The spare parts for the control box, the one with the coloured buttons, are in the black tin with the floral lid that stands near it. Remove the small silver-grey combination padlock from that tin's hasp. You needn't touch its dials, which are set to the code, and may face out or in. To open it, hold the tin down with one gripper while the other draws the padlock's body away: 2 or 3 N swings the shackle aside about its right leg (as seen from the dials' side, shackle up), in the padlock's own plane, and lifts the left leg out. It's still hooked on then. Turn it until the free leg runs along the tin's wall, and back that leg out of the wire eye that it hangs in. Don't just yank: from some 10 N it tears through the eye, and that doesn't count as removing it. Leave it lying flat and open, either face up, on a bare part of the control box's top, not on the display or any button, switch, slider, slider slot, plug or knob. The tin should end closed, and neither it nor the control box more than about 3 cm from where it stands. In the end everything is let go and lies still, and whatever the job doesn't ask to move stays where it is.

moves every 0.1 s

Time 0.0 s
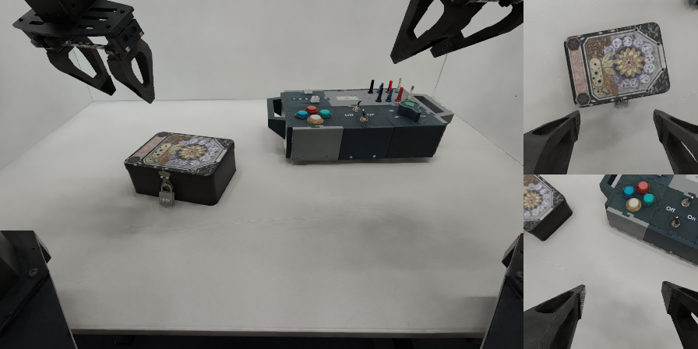C537 R544521334467579551587506548067 L453534345517591538591501458068

R485503504495498500460 L500503497504499498472
R470506508490496500460 L500506493508497496472
R449508515487495500460 L502509491514496492484
R436509520485496500466 L503513488517495490500
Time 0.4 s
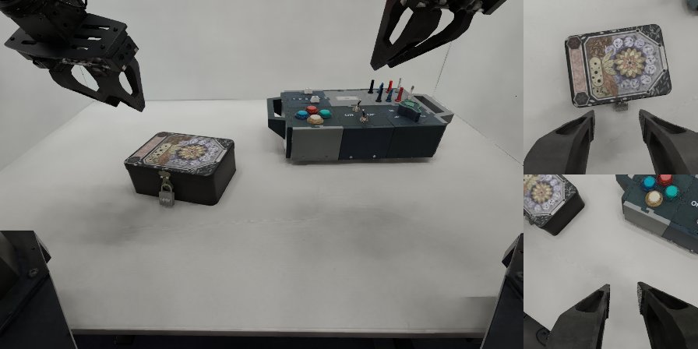C537 R533524336466586539585511551013 L453538342520586548592500461040

R430511523486498500478 L504515489516495489500
R429511524488501500500 L504517490514495489500
R429512524490504501500 L503520491510495490500
R429512523491506502500 L504522492507495490500
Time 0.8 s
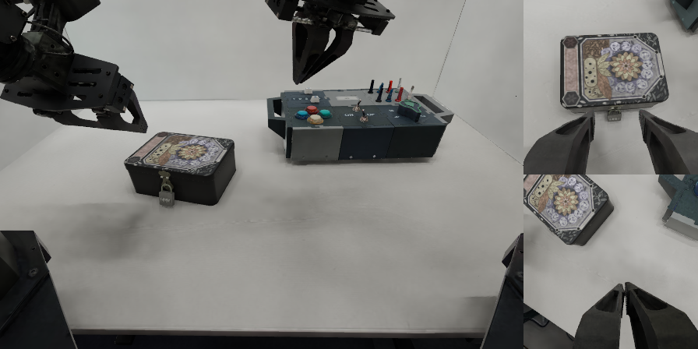C537 R509531344467591524587519545000 L453545338526575561594494467040

R430513524492510503500 L504526493503495492500
R430514525493513504500 L503529494500495492500
R431517523493516505500 L503531495498495496500
R431518523494518506500 L503532496498498499500
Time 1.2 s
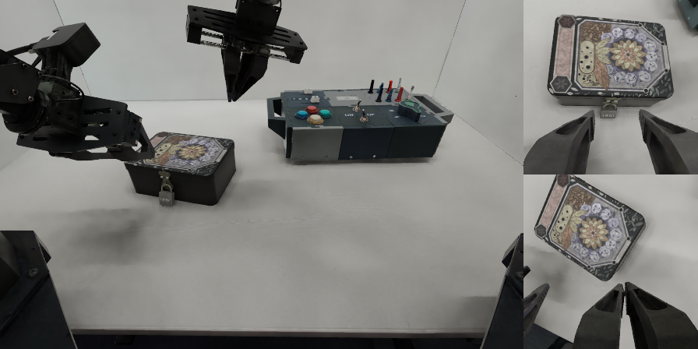C537 R486541351469593519593526526000 L454555336527573563596487474040

R434523522493523506500 L503531498498499503500
R438527521491528506500 L501531500498499506500
R452528517491529506500 L501528500499500508500
R465526513492528505500 L501525502500501508500
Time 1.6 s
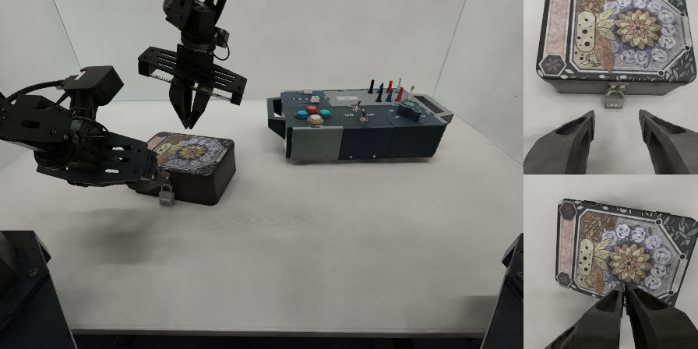C537 R468555356472594517594531488000 L454566336521577561596494474040

R479516510495523504500 L502519503501501507500
R488509508496518503500 L502514503502501506500
R492498505499509502500 L503506503502501503500
R494490504501503502500 L502501502
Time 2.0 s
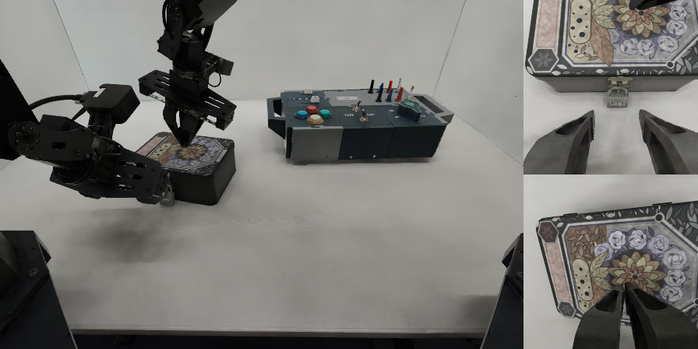C537 R465563357475595516590529467000 L455571336517577561596500473040

R494485505503500502500 L501499502
R494484504503500503500 L501499501
R495484504502500503500 L501499502
R494484503502500503500 L501498501
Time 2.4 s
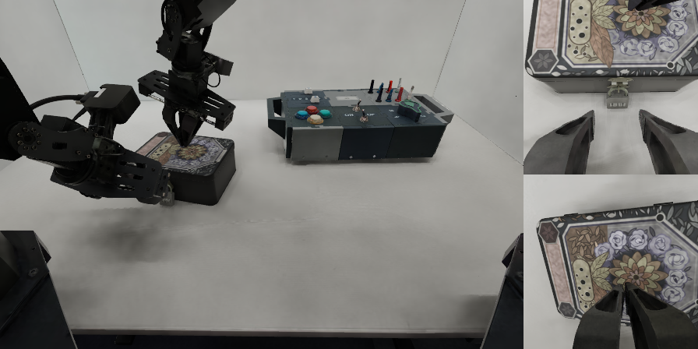C537 R465563357475595517590529467000 L455571337517577561596500473040

R496486504502500502500 L502498501
R496486503502500502500
R497489502
R499493501 L501499501
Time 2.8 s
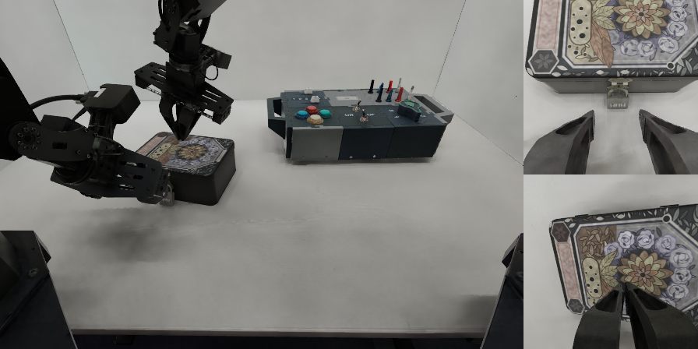C537 R464560358473595518589531468000 L455571337517577561596500473040

R499497501
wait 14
R501502499
hold
hold
R500507500500500500509 L501504502
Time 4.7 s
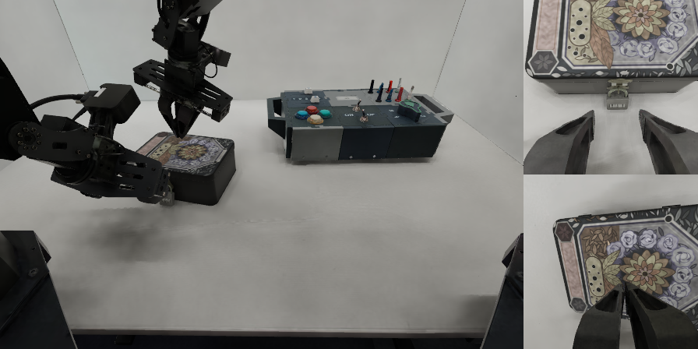C537 R463559358473594519589532468000 L455571337517577562596500473040

R501513500 L503508506
R501517499 L503513507
R503523498 L503514508
R504524497 L501513508
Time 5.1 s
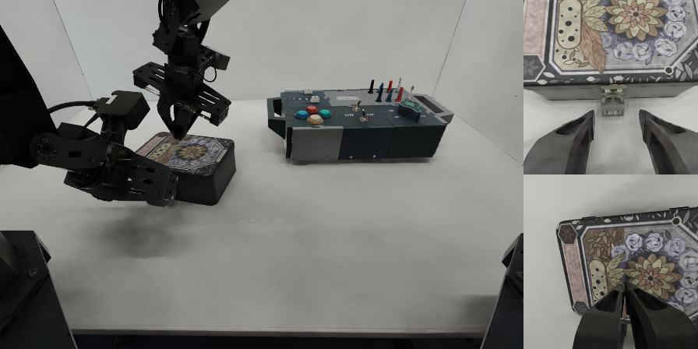C537 R462561359471594520589534468000 L457574339518577562596500471040

R505522496 L500513508
R506519496498500498500 L499512507
R506518496498500497500 L498512507
R507518495498500497500 L498510506
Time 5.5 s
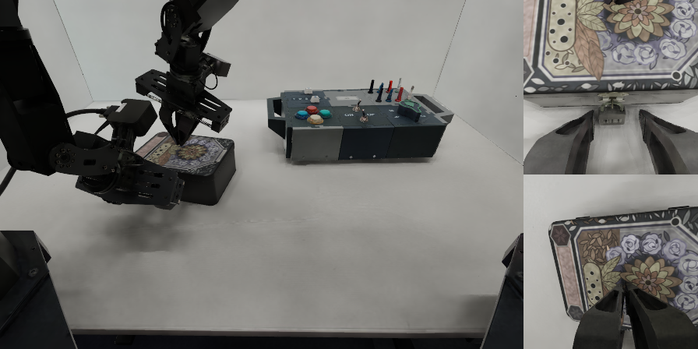C537 R462563359471594520589534468000 L458578341518577562596500471040

R508518495497500496500 L498509504
R507518495497500496500 L497506504
R508518495497500496500 L497505503
R507514497498500497500 L496503501499497501495
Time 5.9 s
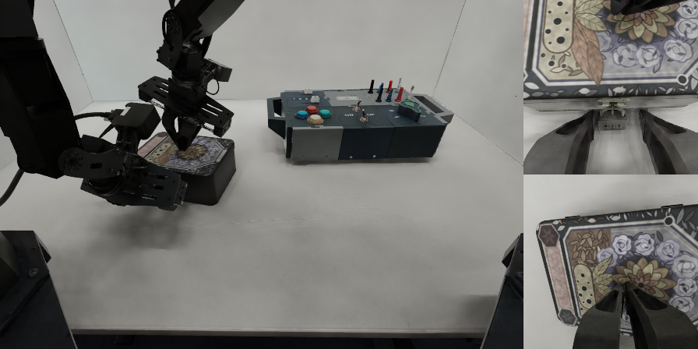C537 R463566358473595518589532468000 L458580342518577562596500472039

R505513497 L497503501499497500495
R505512497 L498502500499498500495
R505512497 L498502500500499500495
R505511497 L498502500500500501495
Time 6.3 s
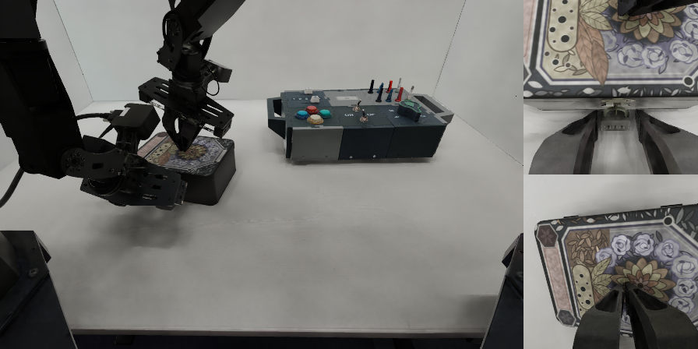C537 R463566358473595518589531468000 L458580342517577562596500473032

R505511497 L499501499500500500495
R504510497 L499501500500500500495
R505510497 L499500500500500500495
R504509497 L500500500500500500495
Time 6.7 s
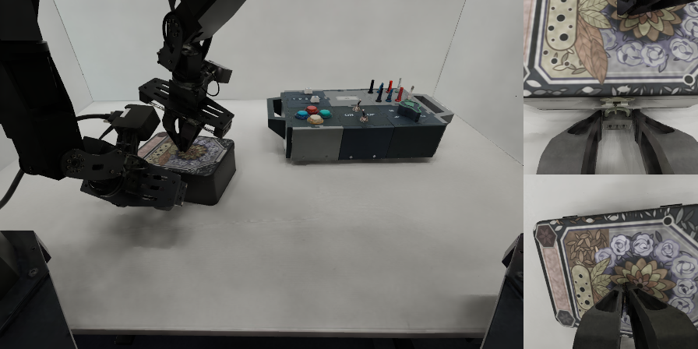C537 R464566358474595518589531468000 L458580342517577562596500473026

R504508498 L499500500500499500495
R504509497 L499500500500500500495
R504509497 L499500499499500500495
R504509497 L499500500500499500509
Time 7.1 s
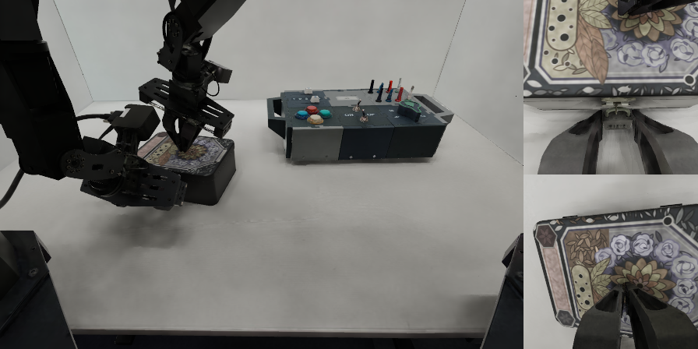C537 R464566358474595518589531468000 L457580342517577562596500473025

R505509497 L499498498
R504509497 L499496495
R504509497 L499494493
R504509497 L500492491
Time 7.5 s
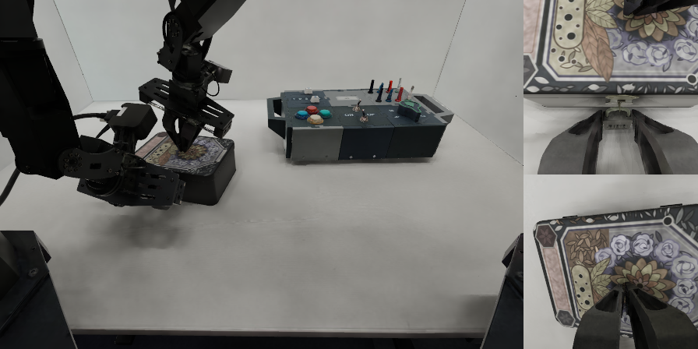C537 R464566358474595518589531468000 L457579342516577562597500475025

R504509498 L500492491
R504509497 L500493491
R504509497 L500495492
R504509497 L500495492
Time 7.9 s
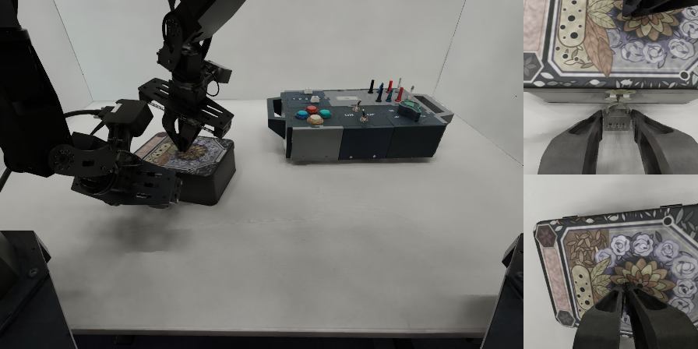C537 R463566358473595518589531468000 L456577340516576562597500475025

R505509498 L500494492
R504510497 L499493491
R504509497 L499493492
R504509497 L500495493
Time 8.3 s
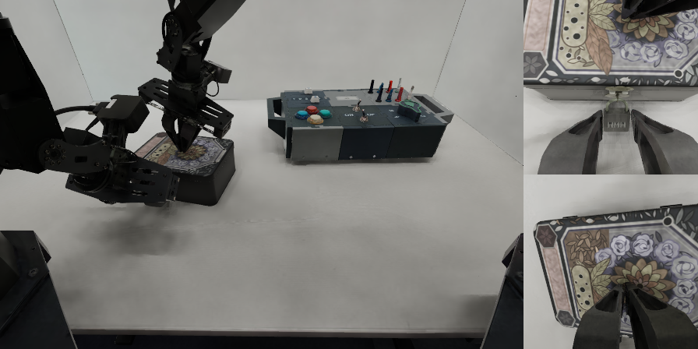C537 R463566358473595518589531468000 L456575339516576562597500476025

R505509498 L500497495
R504509497 L501498495
R505510497 L500499495
R504509497 L501499496
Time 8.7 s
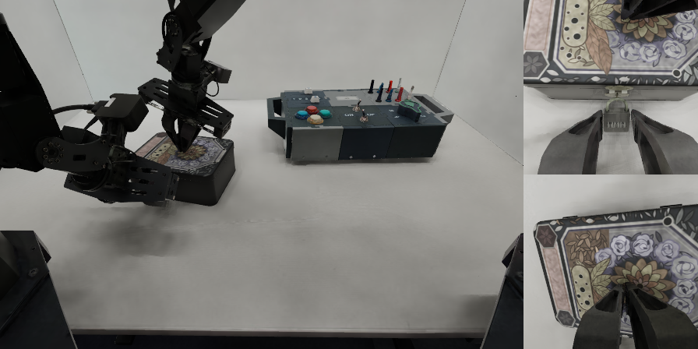C537 R463566358473595518589531468000 L456575339516577562597500476025

R504509497 L500499496
R505509498 L500500496
R505509498 L500500498
R504509497
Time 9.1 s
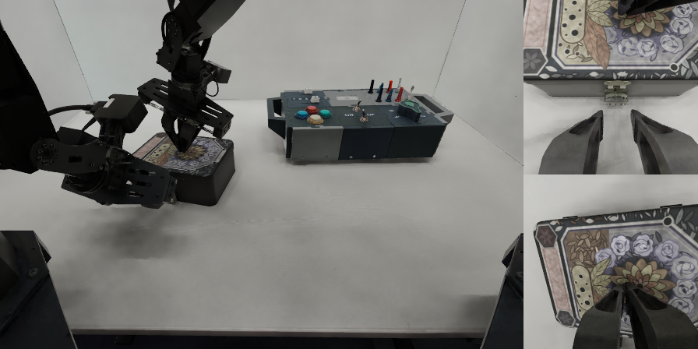C537 R463566358473595518589531468000 L456575338516577562597500474025

R505509498
R505509498
R505509498
R504509497
R505510498
R505509498
R505510497
R504509497
R504509497 L500500501500500500514
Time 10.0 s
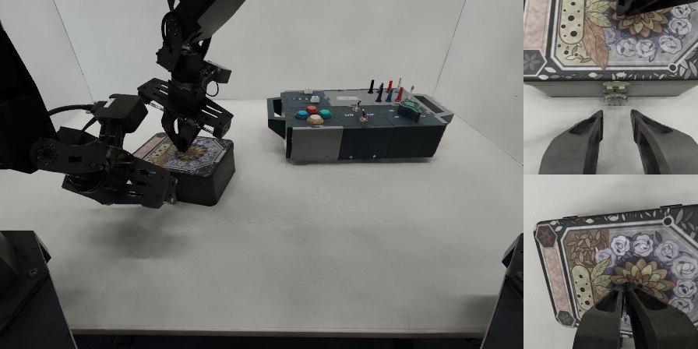C537 R463566358473595518589531468000 L456575338517577562597500474027

R505509498 L500500500500500500511
R505509498 L500500500500500500506
R505510498
R505509498
R504509497
R505509498 L500505503
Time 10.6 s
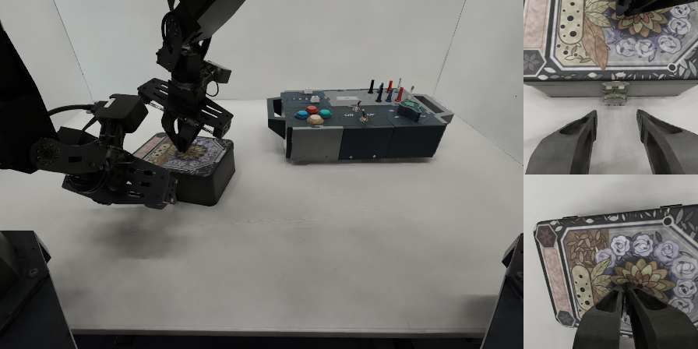C537 R463566358473595518589531468000 L456575338517577562596500473036

R504508498 L501509506
R505509498 L502511508
R504509498 L502510509
R504509497 L502508508
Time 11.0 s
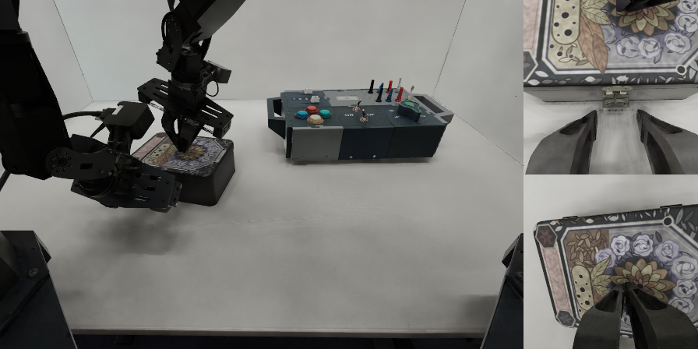C537 R463566358473595518589531468000 L457578340517577562596501473036

R505509498 L501507507
R505509498 L501506504
R505509498 L501504504
R505509498 L501502503500499499495
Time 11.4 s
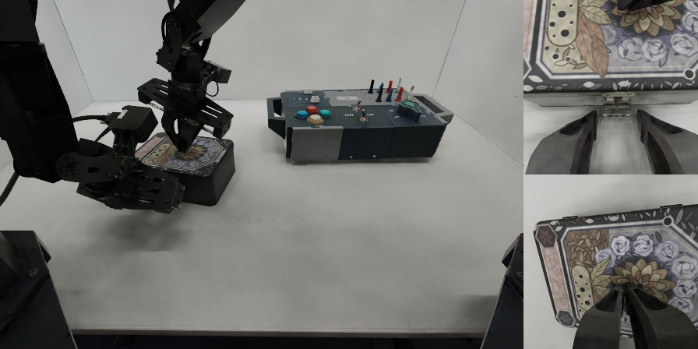C537 R463566358473595518589531468000 L457580341517577562596501473035

R505509498 L500501502500499500495
R505509498 L500500500500499500495
R505510498 L500500501500499500495
R505509498 L500500500500500500495
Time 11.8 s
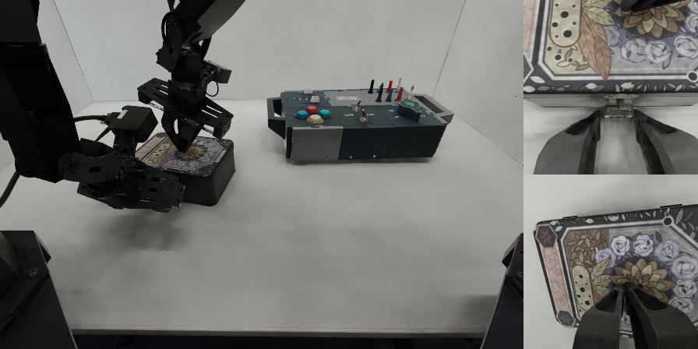C537 R463566358473595518589531468000 L457580342516577562597501474028

R505509498 L501500500500500499495
R505510498 L501500500500500499495
R505509498 L501500500500500500495
R505509498 L500500500500500500495
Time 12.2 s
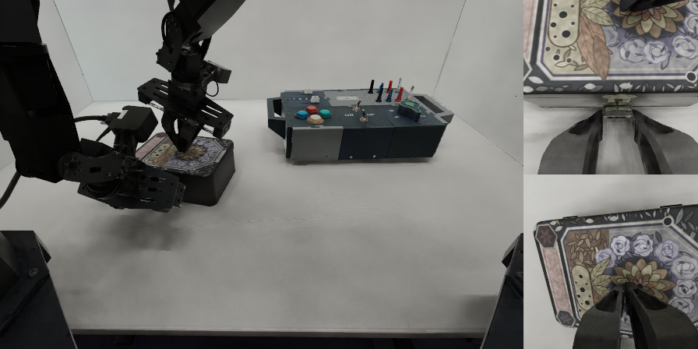C537 R463566358473595518589531468000 L457580342516577562597500474025

R505509498 L499500500500500500495
R505509498 L500499498500500500508
R505509498 L499499496
R505510498 L499498495
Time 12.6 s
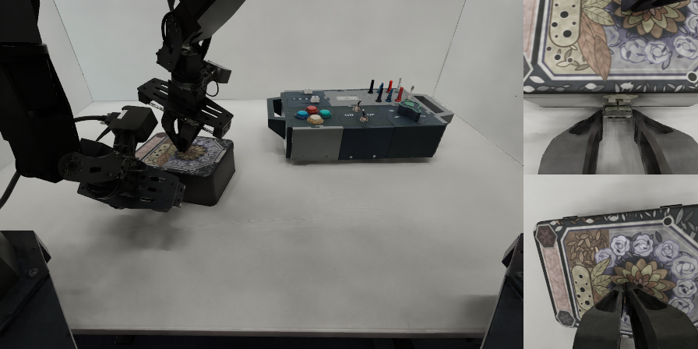C537 R463566358473595518589531468000 L457580342516577562597500474025

R504509497 L499498493
R505510498 L498498491
R505509498 L498498490
R505510498 L498499491
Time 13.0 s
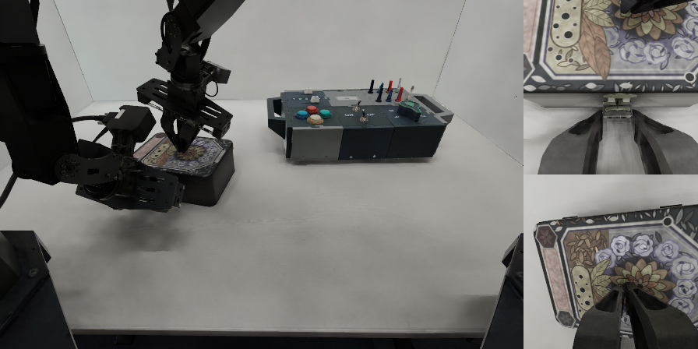C537 R463566357473595518590531468000 L457580341516576563597500475025

R505509499 L498499492
R506509499 L499499493499501500514
R506509499 L498499493499501501509
R505509499 L499499495
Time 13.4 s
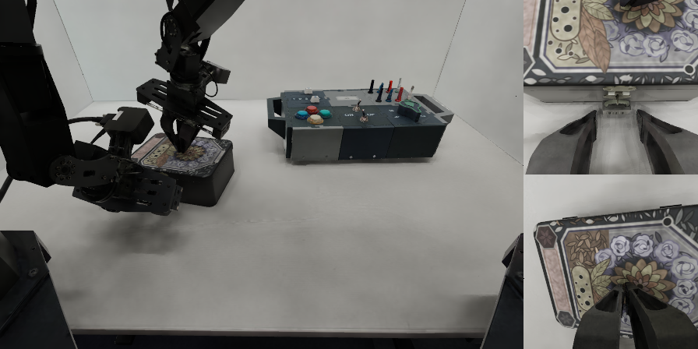C537 R463566357473595518590531468000 L456580339516577562597500474035

R506509499 L499499497
R506509499
R506509499
R506509500
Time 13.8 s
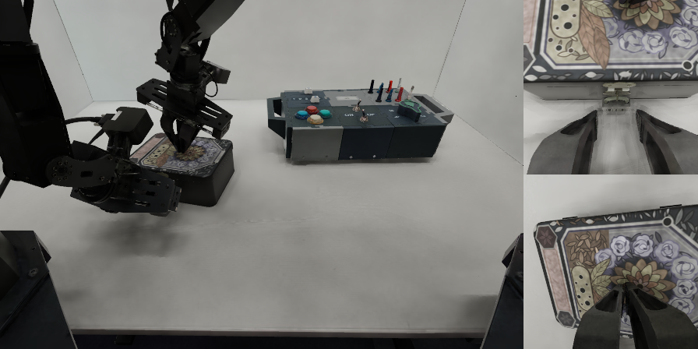C537 R463566357473595518590531468000 L456580339516577562597501474035

R506509499
R506509500
R506510499
R506509499
R506509499
R506508500
R506509499
R506509499
R506509499
R507510499
R506509499
R506509500
R505508500
R506509499
R507510499 L500500501503500499500
R507512498 L501499501506500498500
R508513498498500497500 L500501500509499497500
R508513499498501497500 L499502499511500497500
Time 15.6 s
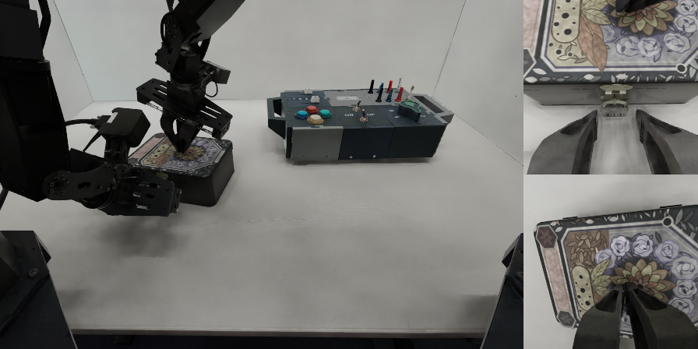C537 R463566357473595518589532469000 L457579340518570569597500474035

R508513498498501497500 L499502502512499498500
R508514498498500497500 L499502503512499498500
R508513498498500497500 L499503503510499498500
R507513499498500497500 L499503505508499498500
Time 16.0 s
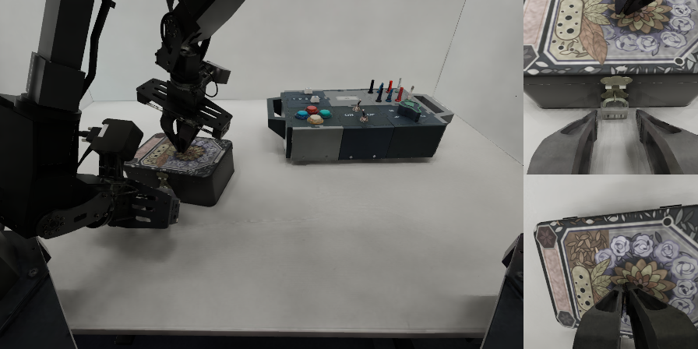C537 R463566357473595518589532468000 L457580340520560577597501474035

R507513499498501498500 L499503504506499498500
R508513498498501498500 L500503504504499499500
R507512498498501498500 L500502502502500499495
R508513498498500497500 L500502501500499499495
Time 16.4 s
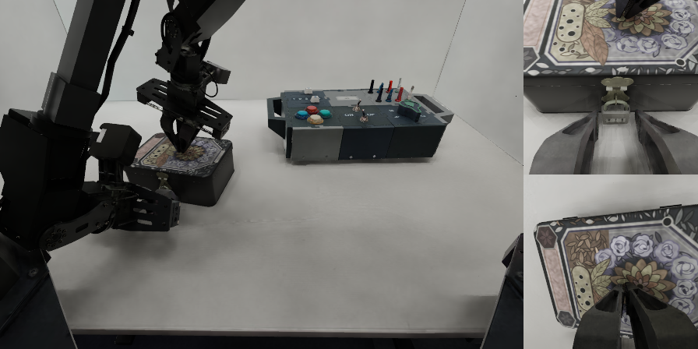C537 R463566357473594518589532468000 L457580341521556580597501474032

R508513498498500497500 L499503500499499500495
R507512498498500497500 L498503500499499500495
R507512498498500497500 L499501501500499500495
R508513498498500497500 L500501501500499499495
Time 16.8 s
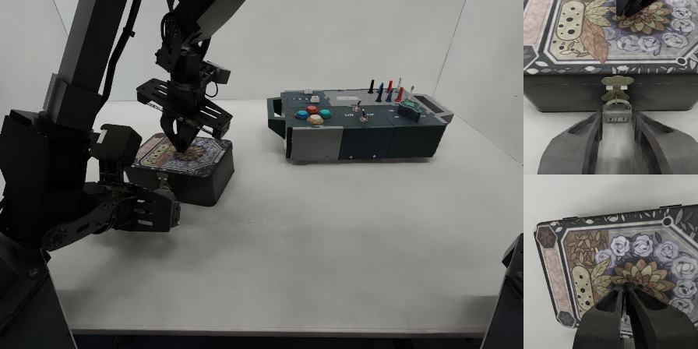C537 R463566357473594518589532468000 L457580341521556580597500475026

R508513498498500497500 L499501500500500500495
R508513499498500497500 L499501500500500500495
R507514498498500497500 L499500500500500500495
R508513498498500497500 L499500500498500501508
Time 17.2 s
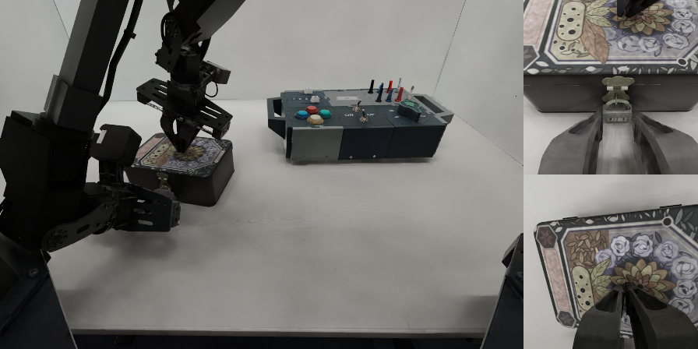C537 R463566357473594518589532468000 L457580341521556580597500475025

R508512498498500497500 L499500499495500501500
R508513497498500497500 L499499498492500502500
R507513498498500497500 L498499497489500503500
R507513497498500497500 L498498496487500503500
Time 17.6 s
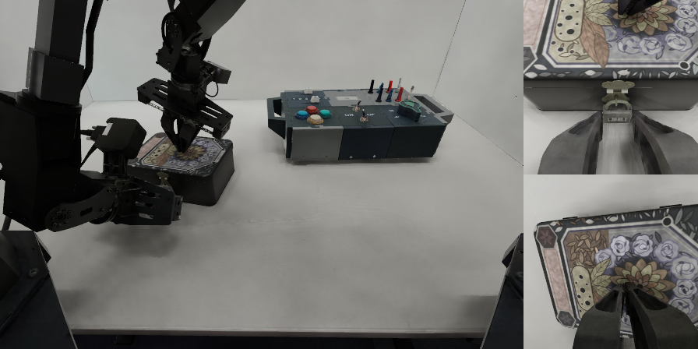C537 R463566358473594518589532468000 L457580342519564575597500475025

R507513497498500497500 L499498496486500503500
R508513497498500497500 L498498496487500503500
R507513497498500497500 L499498496487500503500
R507513497498500497500 L500499498490500502500
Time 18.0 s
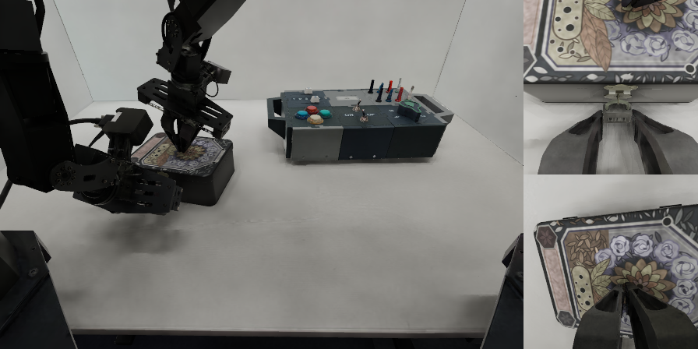C537 R463566358473594518589532468000 L456580340516576563597500476025

R507513498498500497500 L501498499492501502500
R507514497498500497500 L501498500495501501500
R507513497498500497500 L501498500
R507513497498500497500 L502498501
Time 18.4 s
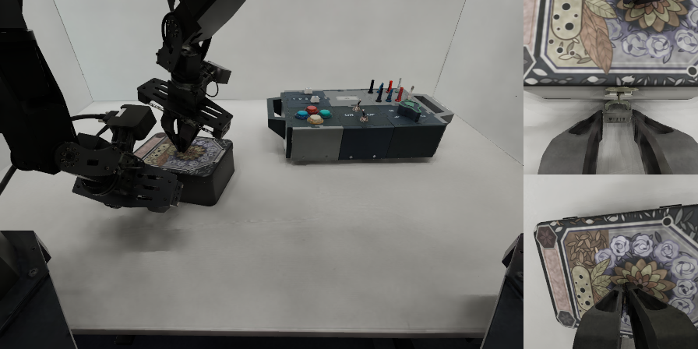C537 R463566358473594518589532468000 L456580340514580558597500476025

R507513497498500497500 L501499501
R507513497498500497500 L501499501
R507513497498500497500 L502498502
R507513497498500497500 L501499502
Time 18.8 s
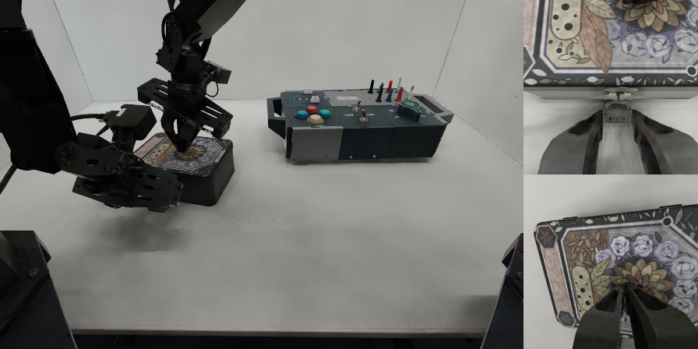C537 R463566358473594518589532468000 L456580340515580558597500475025

R507513497498500497500 L501498501
R507514497498500497500
R507513497498500497500
R507514497498500497500
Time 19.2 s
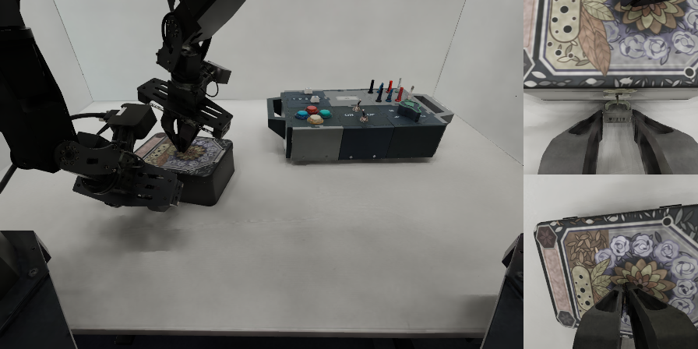C537 R463566358473594518589532468000 L456580340515580558597500475025

R507513497498500497500
R507513497498500497500
R507513497498500497500
R507513497498500497500 L500501501
R507513497498500497500
R507513498498500497500
R507513497498500497500 L499502499
R508513497498500497500 L500502499500500500514
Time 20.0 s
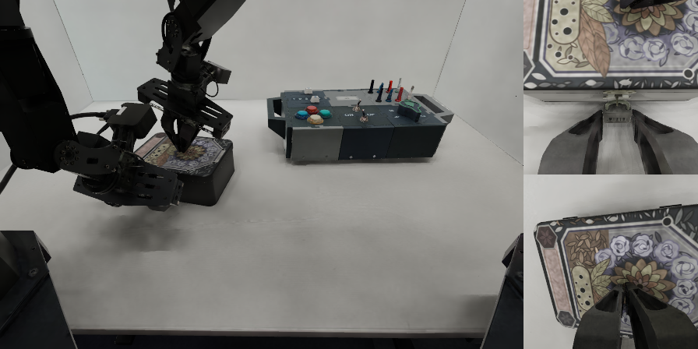C537 R463566358473594518589532468000 L456580340515580559597500474027

R507513497498500497500 L500502500500499500510
R507513497498500497500 L500501499500500500505
R507513497498500497500
R507513497498500497500
R507513498498500497500
R507513497498500497500 L501500500503500499500
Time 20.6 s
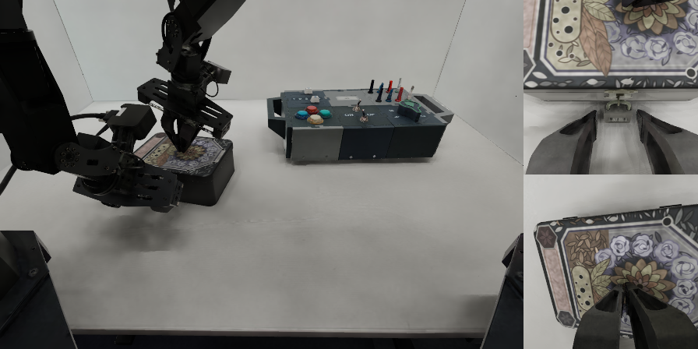C537 R463566358473594518589532468000 L456580340515579559597500475036

R507513497498500497500 L501500501506500499500
R507513497498500497500 L501500501510501498500
R507513497498500497500 L500500501512501497500
R507513497498500497500 L500500501513501497500
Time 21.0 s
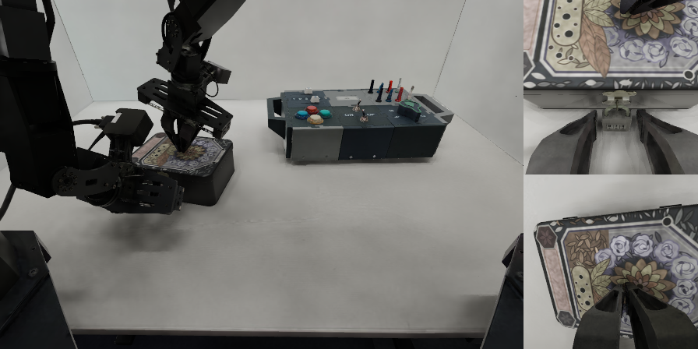C537 R463566358473594518589532468000 L457580342518571568597500475036

R507513497498500497500 L499500500512501498500
R507513497498500497500 L499499500510501499500
R507513497498500497500 L498500499507500500500
R507512497498500497500 L499499499504500500500
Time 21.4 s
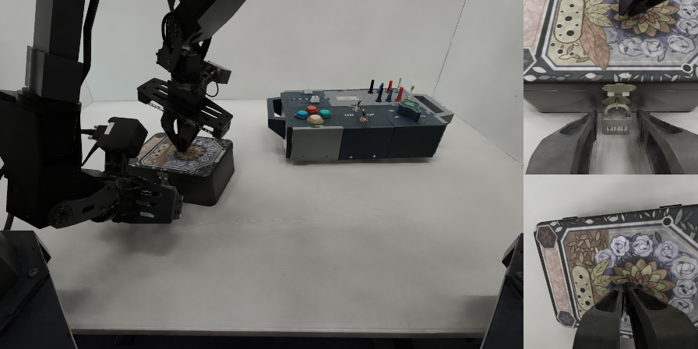C537 R463566358473594518589532468000 L457581342519562576597500475036

R508513497498500497500
R507513497498500497500
R507513497498500497500
R506512497498500497500
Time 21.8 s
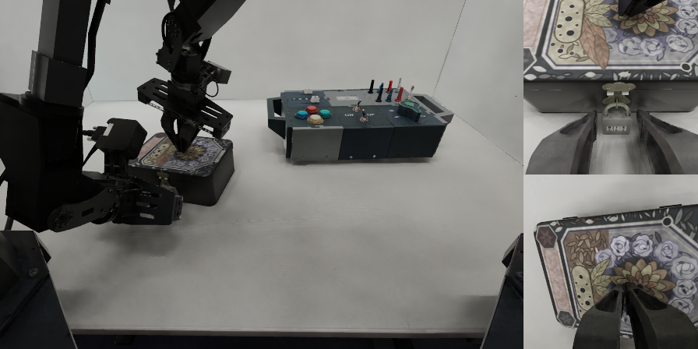C537 R463566358473594518589532468000 L457580342520562576597500475036

R507513497498500497500
R507513497498500497500
R507512497498500497500
R507514497498500497500
R507513497498500497500
R507513497498500497500
R508513497498500497500
R507513497498500497500
R507513497498500497500
R507514497498500497500 L500500500500500500495
R506513497498500497500 L500500500500500500495
R507513497498500497500 L500500501500500500495
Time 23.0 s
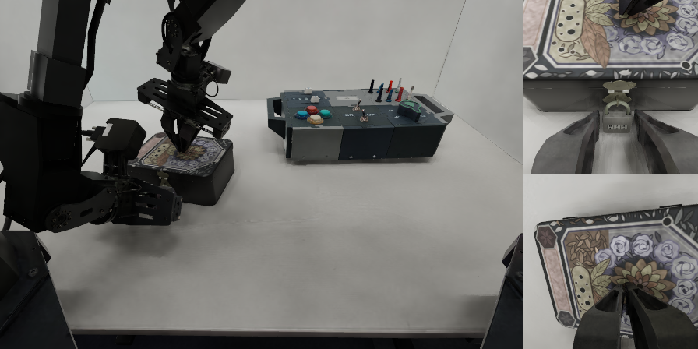C537 R463566358473594518589532468000 L457580342519562576597501475031

R507512497498500497500 L500500500500500500495
R507513497498500497500 L501500501500500500495
R507513497498500497500 L500500500500500500495
R507513497498500497500 L500500500500500500495
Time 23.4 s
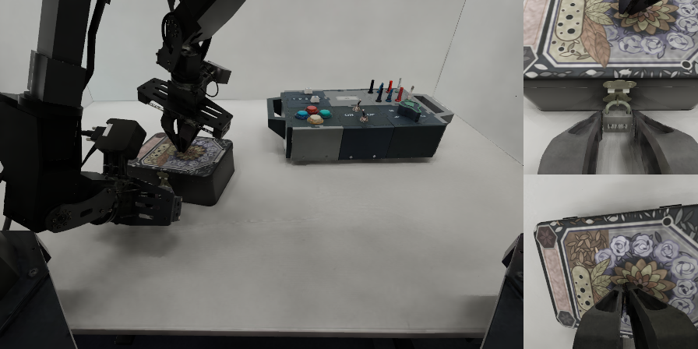C537 R463566358473594518589532468000 L457580342519562576597501475025

R507513498498500497500 L500500501500500500495
R508513497498500497500 L501500501500500500495
R507513497498500497500 L500499501500500499495
R508513497498500497500 L500498499497500500509
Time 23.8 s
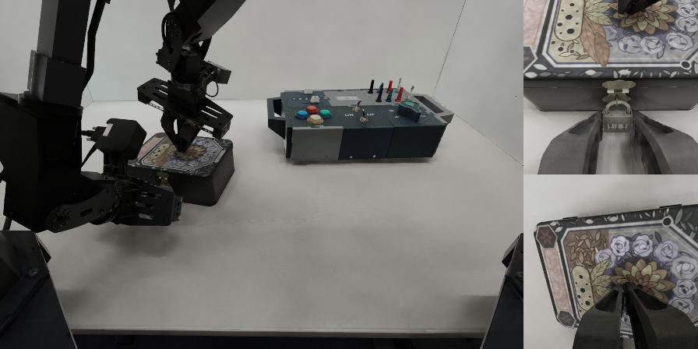C537 R463566358473594518589532468000 L457580342520562576597500475025

R507513497498500497500 L500498498494500501500
R507512497498500497500 L499496497492500502500
R507513498498500497500 L497496495491499503500
R507513497498500497500 L496495494491499503500
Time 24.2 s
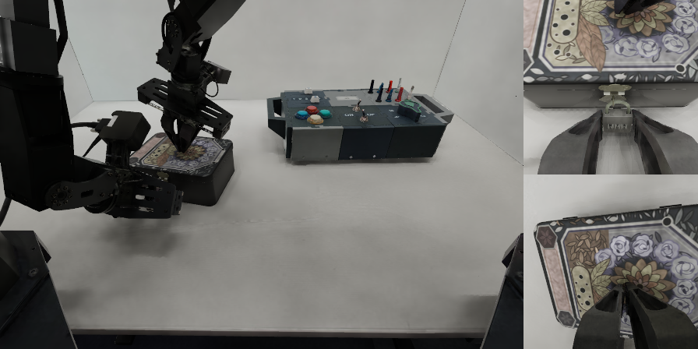C537 R463566358473594518589532468000 L457579341518570569597500474025

R507513497498500497500 L497494494491500502500
R508514497498500497500 L496494494492499502500
R507513497498500497500 L496494495494499501500
R507512498498500497500 L497494496496500501500
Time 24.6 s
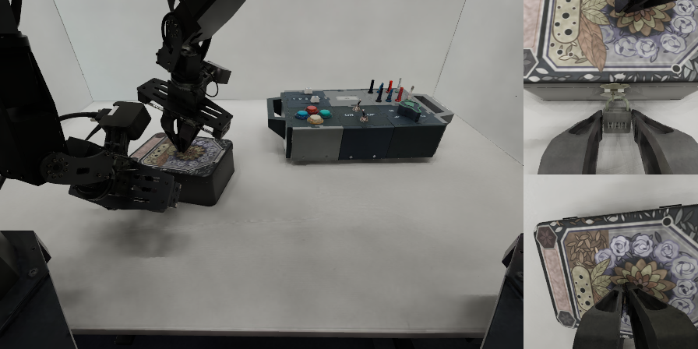C537 R463566358473594518589532468000 L457577339517576563597500474025

R507513497498500497500 L497494497
R507513497498500497500 L497495498
R508513497498500497500 L498496498
R508513497498500497500 L499497499
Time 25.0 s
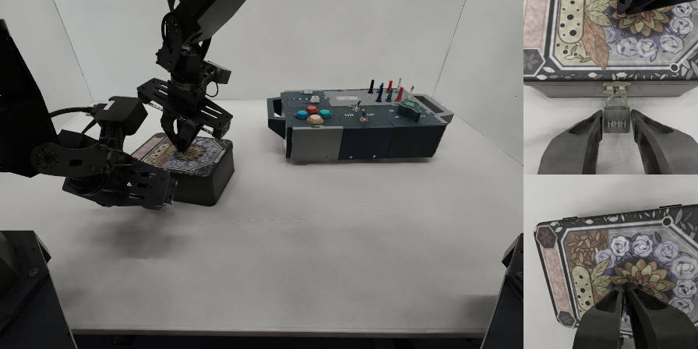C537 R463566358473594518589532468000 L456575338516576562597500475025

R507513497498500497500
R507512498498500497500
R506512497498500497500
R507512497498500497500
R507513497498500497500
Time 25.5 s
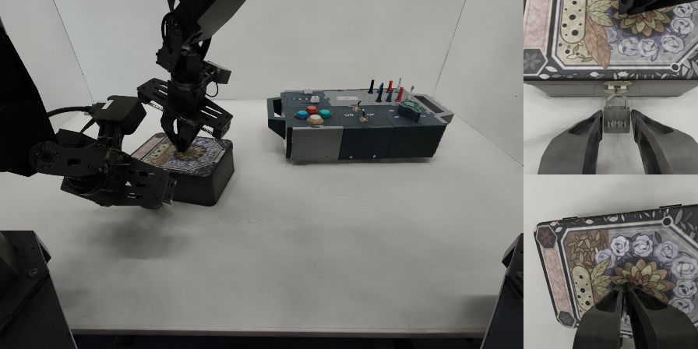C537 R463566358473594518589532468000 L456575338516576562597500475025

R507513497498500497500
R507513497498500497500
R507513497498500497500
R508514497498500497500
R507513497498500497500
R507513498498500497500
R508513498498500497500
R508514497498500497500
R508513497498500497500
R507513497498500497500
R508513498498500497500
R508513498498500497490 L500501500499500500490
R507514497498500497500 L500502500
R507513497498500497500 L499502500
R508514498498500497500 L499502499
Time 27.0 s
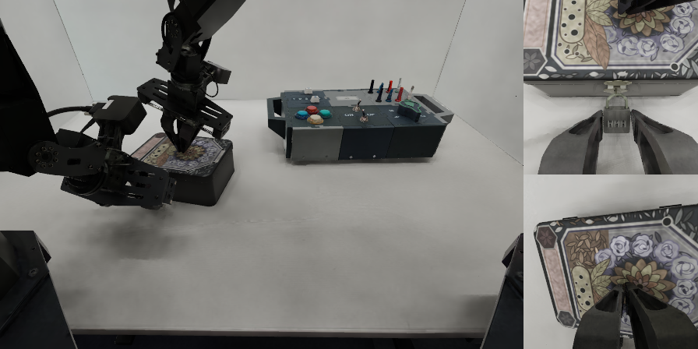C537 R463566358473594518589532468000 L456575338516577562597500474025

R507513497498500497500 L499503499
R507513498498500497500 L498504498
R508513498498500497500 L497503498
R507513497498500497500 L495503498
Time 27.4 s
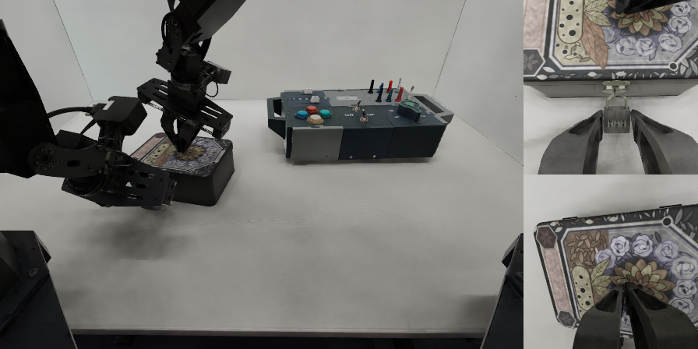C537 R463566358473594518589532468000 L456575338517576562596500473025

R508513497498500497500 L494503498
R507513498498500497500 L493503498
R507513497498500497500 L491504498
R507513497498500497500 L491503499
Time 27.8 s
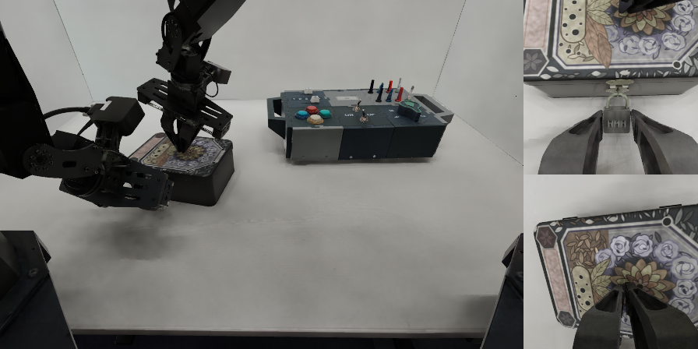C537 R463566358473594518589532468000 L455575338518576562596500473025

R507512497498500497500 L491503499
R507513498498500497500 L491503499
R508514497498500497500 L491503500
R508513498498500497500 L490503500
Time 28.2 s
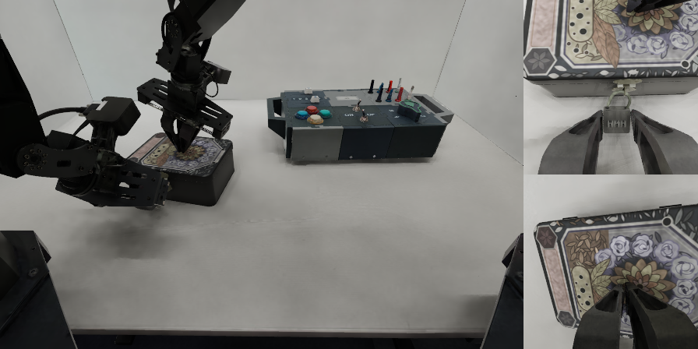C537 R463566358473594518589532468000 L453576338518576562596500473025

R507513497498500497500 L490502500
R508513497498500497500 L490502500
R507513497498500497500 L490502499
R507513497498500497500 L490501501
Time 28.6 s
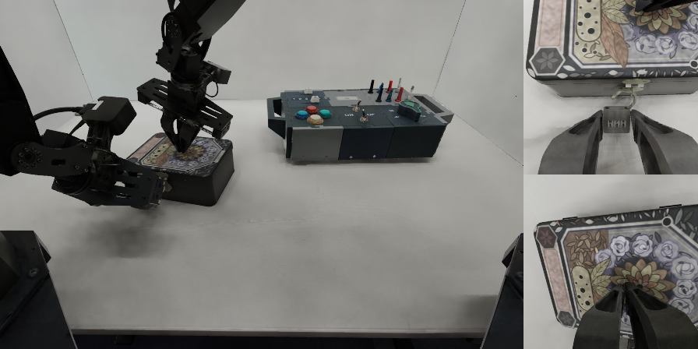C537 R463566358473594518589532468000 L452576338518576562596500473025

R507513497498500497500 L492501500
R508514497498500497500 L493501499
R508513498498500497500 L494501499
R508514498498500496500 L494501500
R508514497498500497500 L494501500
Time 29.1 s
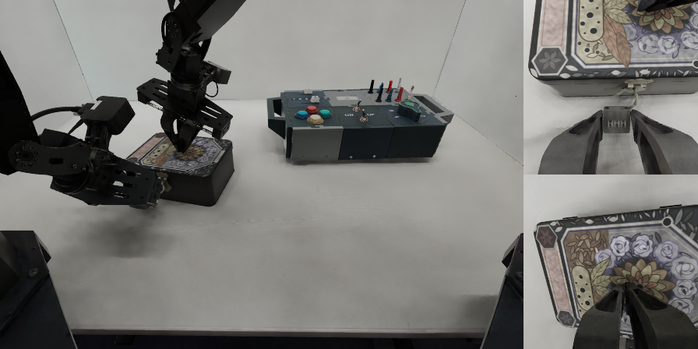C537 R463566358473594518589532468000 L451576339518577562596500473025

R509514497498500497500 L494501500
R507513497498500497500 L496501499
R509514497498500496500 L497501498
R509515497498500496500
R508513497498500497500
R509514497498500496500
R508514497498500496500
R509514497498500496500
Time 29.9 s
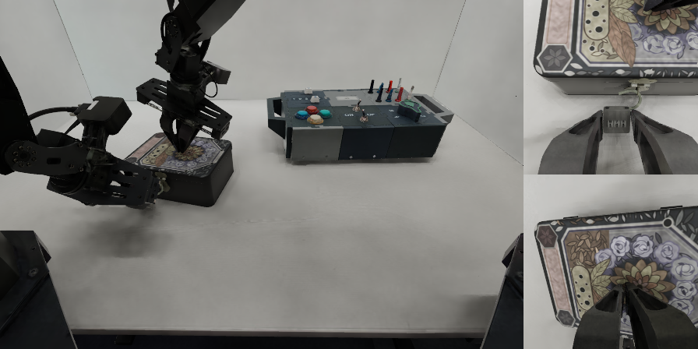C537 R462566357472594518589532468000 L450576338517577562597500474025

R509513498498500497500
R510514497498500496500
R510514498498500496500
R509514498498500496500
R509514498498500496500
R509514498498500496500 L501501500
R510514497498500496500 L503500499
R509513498498500497500 L504500499
R510514498498500496500 L505499499501502501490
R510514498498500496500 L505499499501504503490
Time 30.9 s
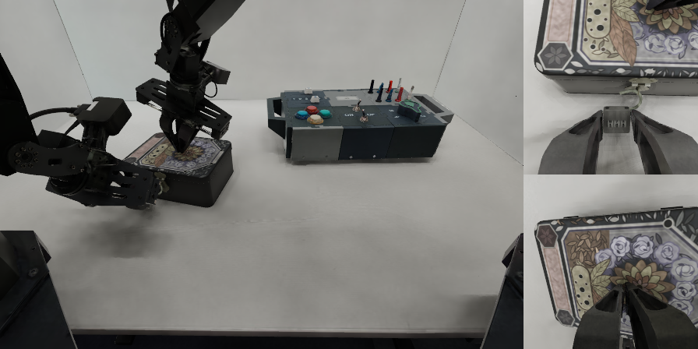C537 R462566357472594518589532468000 L450576338515577562597501475025

R510515498498500496500 L507499499501507504490
R509514498498500496500 L507499500502508504490
R509514498498500496500 L507499500502508504490
R509513498498500497500 L508499501502508504490
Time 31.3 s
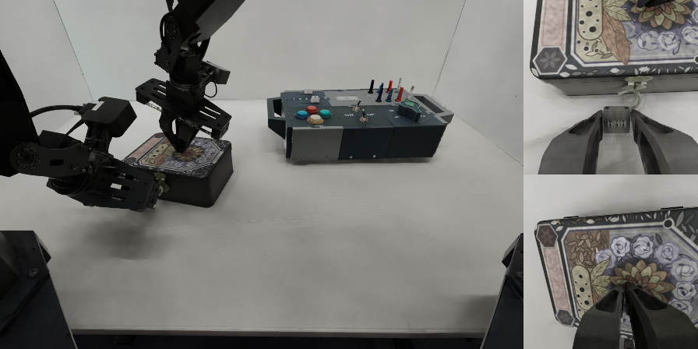C537 R462566357472594518589532468000 L450576338515577562595506470025

R509512498498500497500 L508499501501509504490
R509514498498500497500 L508498501501509504490
R510514498498500496500 L509498501502509504490
R509514499498500496500 L510498502502509504490
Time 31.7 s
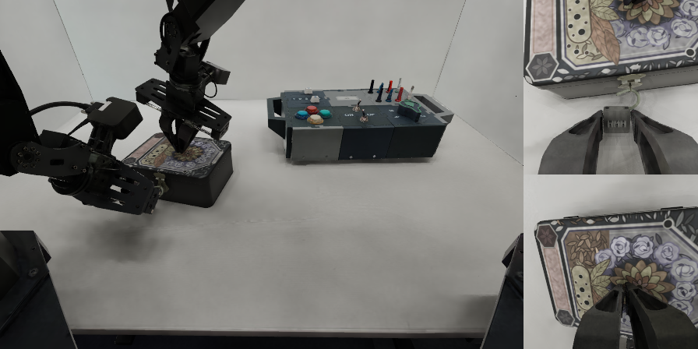C537 R462566357472594518589532468000 L450576338515577562592512463025

R510514499498500496500 L510498502502509504490
R509513499498500497500 L510498502502509504490
R510513499498500496500 L511497503502509504490
R510513499498500496500 L511498502502509504490
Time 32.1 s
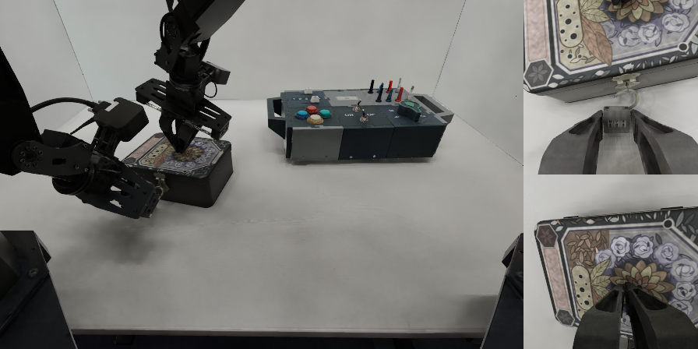C537 R462566357472594518589532468000 L450576338514578562589518457025

R511514499498500496500 L512498503502510504490
R510513499498500496500 L512498503502510503490
R510514499498500496500 L512498502502510503490
R510514499498500496500 L513497503502508503490
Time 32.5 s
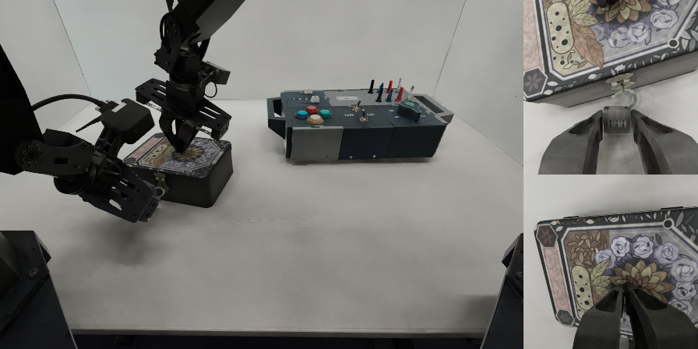C537 R462566357472594518589532468000 L451576338514578561584523451025

R510513499498500497500 L513497503502507502490
R510514498498500496500 L513497503502506500490
R510515498498500496500 L511497503502505499490
R510514500498500496500 L511497503501504499490
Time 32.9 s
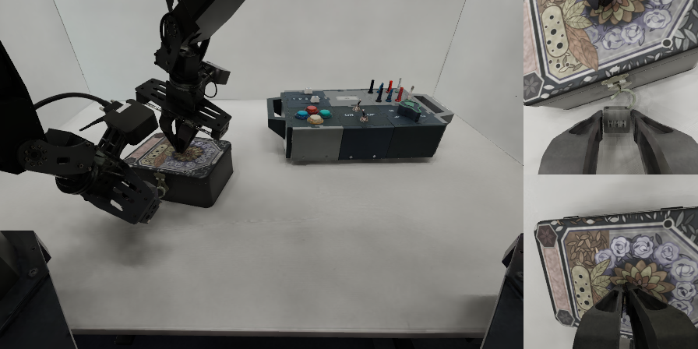C537 R462566357472594518589532468000 L452576338514578561583525449025

R510514499498500496500 L510498502501504499490
R510513499498500497500 L511497504502504499490
R509513499498500497500 L510498503502504499490
R510514499498500496500 L506498502
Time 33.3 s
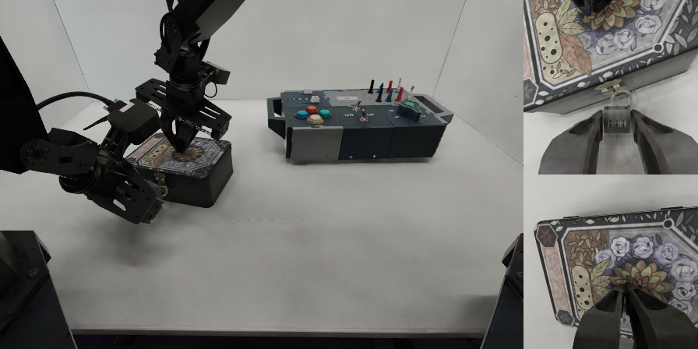C537 R462566357472594518589532468000 L453576338516577561581525447025

R510514499498500496500 L504499502
R509513499498500497500 L502499502
R510514499498500496500 L502499502
R509513499498500497500
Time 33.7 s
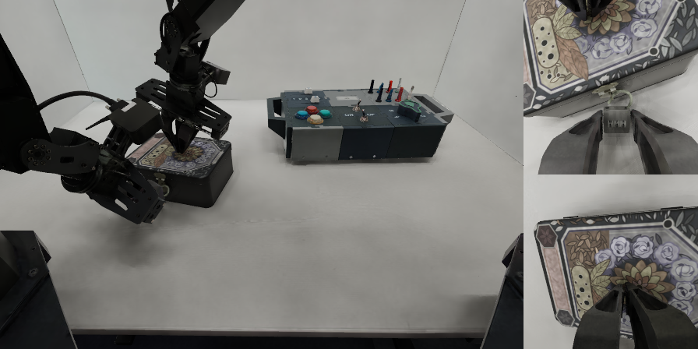C537 R462566357472594518589532468000 L454575338517577561581525447025

R510513500498500497500
R510514499498500496500
R509513499498500497500
R509513499498500497500
R510514499498500496500 L500499501
R510514499498500496500 L499499502
R509513499498500497500 L498498502
R510514499498500496500 L498498503
R509514499498500497500 L497498503
R510514499498500497500 L495498503
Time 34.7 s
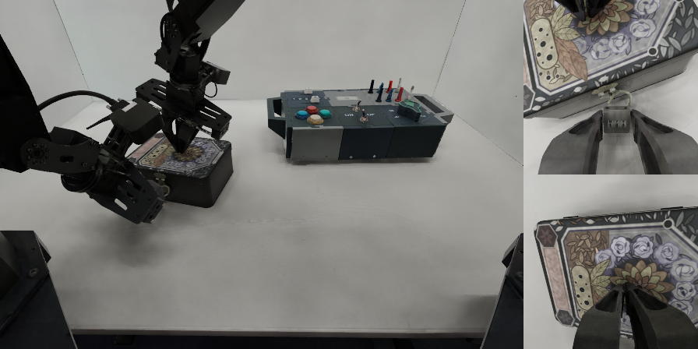C537 R462566357472594518589532468000 L454575338518577561580525445025

R510513499498500496500 L494498503
R510514499498500496500 L493498503
R509513499498500497500 L492498503
R509514498498500496500 L492498503
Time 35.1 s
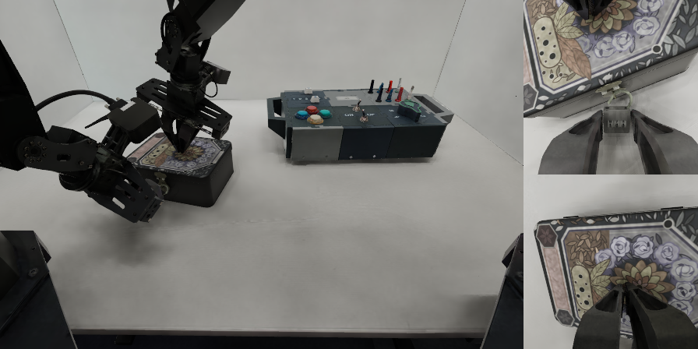C537 R463566357472594518589532468000 L453575339518577561580524445025

R509514498498501496500 L493497503
R509514498498500497500 L492497503
R508513497498500497500 L492497503
R508513497498500497500 L494498502
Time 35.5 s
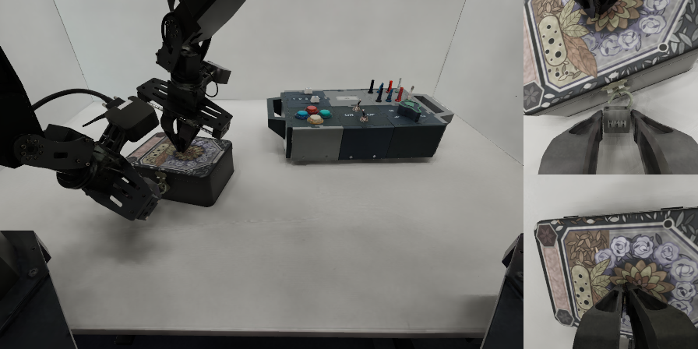C537 R463566358472594518589532468000 L452575339518577561580524445025

R509514497498500497500 L495498501
R508514496498500496500 L495499500
R508514496498500496500 L495499500
R508514496497500496500 L495499499
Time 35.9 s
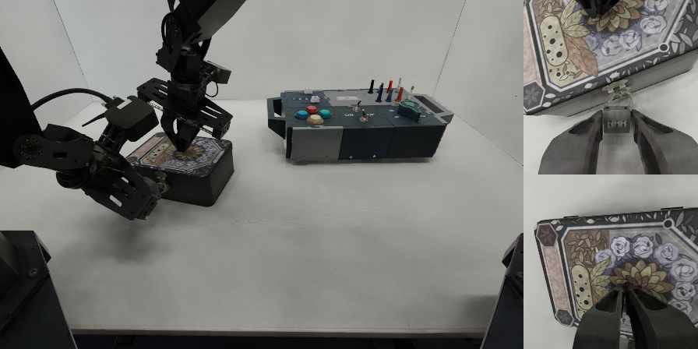C537 R463566358472594519589532468000 L452575339519577561580525445025

R508514497498500497500 L495500499
R508514496498500497500 L495499499
R508514496498500497500 L495500499
R508514496497500496500 L497500499
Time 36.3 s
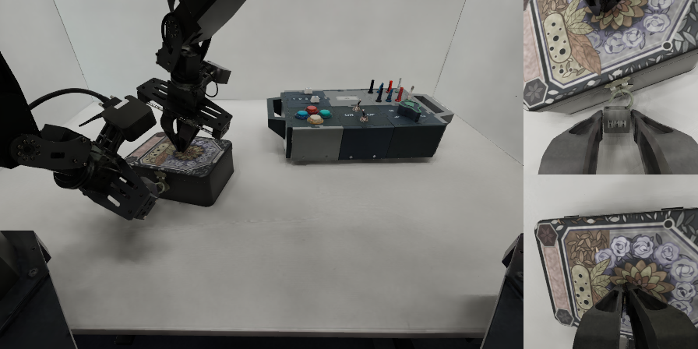C537 R463566358472594519589533468000 L451575339518577561580525446025

R509515496497500496500
R509514495497500496500
R508514496498500497500
R508514496498500497500
R508513496498500497500
R509514497498500496500
R508514496498500496500
R508514496498500497500
R508514496497500497500 L500502498499497498490
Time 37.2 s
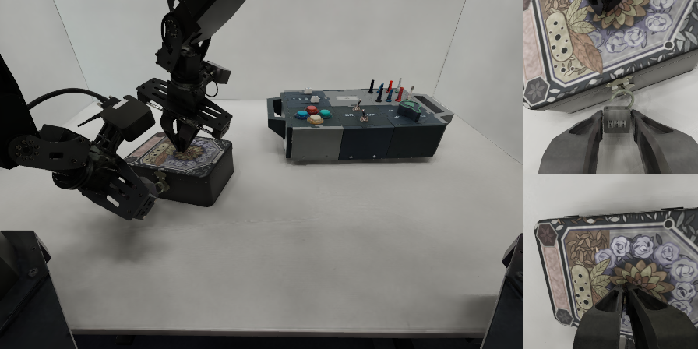C537 R463566358472594519589532468000 L451575339517577562581525447025

R508514496497500497500 L501503498499495496490
R509515496497500496500 L501504496498492494490
R509514496498500496500 L502503495497490492490
R508514496498500496500 L503503494496489491490
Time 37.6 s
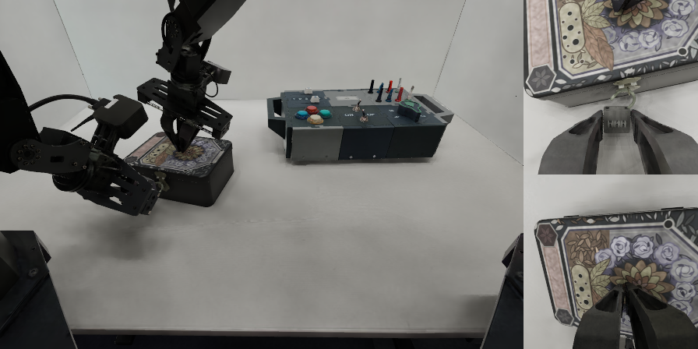C537 R463566358472594518589532468000 L451575339516576563589516458025

R508514495498500496500 L502504494496488490490
R509513497498500496500 L502503495497490491490
R508514496498499496500 L500503495497491492490
R509514496497499496500 L498503496497494495490
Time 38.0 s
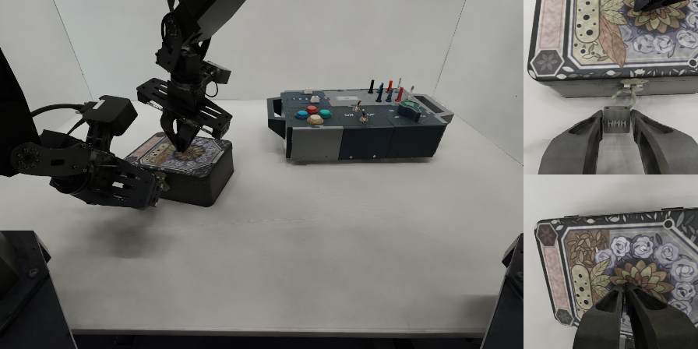C537 R463566358472594519589532468000 L451575339516576563595504470025

R509514496498500497500 L497503496497495496490
R509514496498500497500 L496502497498498498490
R509514497498500496500 L494502498
R509514497497500496500 L493502499
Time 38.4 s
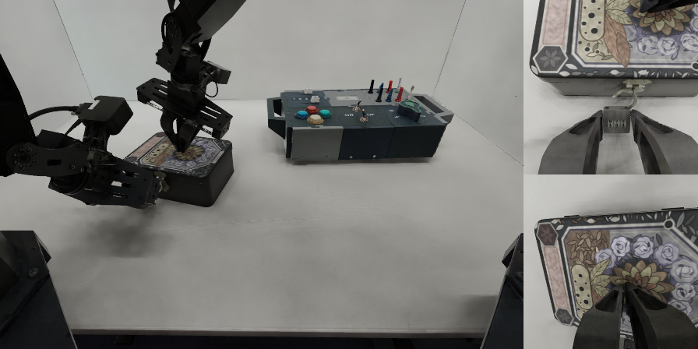C537 R463566358472594519589533468000 L450576339518576563596501472025

R508514497498500496500 L493501499
R509513496498500496500 L494501499
R509513496498500496500 L495501498
R509514496498500496500 L497502497
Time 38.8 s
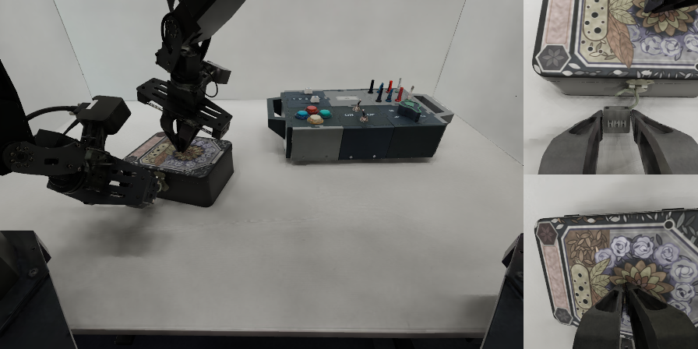C537 R463566358472594519589532468000 L450576339518576563596500472025

R508514496497500496500 L498501498
R509514497497500497500 L498501498
R509514497497500496500 L499501498
R508514497498500496500 L500501497
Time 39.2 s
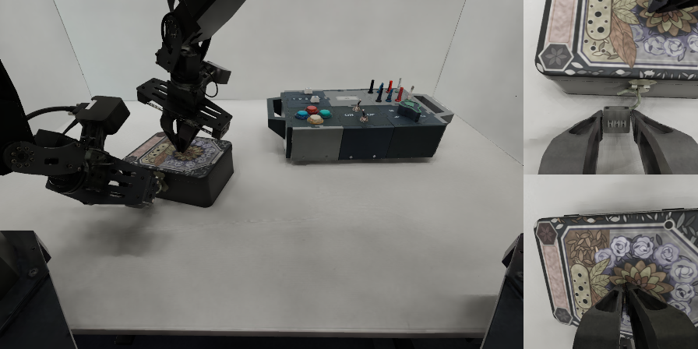C537 R463566358472594518589532468000 L449576339517576563596501473025

R509513498498500497500 L500501498
R509513497498500497500 L500501498
R508513497498500497500
R508514497498500497500 L500501498
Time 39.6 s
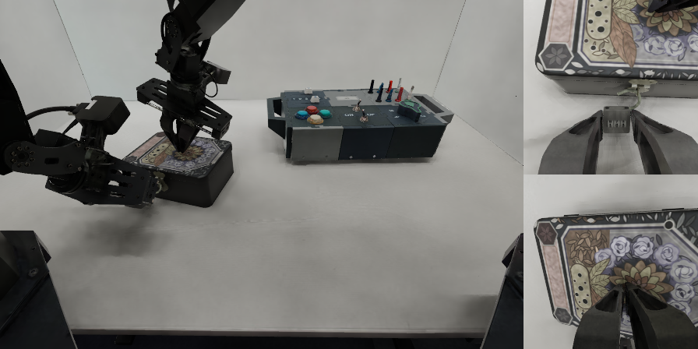C537 R463566358472594518589532468000 L449576339517576563596501474025

R509514497498500496500
R509514497498500496500
R509514497498500496500
R508513498498500497500
R508513498498500497500
R509514497498500496500
R509515497498500496500
R509515498498500497500
R510514498498500497500
R509514496498500497500
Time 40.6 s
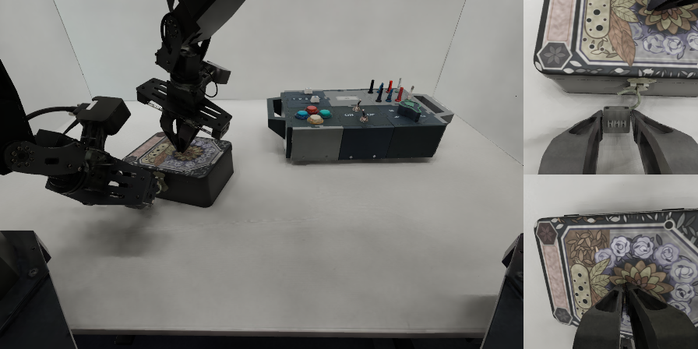C537 R463566358472594519589532468000 L449576339517577562596501473025

R509514497498500496500
R509514497498500496500
R509514497497500496500
R509513497497500496500 L501500500500501501490
R509514497498500496500 L501500500
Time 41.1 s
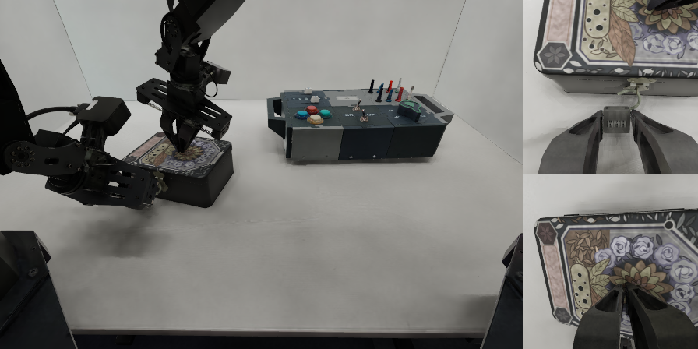C537 R463566357473594518589532468000 L449576339516577562596501473025

R509514497498500497500 L502499500501504503490
R509513498498500497500 L502499500501506505490
R509514498498500497500 L502499501502509507490
R509514498498500496500 L502499501502511508490
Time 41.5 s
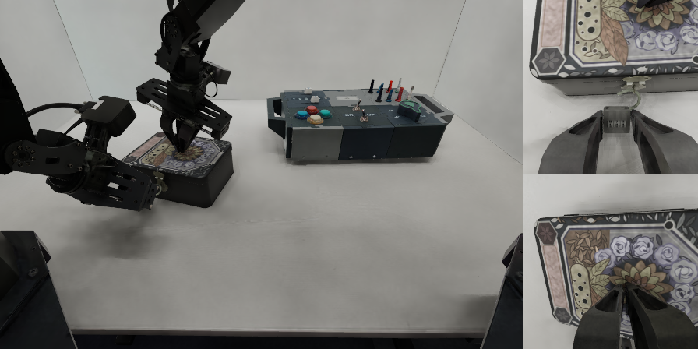C537 R463566357473594518589532468000 L449576339516577562593509465025

R509514498498500496500 L502499502502511508490
R508513498498500497500 L502499501502511508490
R509513498498500497500 L503498503502511507490
R508513498498500497500 L502499503502510507490
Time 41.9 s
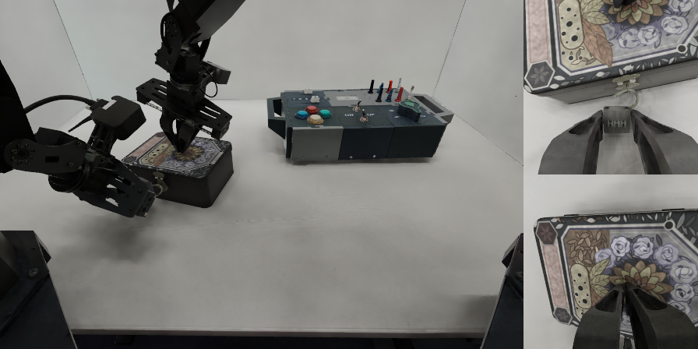C537 R463566357472594518589532468000 L450575339517577562586519453025

R509513498498500497500 L501499502501505504490
R509514498498500497500 L501499503
R509514498498500497500 L502499503
R509514498498500496500 L502499503
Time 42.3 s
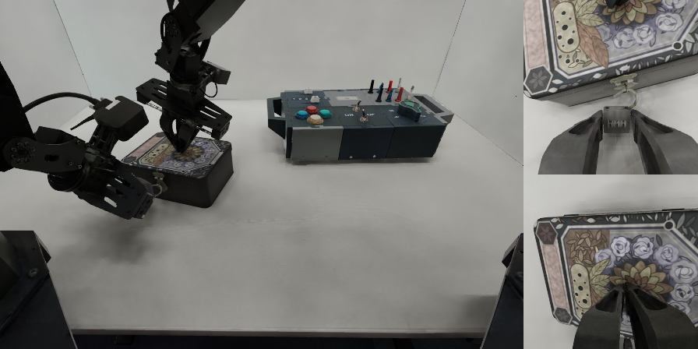C537 R462566357472594518589532468000 L450575339517577561585521451025

R509515498498500496500 L502499503
R509513498498500497500 L502500503
R510514498498500496500 L502500503
R509514498498500496500 L502499503
R509513498498500497500 L501500501
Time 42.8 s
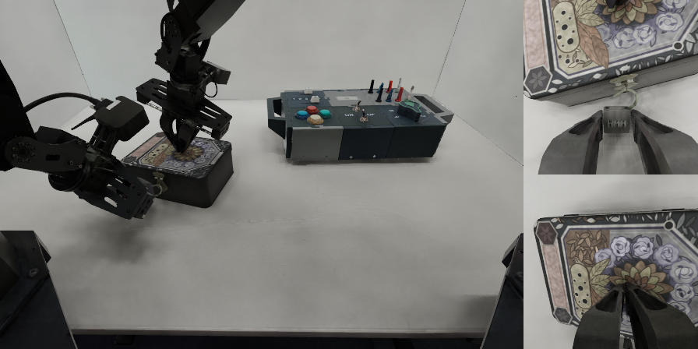C537 R462566357472594518589532468000 L450575339516577561585521451025

R509513498498499497500
R509514498498500496500 L501499502
R509514498498500496500
R509513498498500497500
R509513498498500497500
R509514498498500496500
R509514499498500497500 L500500500500501501490
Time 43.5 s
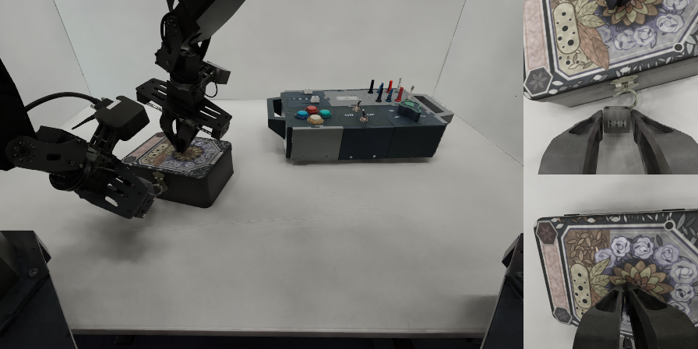C537 R462566357472594518589532468000 L450575339516577561584521451025

R509513498498500497500 L500500501500502501490
R508514497498500497500 L501500501501503502490
R509514498498500496500 L500500500501503502490
R509514499498500496500 L500500501501503502490
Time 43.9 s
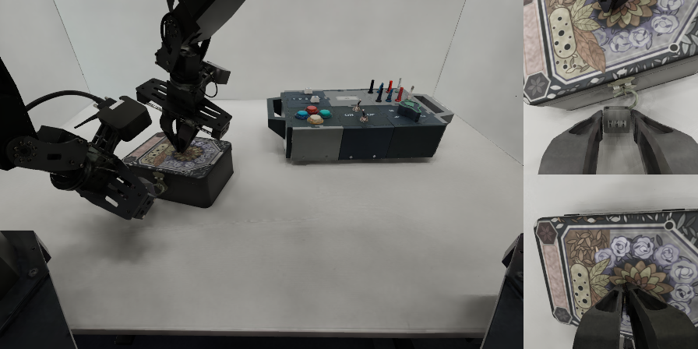C537 R462566357472594518589532468000 L450575339517577562582523448025

R509513498498500497500 L499500500500503503490
R510514498498500496500 L499501500500503503490
R509514498498500496500 L499500501501502502490
R509513499498500497500 L500499502501502502490
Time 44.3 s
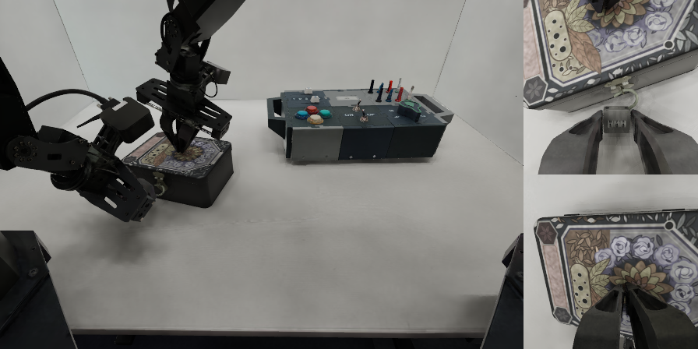C537 R462566357472594518589532468000 L450575339517577561579526445025

R509514498498500497500 L499500502501502502490
R509513498498500497500 L499501500500502502490
R509514498498500496500 L499500501501503502490
R509514499498500497500 L499500501501503503490
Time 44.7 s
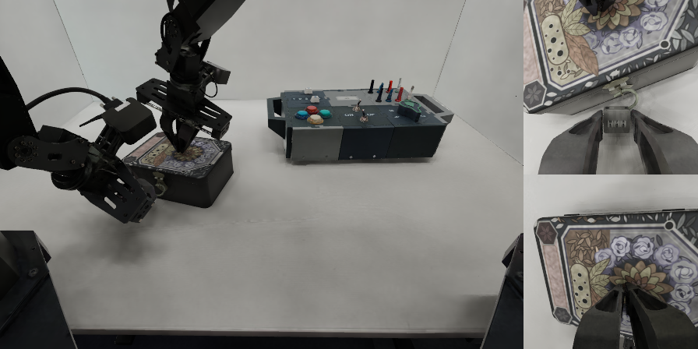C537 R462566357472594518589532468000 L451575339518577561577528442025

R509514498498500496500 L499500501501502503490
R509514498498500496500
R509514498498500496500
R509514498498500497500
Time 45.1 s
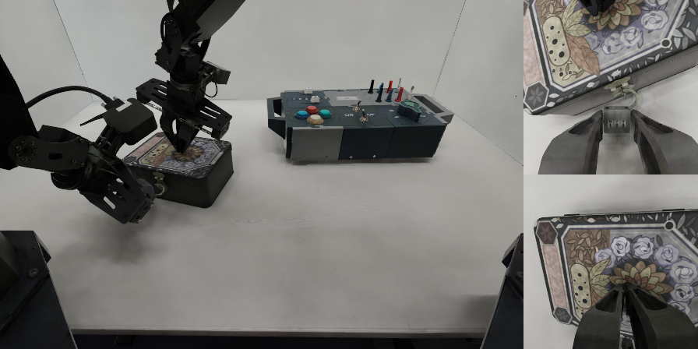C537 R462566357472594518589532468000 L450575340517577562576530442025

R509514498498500497500
R509514497498500496500
R509513499498500497500
R509514498498500496500
R509513498498500497500
R509514498498500497500
R509513498498500497500
R509514498498500496500
R509514498498500496500
R509514498498500496500
R509514498498500496500
R509513498498500497500
R509514498498500497500
R509513499498500497500
R509513498498500497500
R509514498498500496500
R509514498498500497500 L500501499500501500490
R509514498498500497500 L501500499
R509514498498500496500
R509513499498500497500 L501500499
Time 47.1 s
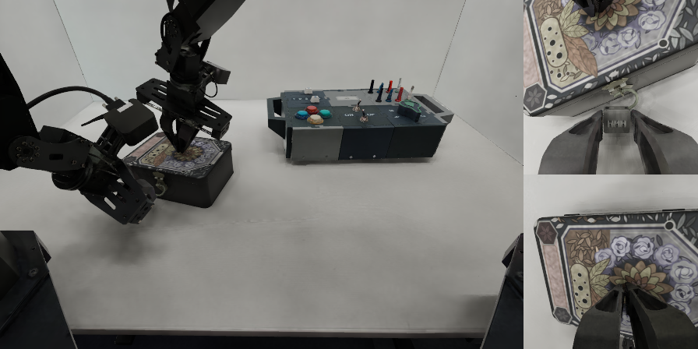C537 R462566357472594518589532468000 L451575340517577562575531441025

R509513498498500497500 L502500499
R508513498498500497500 L502500500500501500490
R509514498498500496500
R509514498498500496500 L501500499
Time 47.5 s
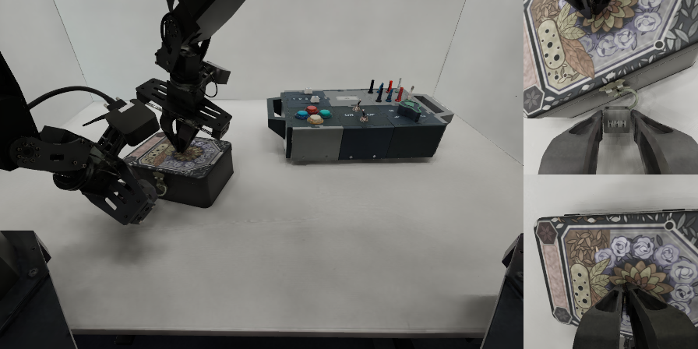C537 R462566357472594518589532468000 L451575339518577562575531441025

R509514498498500496500
R509513498498500497500
R509514498498500497500
R509513498498501497500
R509514498498500497500
R509514498498500496500
R509514498498500496500
R509513498498500497500
R509513498498500497500
R509514498498500497500
R509514498498500497500
R509514498498500496500
R510515498498500496500 L502499502
R509513498498500497500
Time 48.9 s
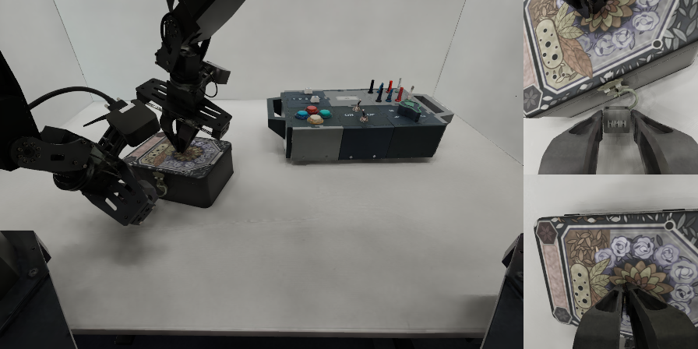C537 R462566357472594518589532468000 L451575339518577561574531440025

R509513498498500497500
R509514498498500497500
R509514498498500497500
R509514498498500496500
R510515498498500496500
R509513498498500497500
R509513499498500497500
R509513499498501497500
R509514498498500497500
R509514498498500496500
R509514498498500497500
R509513498498500497500 L500500500500501500490
R509514498498500497500 L500500499
R510515498498500496500 L500500499
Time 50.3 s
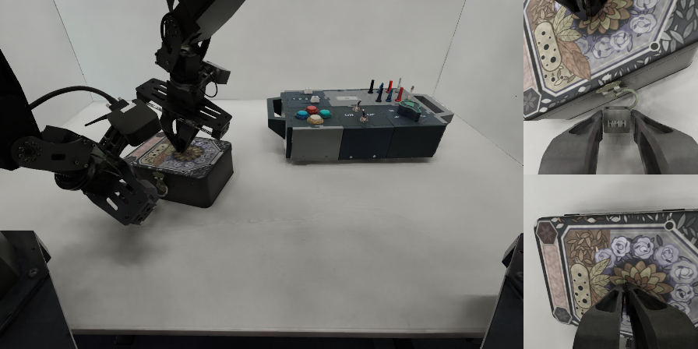C537 R462566357472594518589532468000 L452575339518577561574531440025

R510515498498500496500 L501500499500501500490
R510515498498500496500 L501500500
R508513498498500497500 L502500500
R509514498498500497500
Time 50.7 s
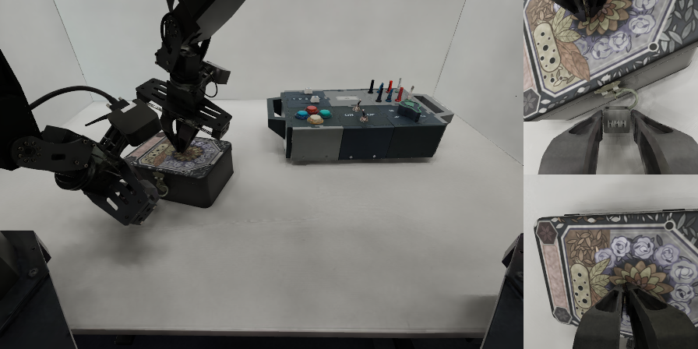C537 R462566357472594518589532468000 L452575339518577561574531440025

R510515498498500496500 L502500500500501500490
R509514499498500497500 L503500500
R508514497498500497500 L503500499500502500490
R509514498498500497500 L504500499
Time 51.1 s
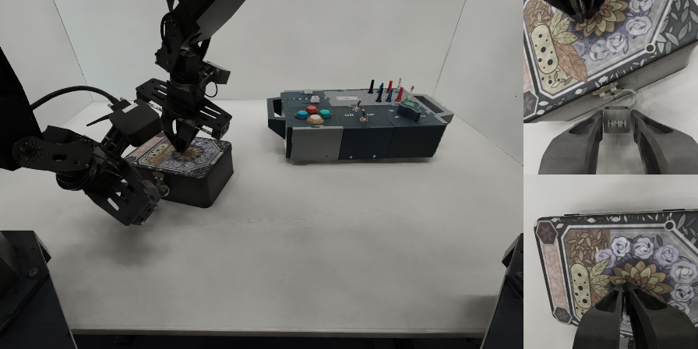C537 R462566357472594518589532468000 L453575339519577561573531439025

R509514498498500496500 L504501499
R509514498498500497500 L502500499
R509514498498500496500
R509514498498500497500
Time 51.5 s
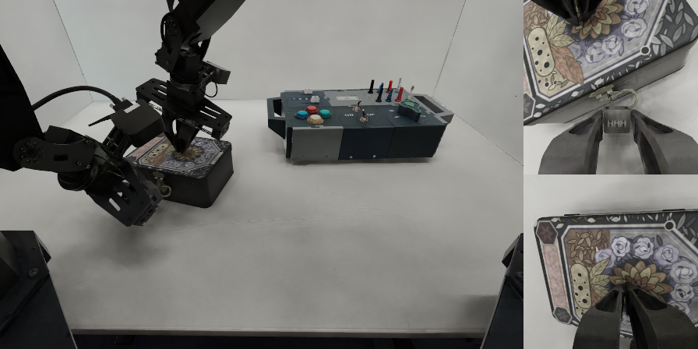C537 R462566357472594518589532468000 L453575339520577561572531438025

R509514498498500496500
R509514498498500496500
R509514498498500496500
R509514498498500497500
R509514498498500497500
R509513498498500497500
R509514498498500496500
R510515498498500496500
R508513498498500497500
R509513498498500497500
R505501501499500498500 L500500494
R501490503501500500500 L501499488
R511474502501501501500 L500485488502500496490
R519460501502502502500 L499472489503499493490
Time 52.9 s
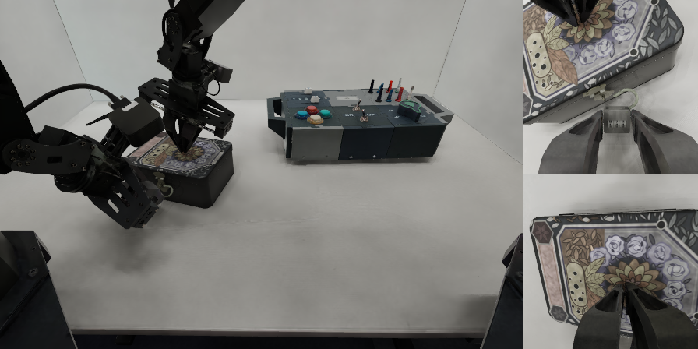C537 R465564357474595518590531468000 L455572337523575562572530438025

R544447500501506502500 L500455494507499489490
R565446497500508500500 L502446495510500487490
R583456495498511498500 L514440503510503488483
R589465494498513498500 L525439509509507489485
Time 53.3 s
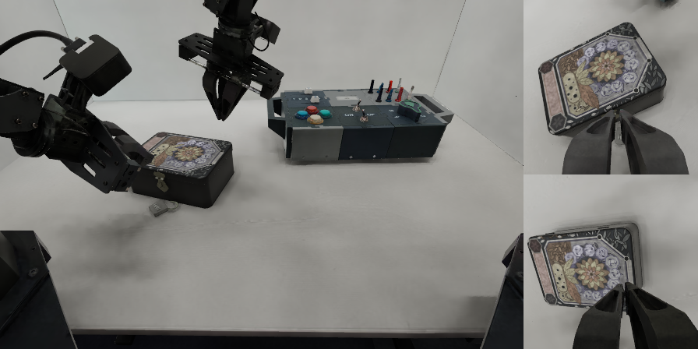C537 R487548355477595519586529459000 L459552337535563570575526440002

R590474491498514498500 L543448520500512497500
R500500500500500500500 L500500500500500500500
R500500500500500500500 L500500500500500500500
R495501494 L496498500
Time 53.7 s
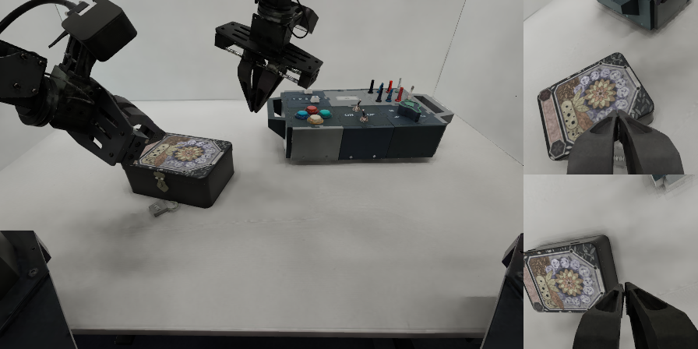C537 R498546354479596519584528454000 L463546338540561569573525436000

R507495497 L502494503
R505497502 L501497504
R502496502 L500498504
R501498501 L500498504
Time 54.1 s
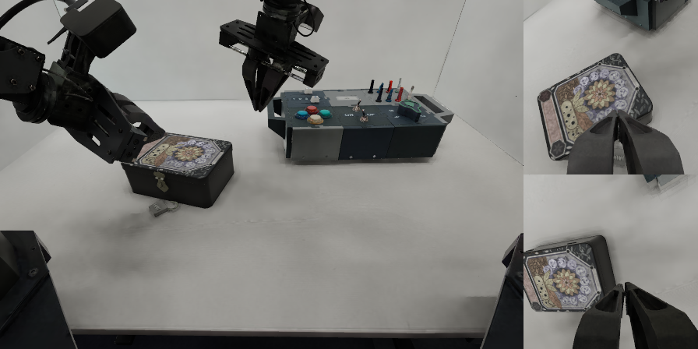C537 R499545354479596519584528453000 L464545338540561568572525435000

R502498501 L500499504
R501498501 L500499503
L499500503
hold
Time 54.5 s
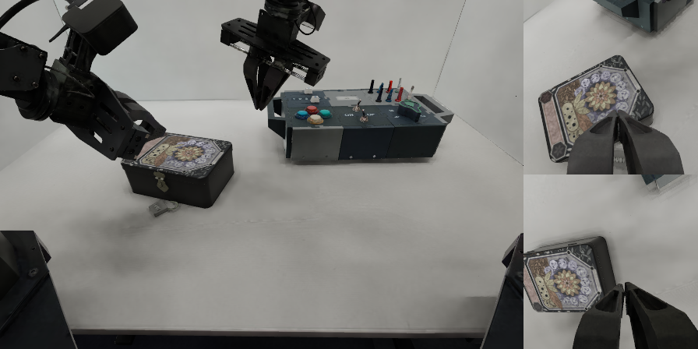C537 R499545354479596520584528453000 L464545339540561569573525436000

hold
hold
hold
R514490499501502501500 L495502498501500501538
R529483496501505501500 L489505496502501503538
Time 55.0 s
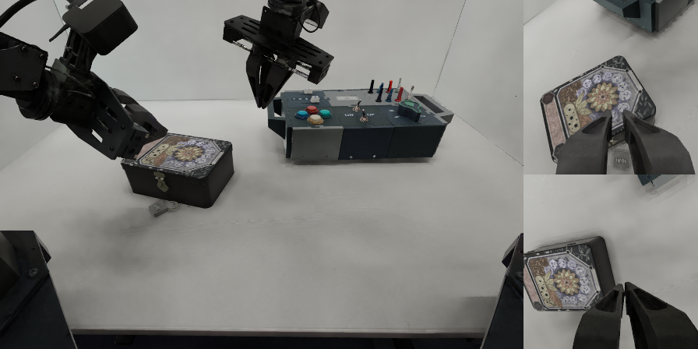C537 R502543353479596520583529452000 L463545339540560569572526436020

R553480494500510501500 L482512493502501505528
R572485493499514499500 L478516491501501506508
R582491491498518499500 L479522490497502506500
R585495490499520499500 L481525491494502506500
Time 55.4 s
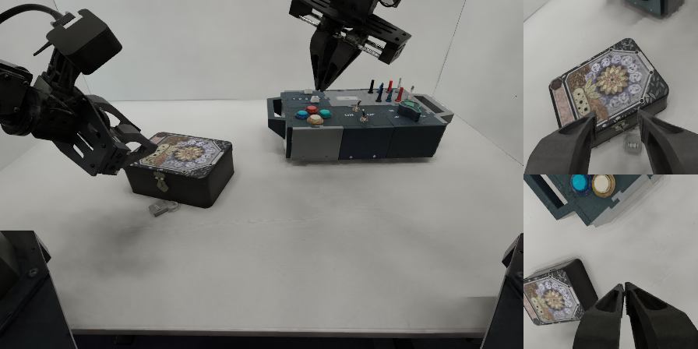C537 R526536351482595524573529438000 L456550338537562569571530436037

R584499488499522499500 L485530491490503505500
R584501488499524499500 L488533490487504503500
R584503488499527499500 L491535492484504500500
R584503489499529500500 L495535495483504498500
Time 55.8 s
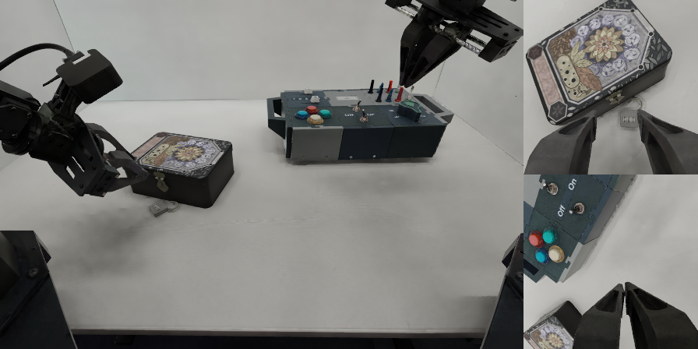C537 R556534348490595530550531419000 L452561336537573557568520430037

R578505489499529500500 L498533497484505496500
R572506490498528500500 L500532497484506494500
R555506491498522500500 L501525497488505494500
R542506492497518500500 L502519496491504495500
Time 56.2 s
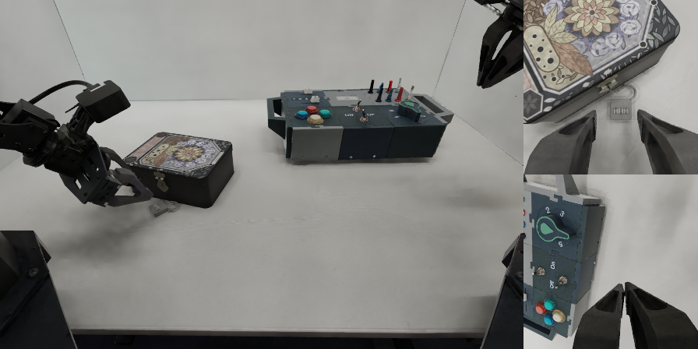C537 R580534345500595532521531407000 L451572336544579542565503424037

R522506496498509500500 L502511495495503498500
R509506498498504500500 L501504497
R502506499 L501500497
R500506500 L500500496
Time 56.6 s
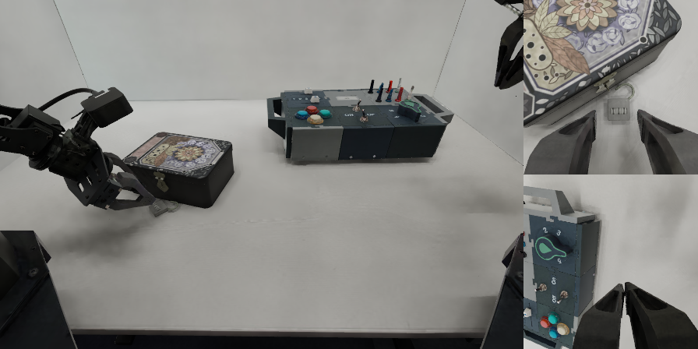C537 R584534344502595532516531406000 L452573336546580539564500423037

R499506499 L500500496
R499506500 L500499497
R500505499 L500500497
R500504499 L501499497
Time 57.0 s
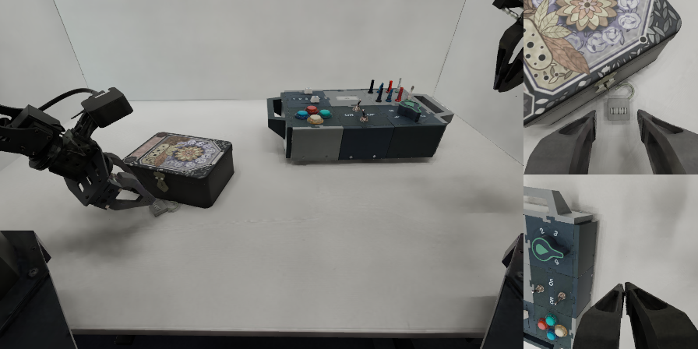C537 R584535344502595531515530406000 L452573336546580539564500423037

L500500497
hold
hold
hold
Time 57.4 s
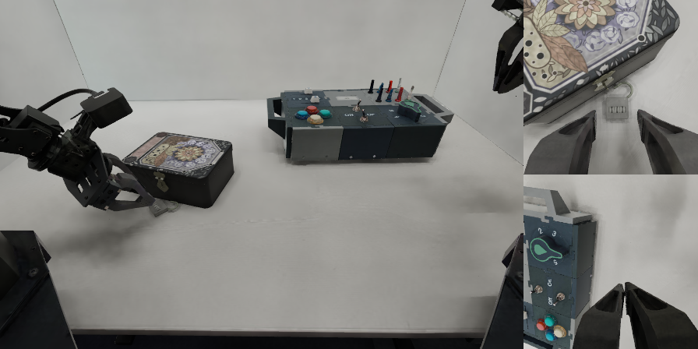C537 R584536344502595530515529406000 L452573336546580539564500423037

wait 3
L502505501499500501500
L505510503498500502500
L506514503496501503500
L507514504496501503500
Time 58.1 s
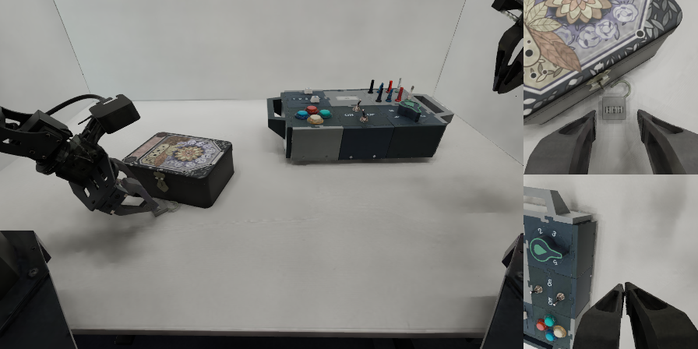C537 R584536344502595530515529406000 L453576335544582536564500423037

L505512505497501503500
L505510505498501503500
L504509505498501503500
L504508505
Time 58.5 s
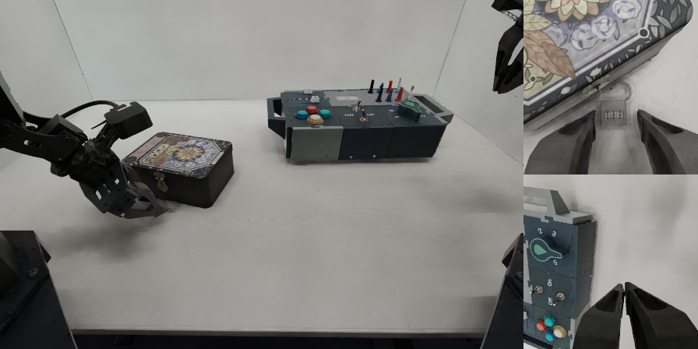C537 R584536344502595530515529406000 L454579336541585534564500423037

L503507503
L502505504
L502504504
L503503504
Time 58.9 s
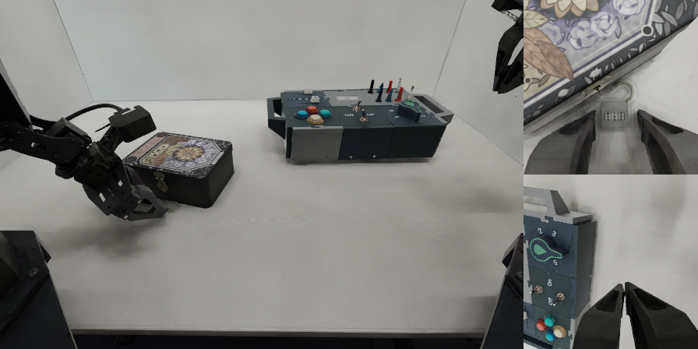C537 R584536344502595530515529406000 L454581336540585533564500423037

L503502504500501500463
L503501503500501500463
L502501503500501500476
L502501503500501500476
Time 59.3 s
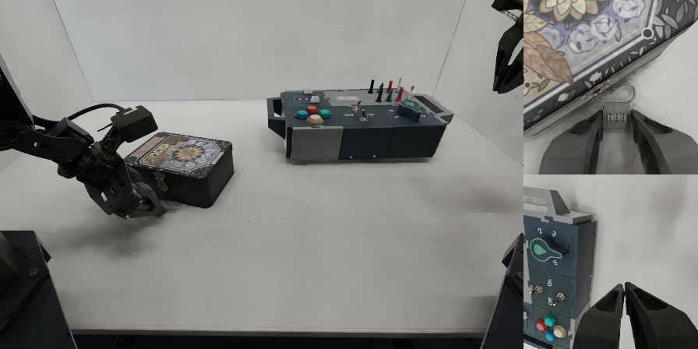C537 R584536344502595530515529406000 L455581337541585533563500423025

L501501502500500500476
L500499500
L500497498
L499493497501500499490
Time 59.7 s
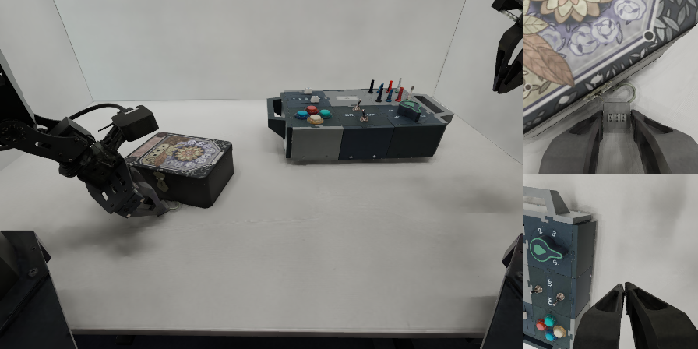C537 R584536344502595530515529406000 L455581337541585533563500423025

L498490494
L497484492502500498490
L495481490502499497490
L495480490502499498490
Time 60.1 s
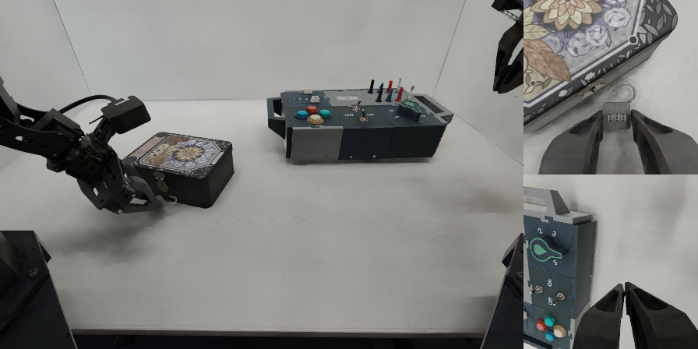C537 R584536344502595530515529406000 L455576335543583534563499422025

L495480491503499498490
L497487493
L497494497
L498498497
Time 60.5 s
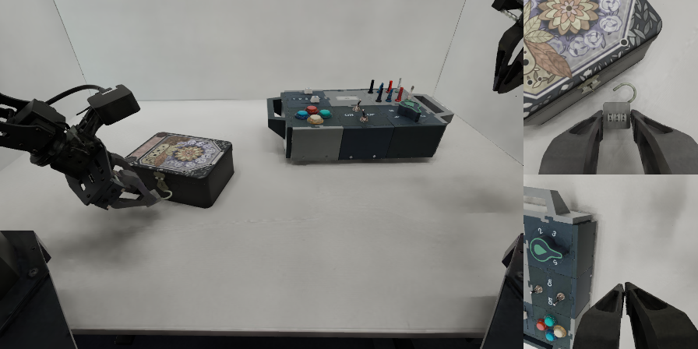C537 R584536344502595530515529406000 L454572334544582536562501422025

L498499498
L498499498
L498499499
L498499500
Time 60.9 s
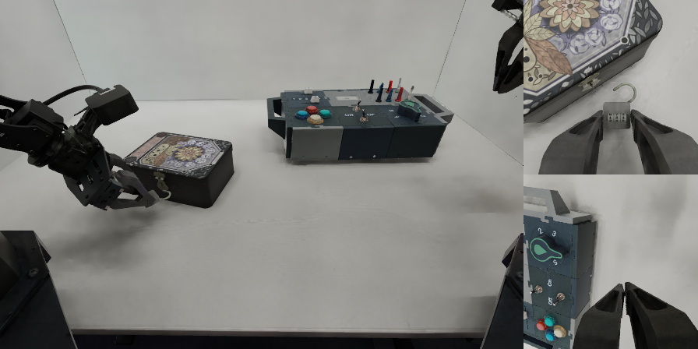C537 R584536344502595530515529406000 L454572333544582536563500422025

hold
hold
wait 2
L500488500507500503490
L500476500514500507490
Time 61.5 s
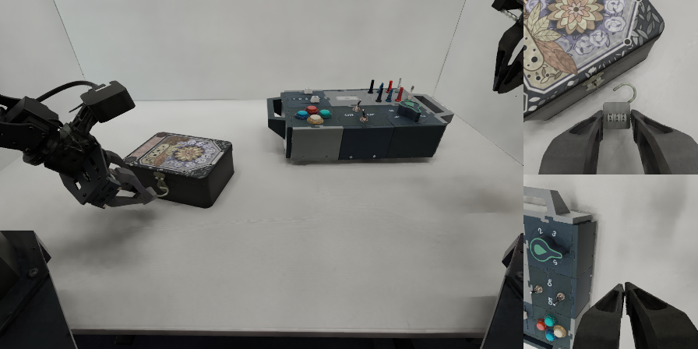C537 R584536344502595530515529406000 L453569334542581541564506423025

L504465500521501509490
L507459499524502509490
L511459501521501505490
L513462503517500501490
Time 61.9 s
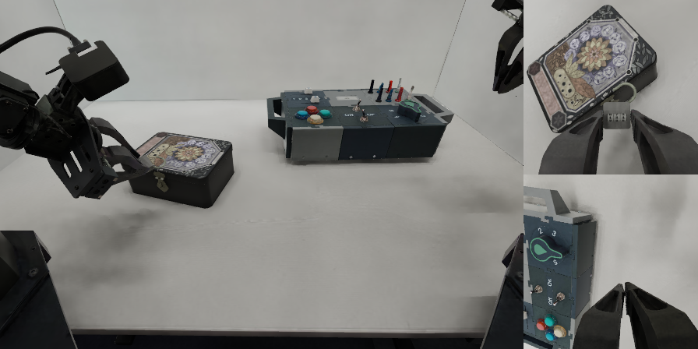C537 R584536344502595530515529406000 L455554334536570562560534427025

L517468506510499497490
L520472507503497494490
L536470517493495490490
L551465525485494487490
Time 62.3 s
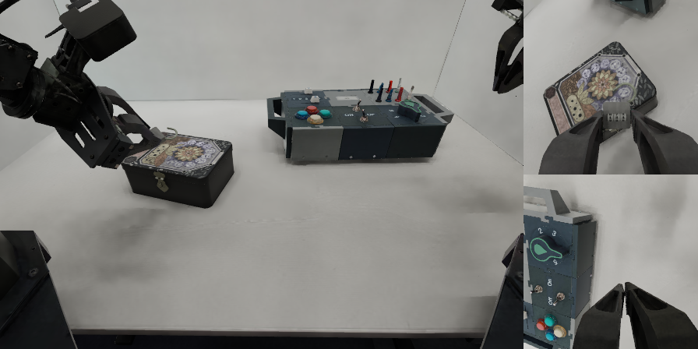C537 R584536344502595530515529406000 L463544338538566564565530430025

L563471530479494489490
L567479532477493493490
L569487534479492497490
L569491535482492500490
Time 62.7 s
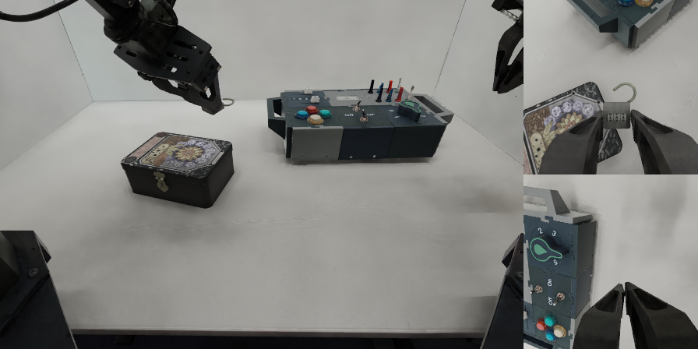C537 R584536344502595530515529406000 L484539348538578549576505435025

L570496536486491503490
L570498536489489504490
L570501535492488504490
L570503535494486504490
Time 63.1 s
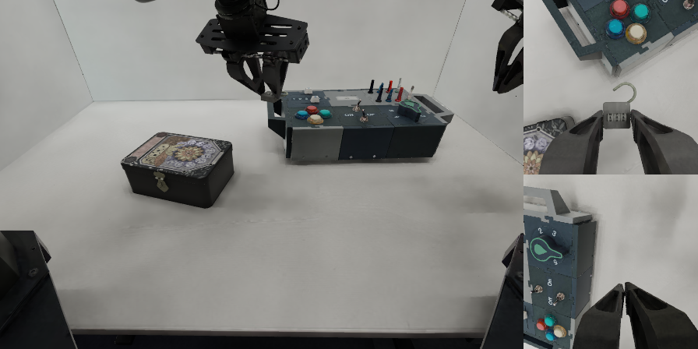C537 R584536344502595530515530406000 L506540360526587542586498449025

L569505536498483503490
L570506536500480503490
L564508532503478502490
L561507529506478500490
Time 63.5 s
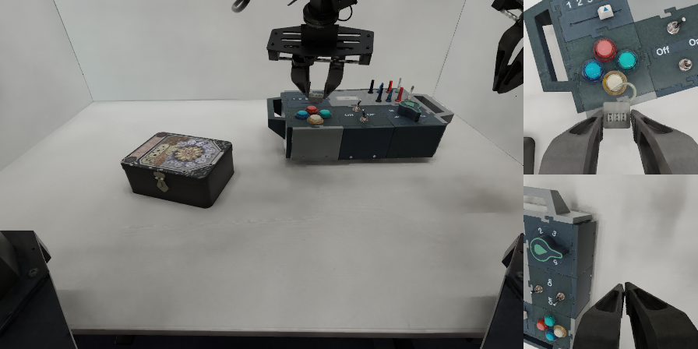C537 R584536344502595530515530406000 L527546372511588546597501476025

L547505522507481500490
L536502517507485500490
L523495510505492499490
L515490504504497499490
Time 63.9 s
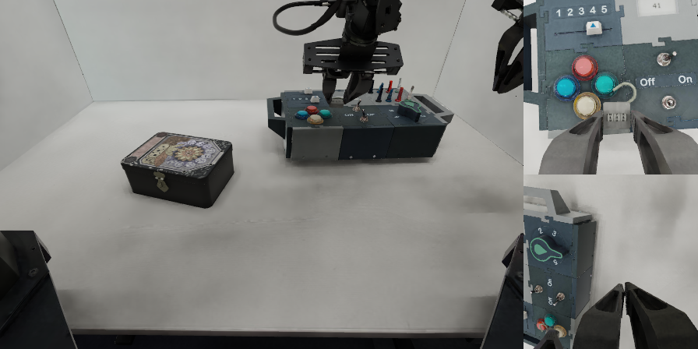C537 R584536344502595530515530406000 L536550377501586551600502493025

L509489502
L509488501502501499490
L508488500502502499490
L509488500502502498490
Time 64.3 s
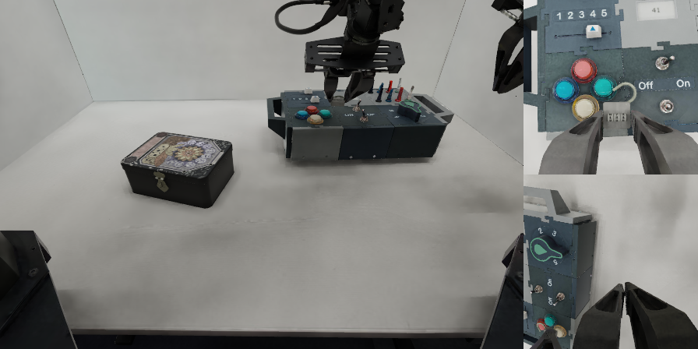C537 R584536344502595530515530406000 L536550378501586551600502494025

L507490500
L505492500
L503493500
L501495500
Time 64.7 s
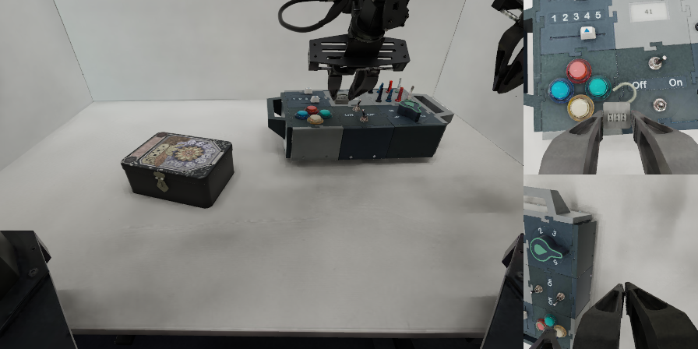C537 R584536344502595530515530406000 L538548377502585552600502493025

L501495501
L501496501
L501496501
L500496501
L500496501
L499497500
L500499500
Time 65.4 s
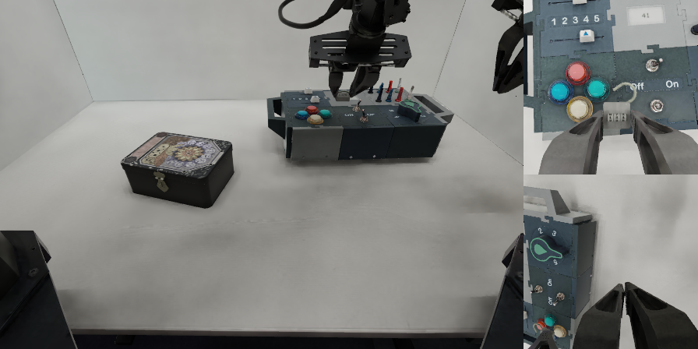C537 R584536344502595530515529406000 L538547378503585553600501493025

hold
hold
L499502499
L499502499
hold
hold
hold
hold
L499502499
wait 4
L503507500
L506513499
L507518500
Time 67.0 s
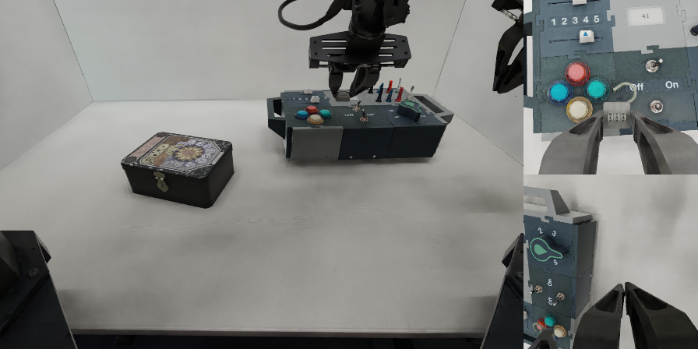C537 R584536344502595530515529406000 L538548378503585553600500493024

L507525499
L506526499
L505526498
L504524498
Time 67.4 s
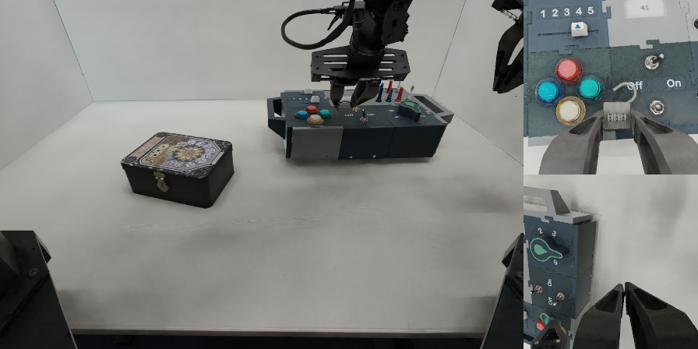C537 R584536344502595530515529406000 L540553378504585553600500493024

L503522497
L500522498
L500521497
L500520496
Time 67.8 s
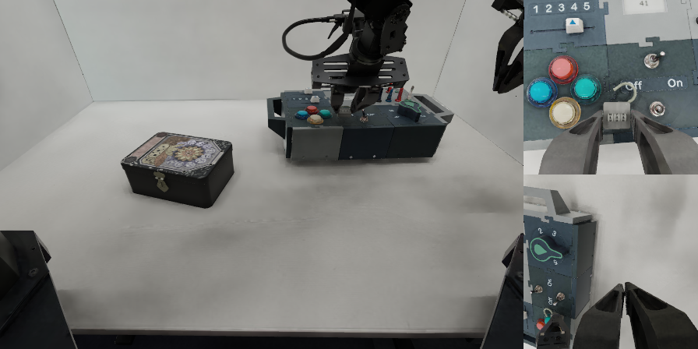C537 R584536344502595530516529406000 L541556378505584554600499493024

L500517496
L499516497
L499514497
L499514497
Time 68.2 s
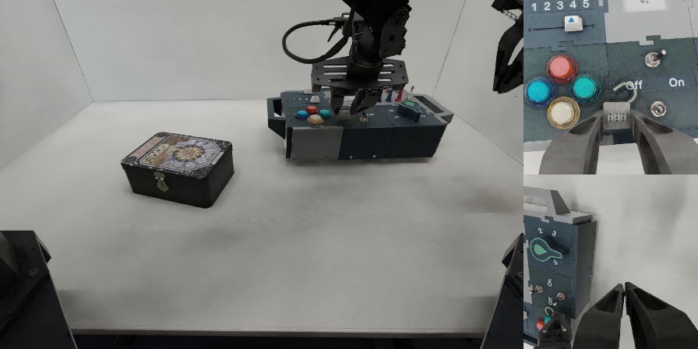C537 R584536344502595530516529406000 L541557378505584554600499493024

L499513496
L499513496
L500510496
L500506498
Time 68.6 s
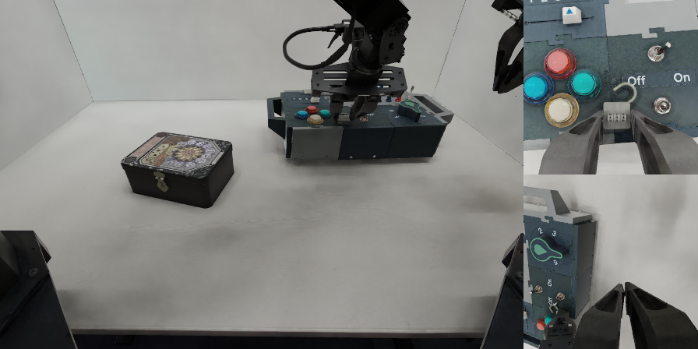C537 R584536344502595530516529406000 L540559377503585553600500493024

L500503498
L500503499
L499504499
L499504499
hold
L500502500
L499502500
L499502500
L499502500
L500502499
L500502499
L499503499
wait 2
L500502499
L499503500
L500503499
L499503500
hold
L500501500500499500514
L500502499500500501511
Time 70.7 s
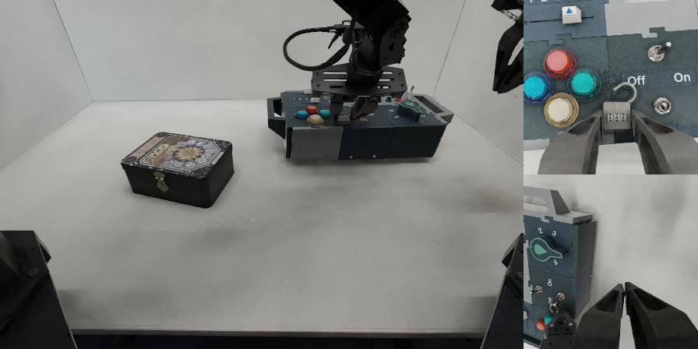C537 R584536344502595530515529406000 L540560377503585553600501493030

L500502500500500501509
L501498500
L502498500
L502498500
L500492500
L500487500
L498473498
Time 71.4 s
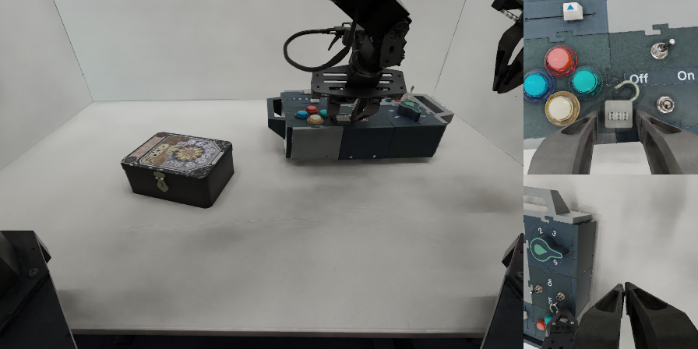C537 R584536344502595530515529406000 L540560377501585552600502493034

L495459496
L491445492
L486439490502500497500
L484446488502500497500
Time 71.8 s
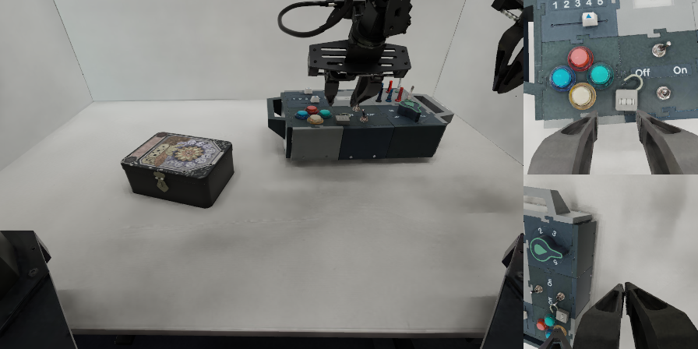C537 R584536344502595530515529406000 L536548373501586551600503493034

L484455488502500498500
L489469493
L495478497
L498484500
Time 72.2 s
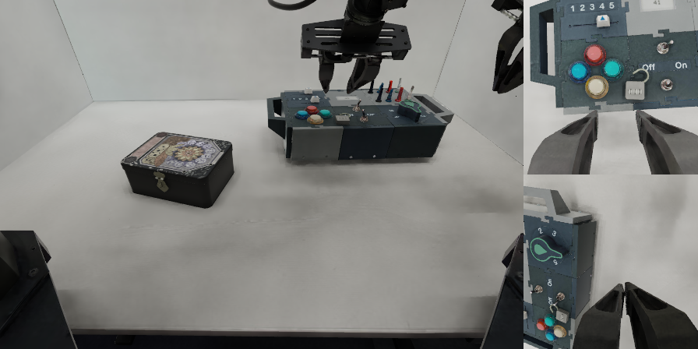C537 R584536344502595530515530406000 L533543370501586551600503494034

L498486501
L499485502502501498500
L500489502
L500492502
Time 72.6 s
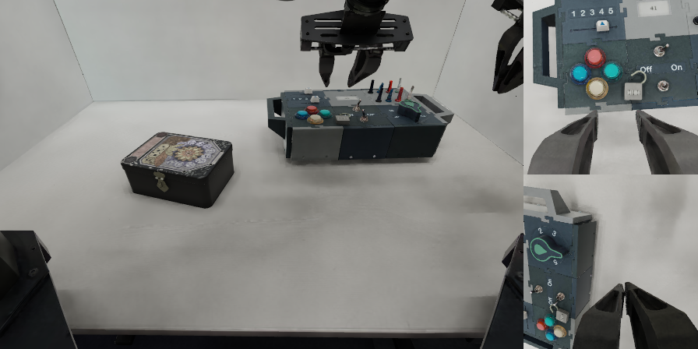C537 R584536344502595530515530406000 L533540370502585552600502493034

L499498502
L499498502
L499498501
hold
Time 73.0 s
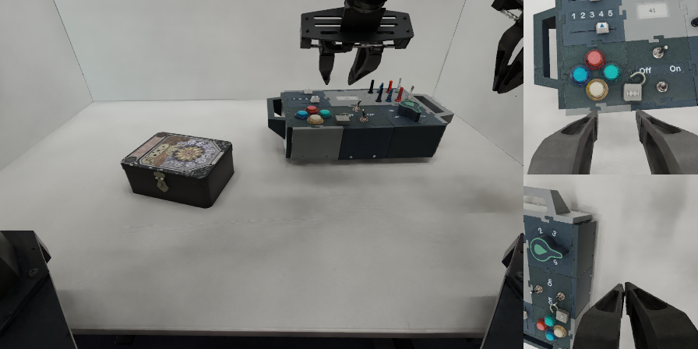C537 R584536344502595530515530406000 L533539371503585553600501493034

hold
hold
hold
hold
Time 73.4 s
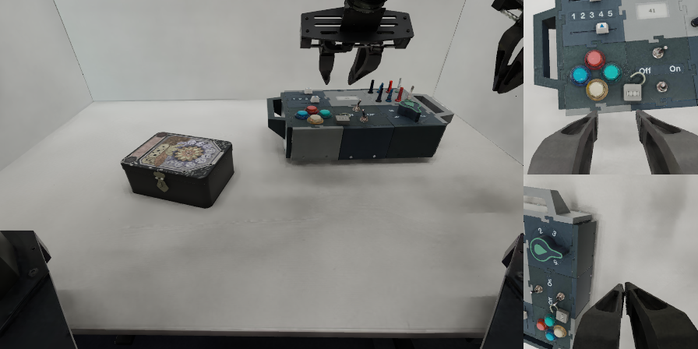C537 R584536344502595530515529406000 L533539371503585553600501493034

hold
hold
hold
hold
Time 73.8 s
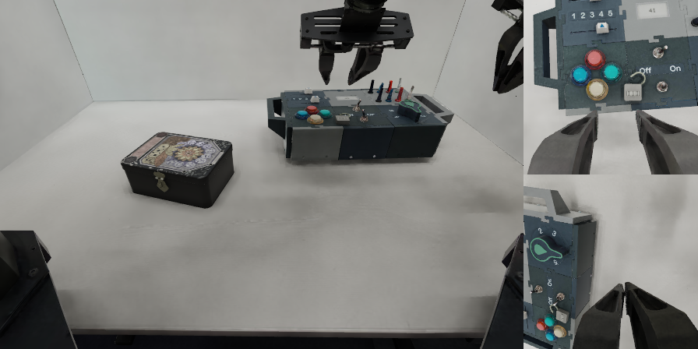C537 R584536344502595530515529406000 L533539371503585553600501493034

hold
hold
hold
hold
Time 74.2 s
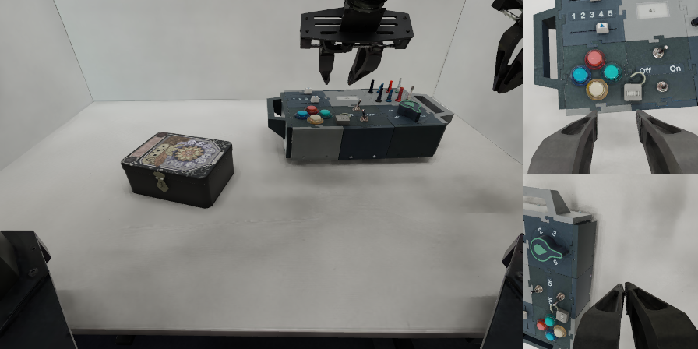C537 R584536344502595530515530406000 L533539371503585553600501493034

done
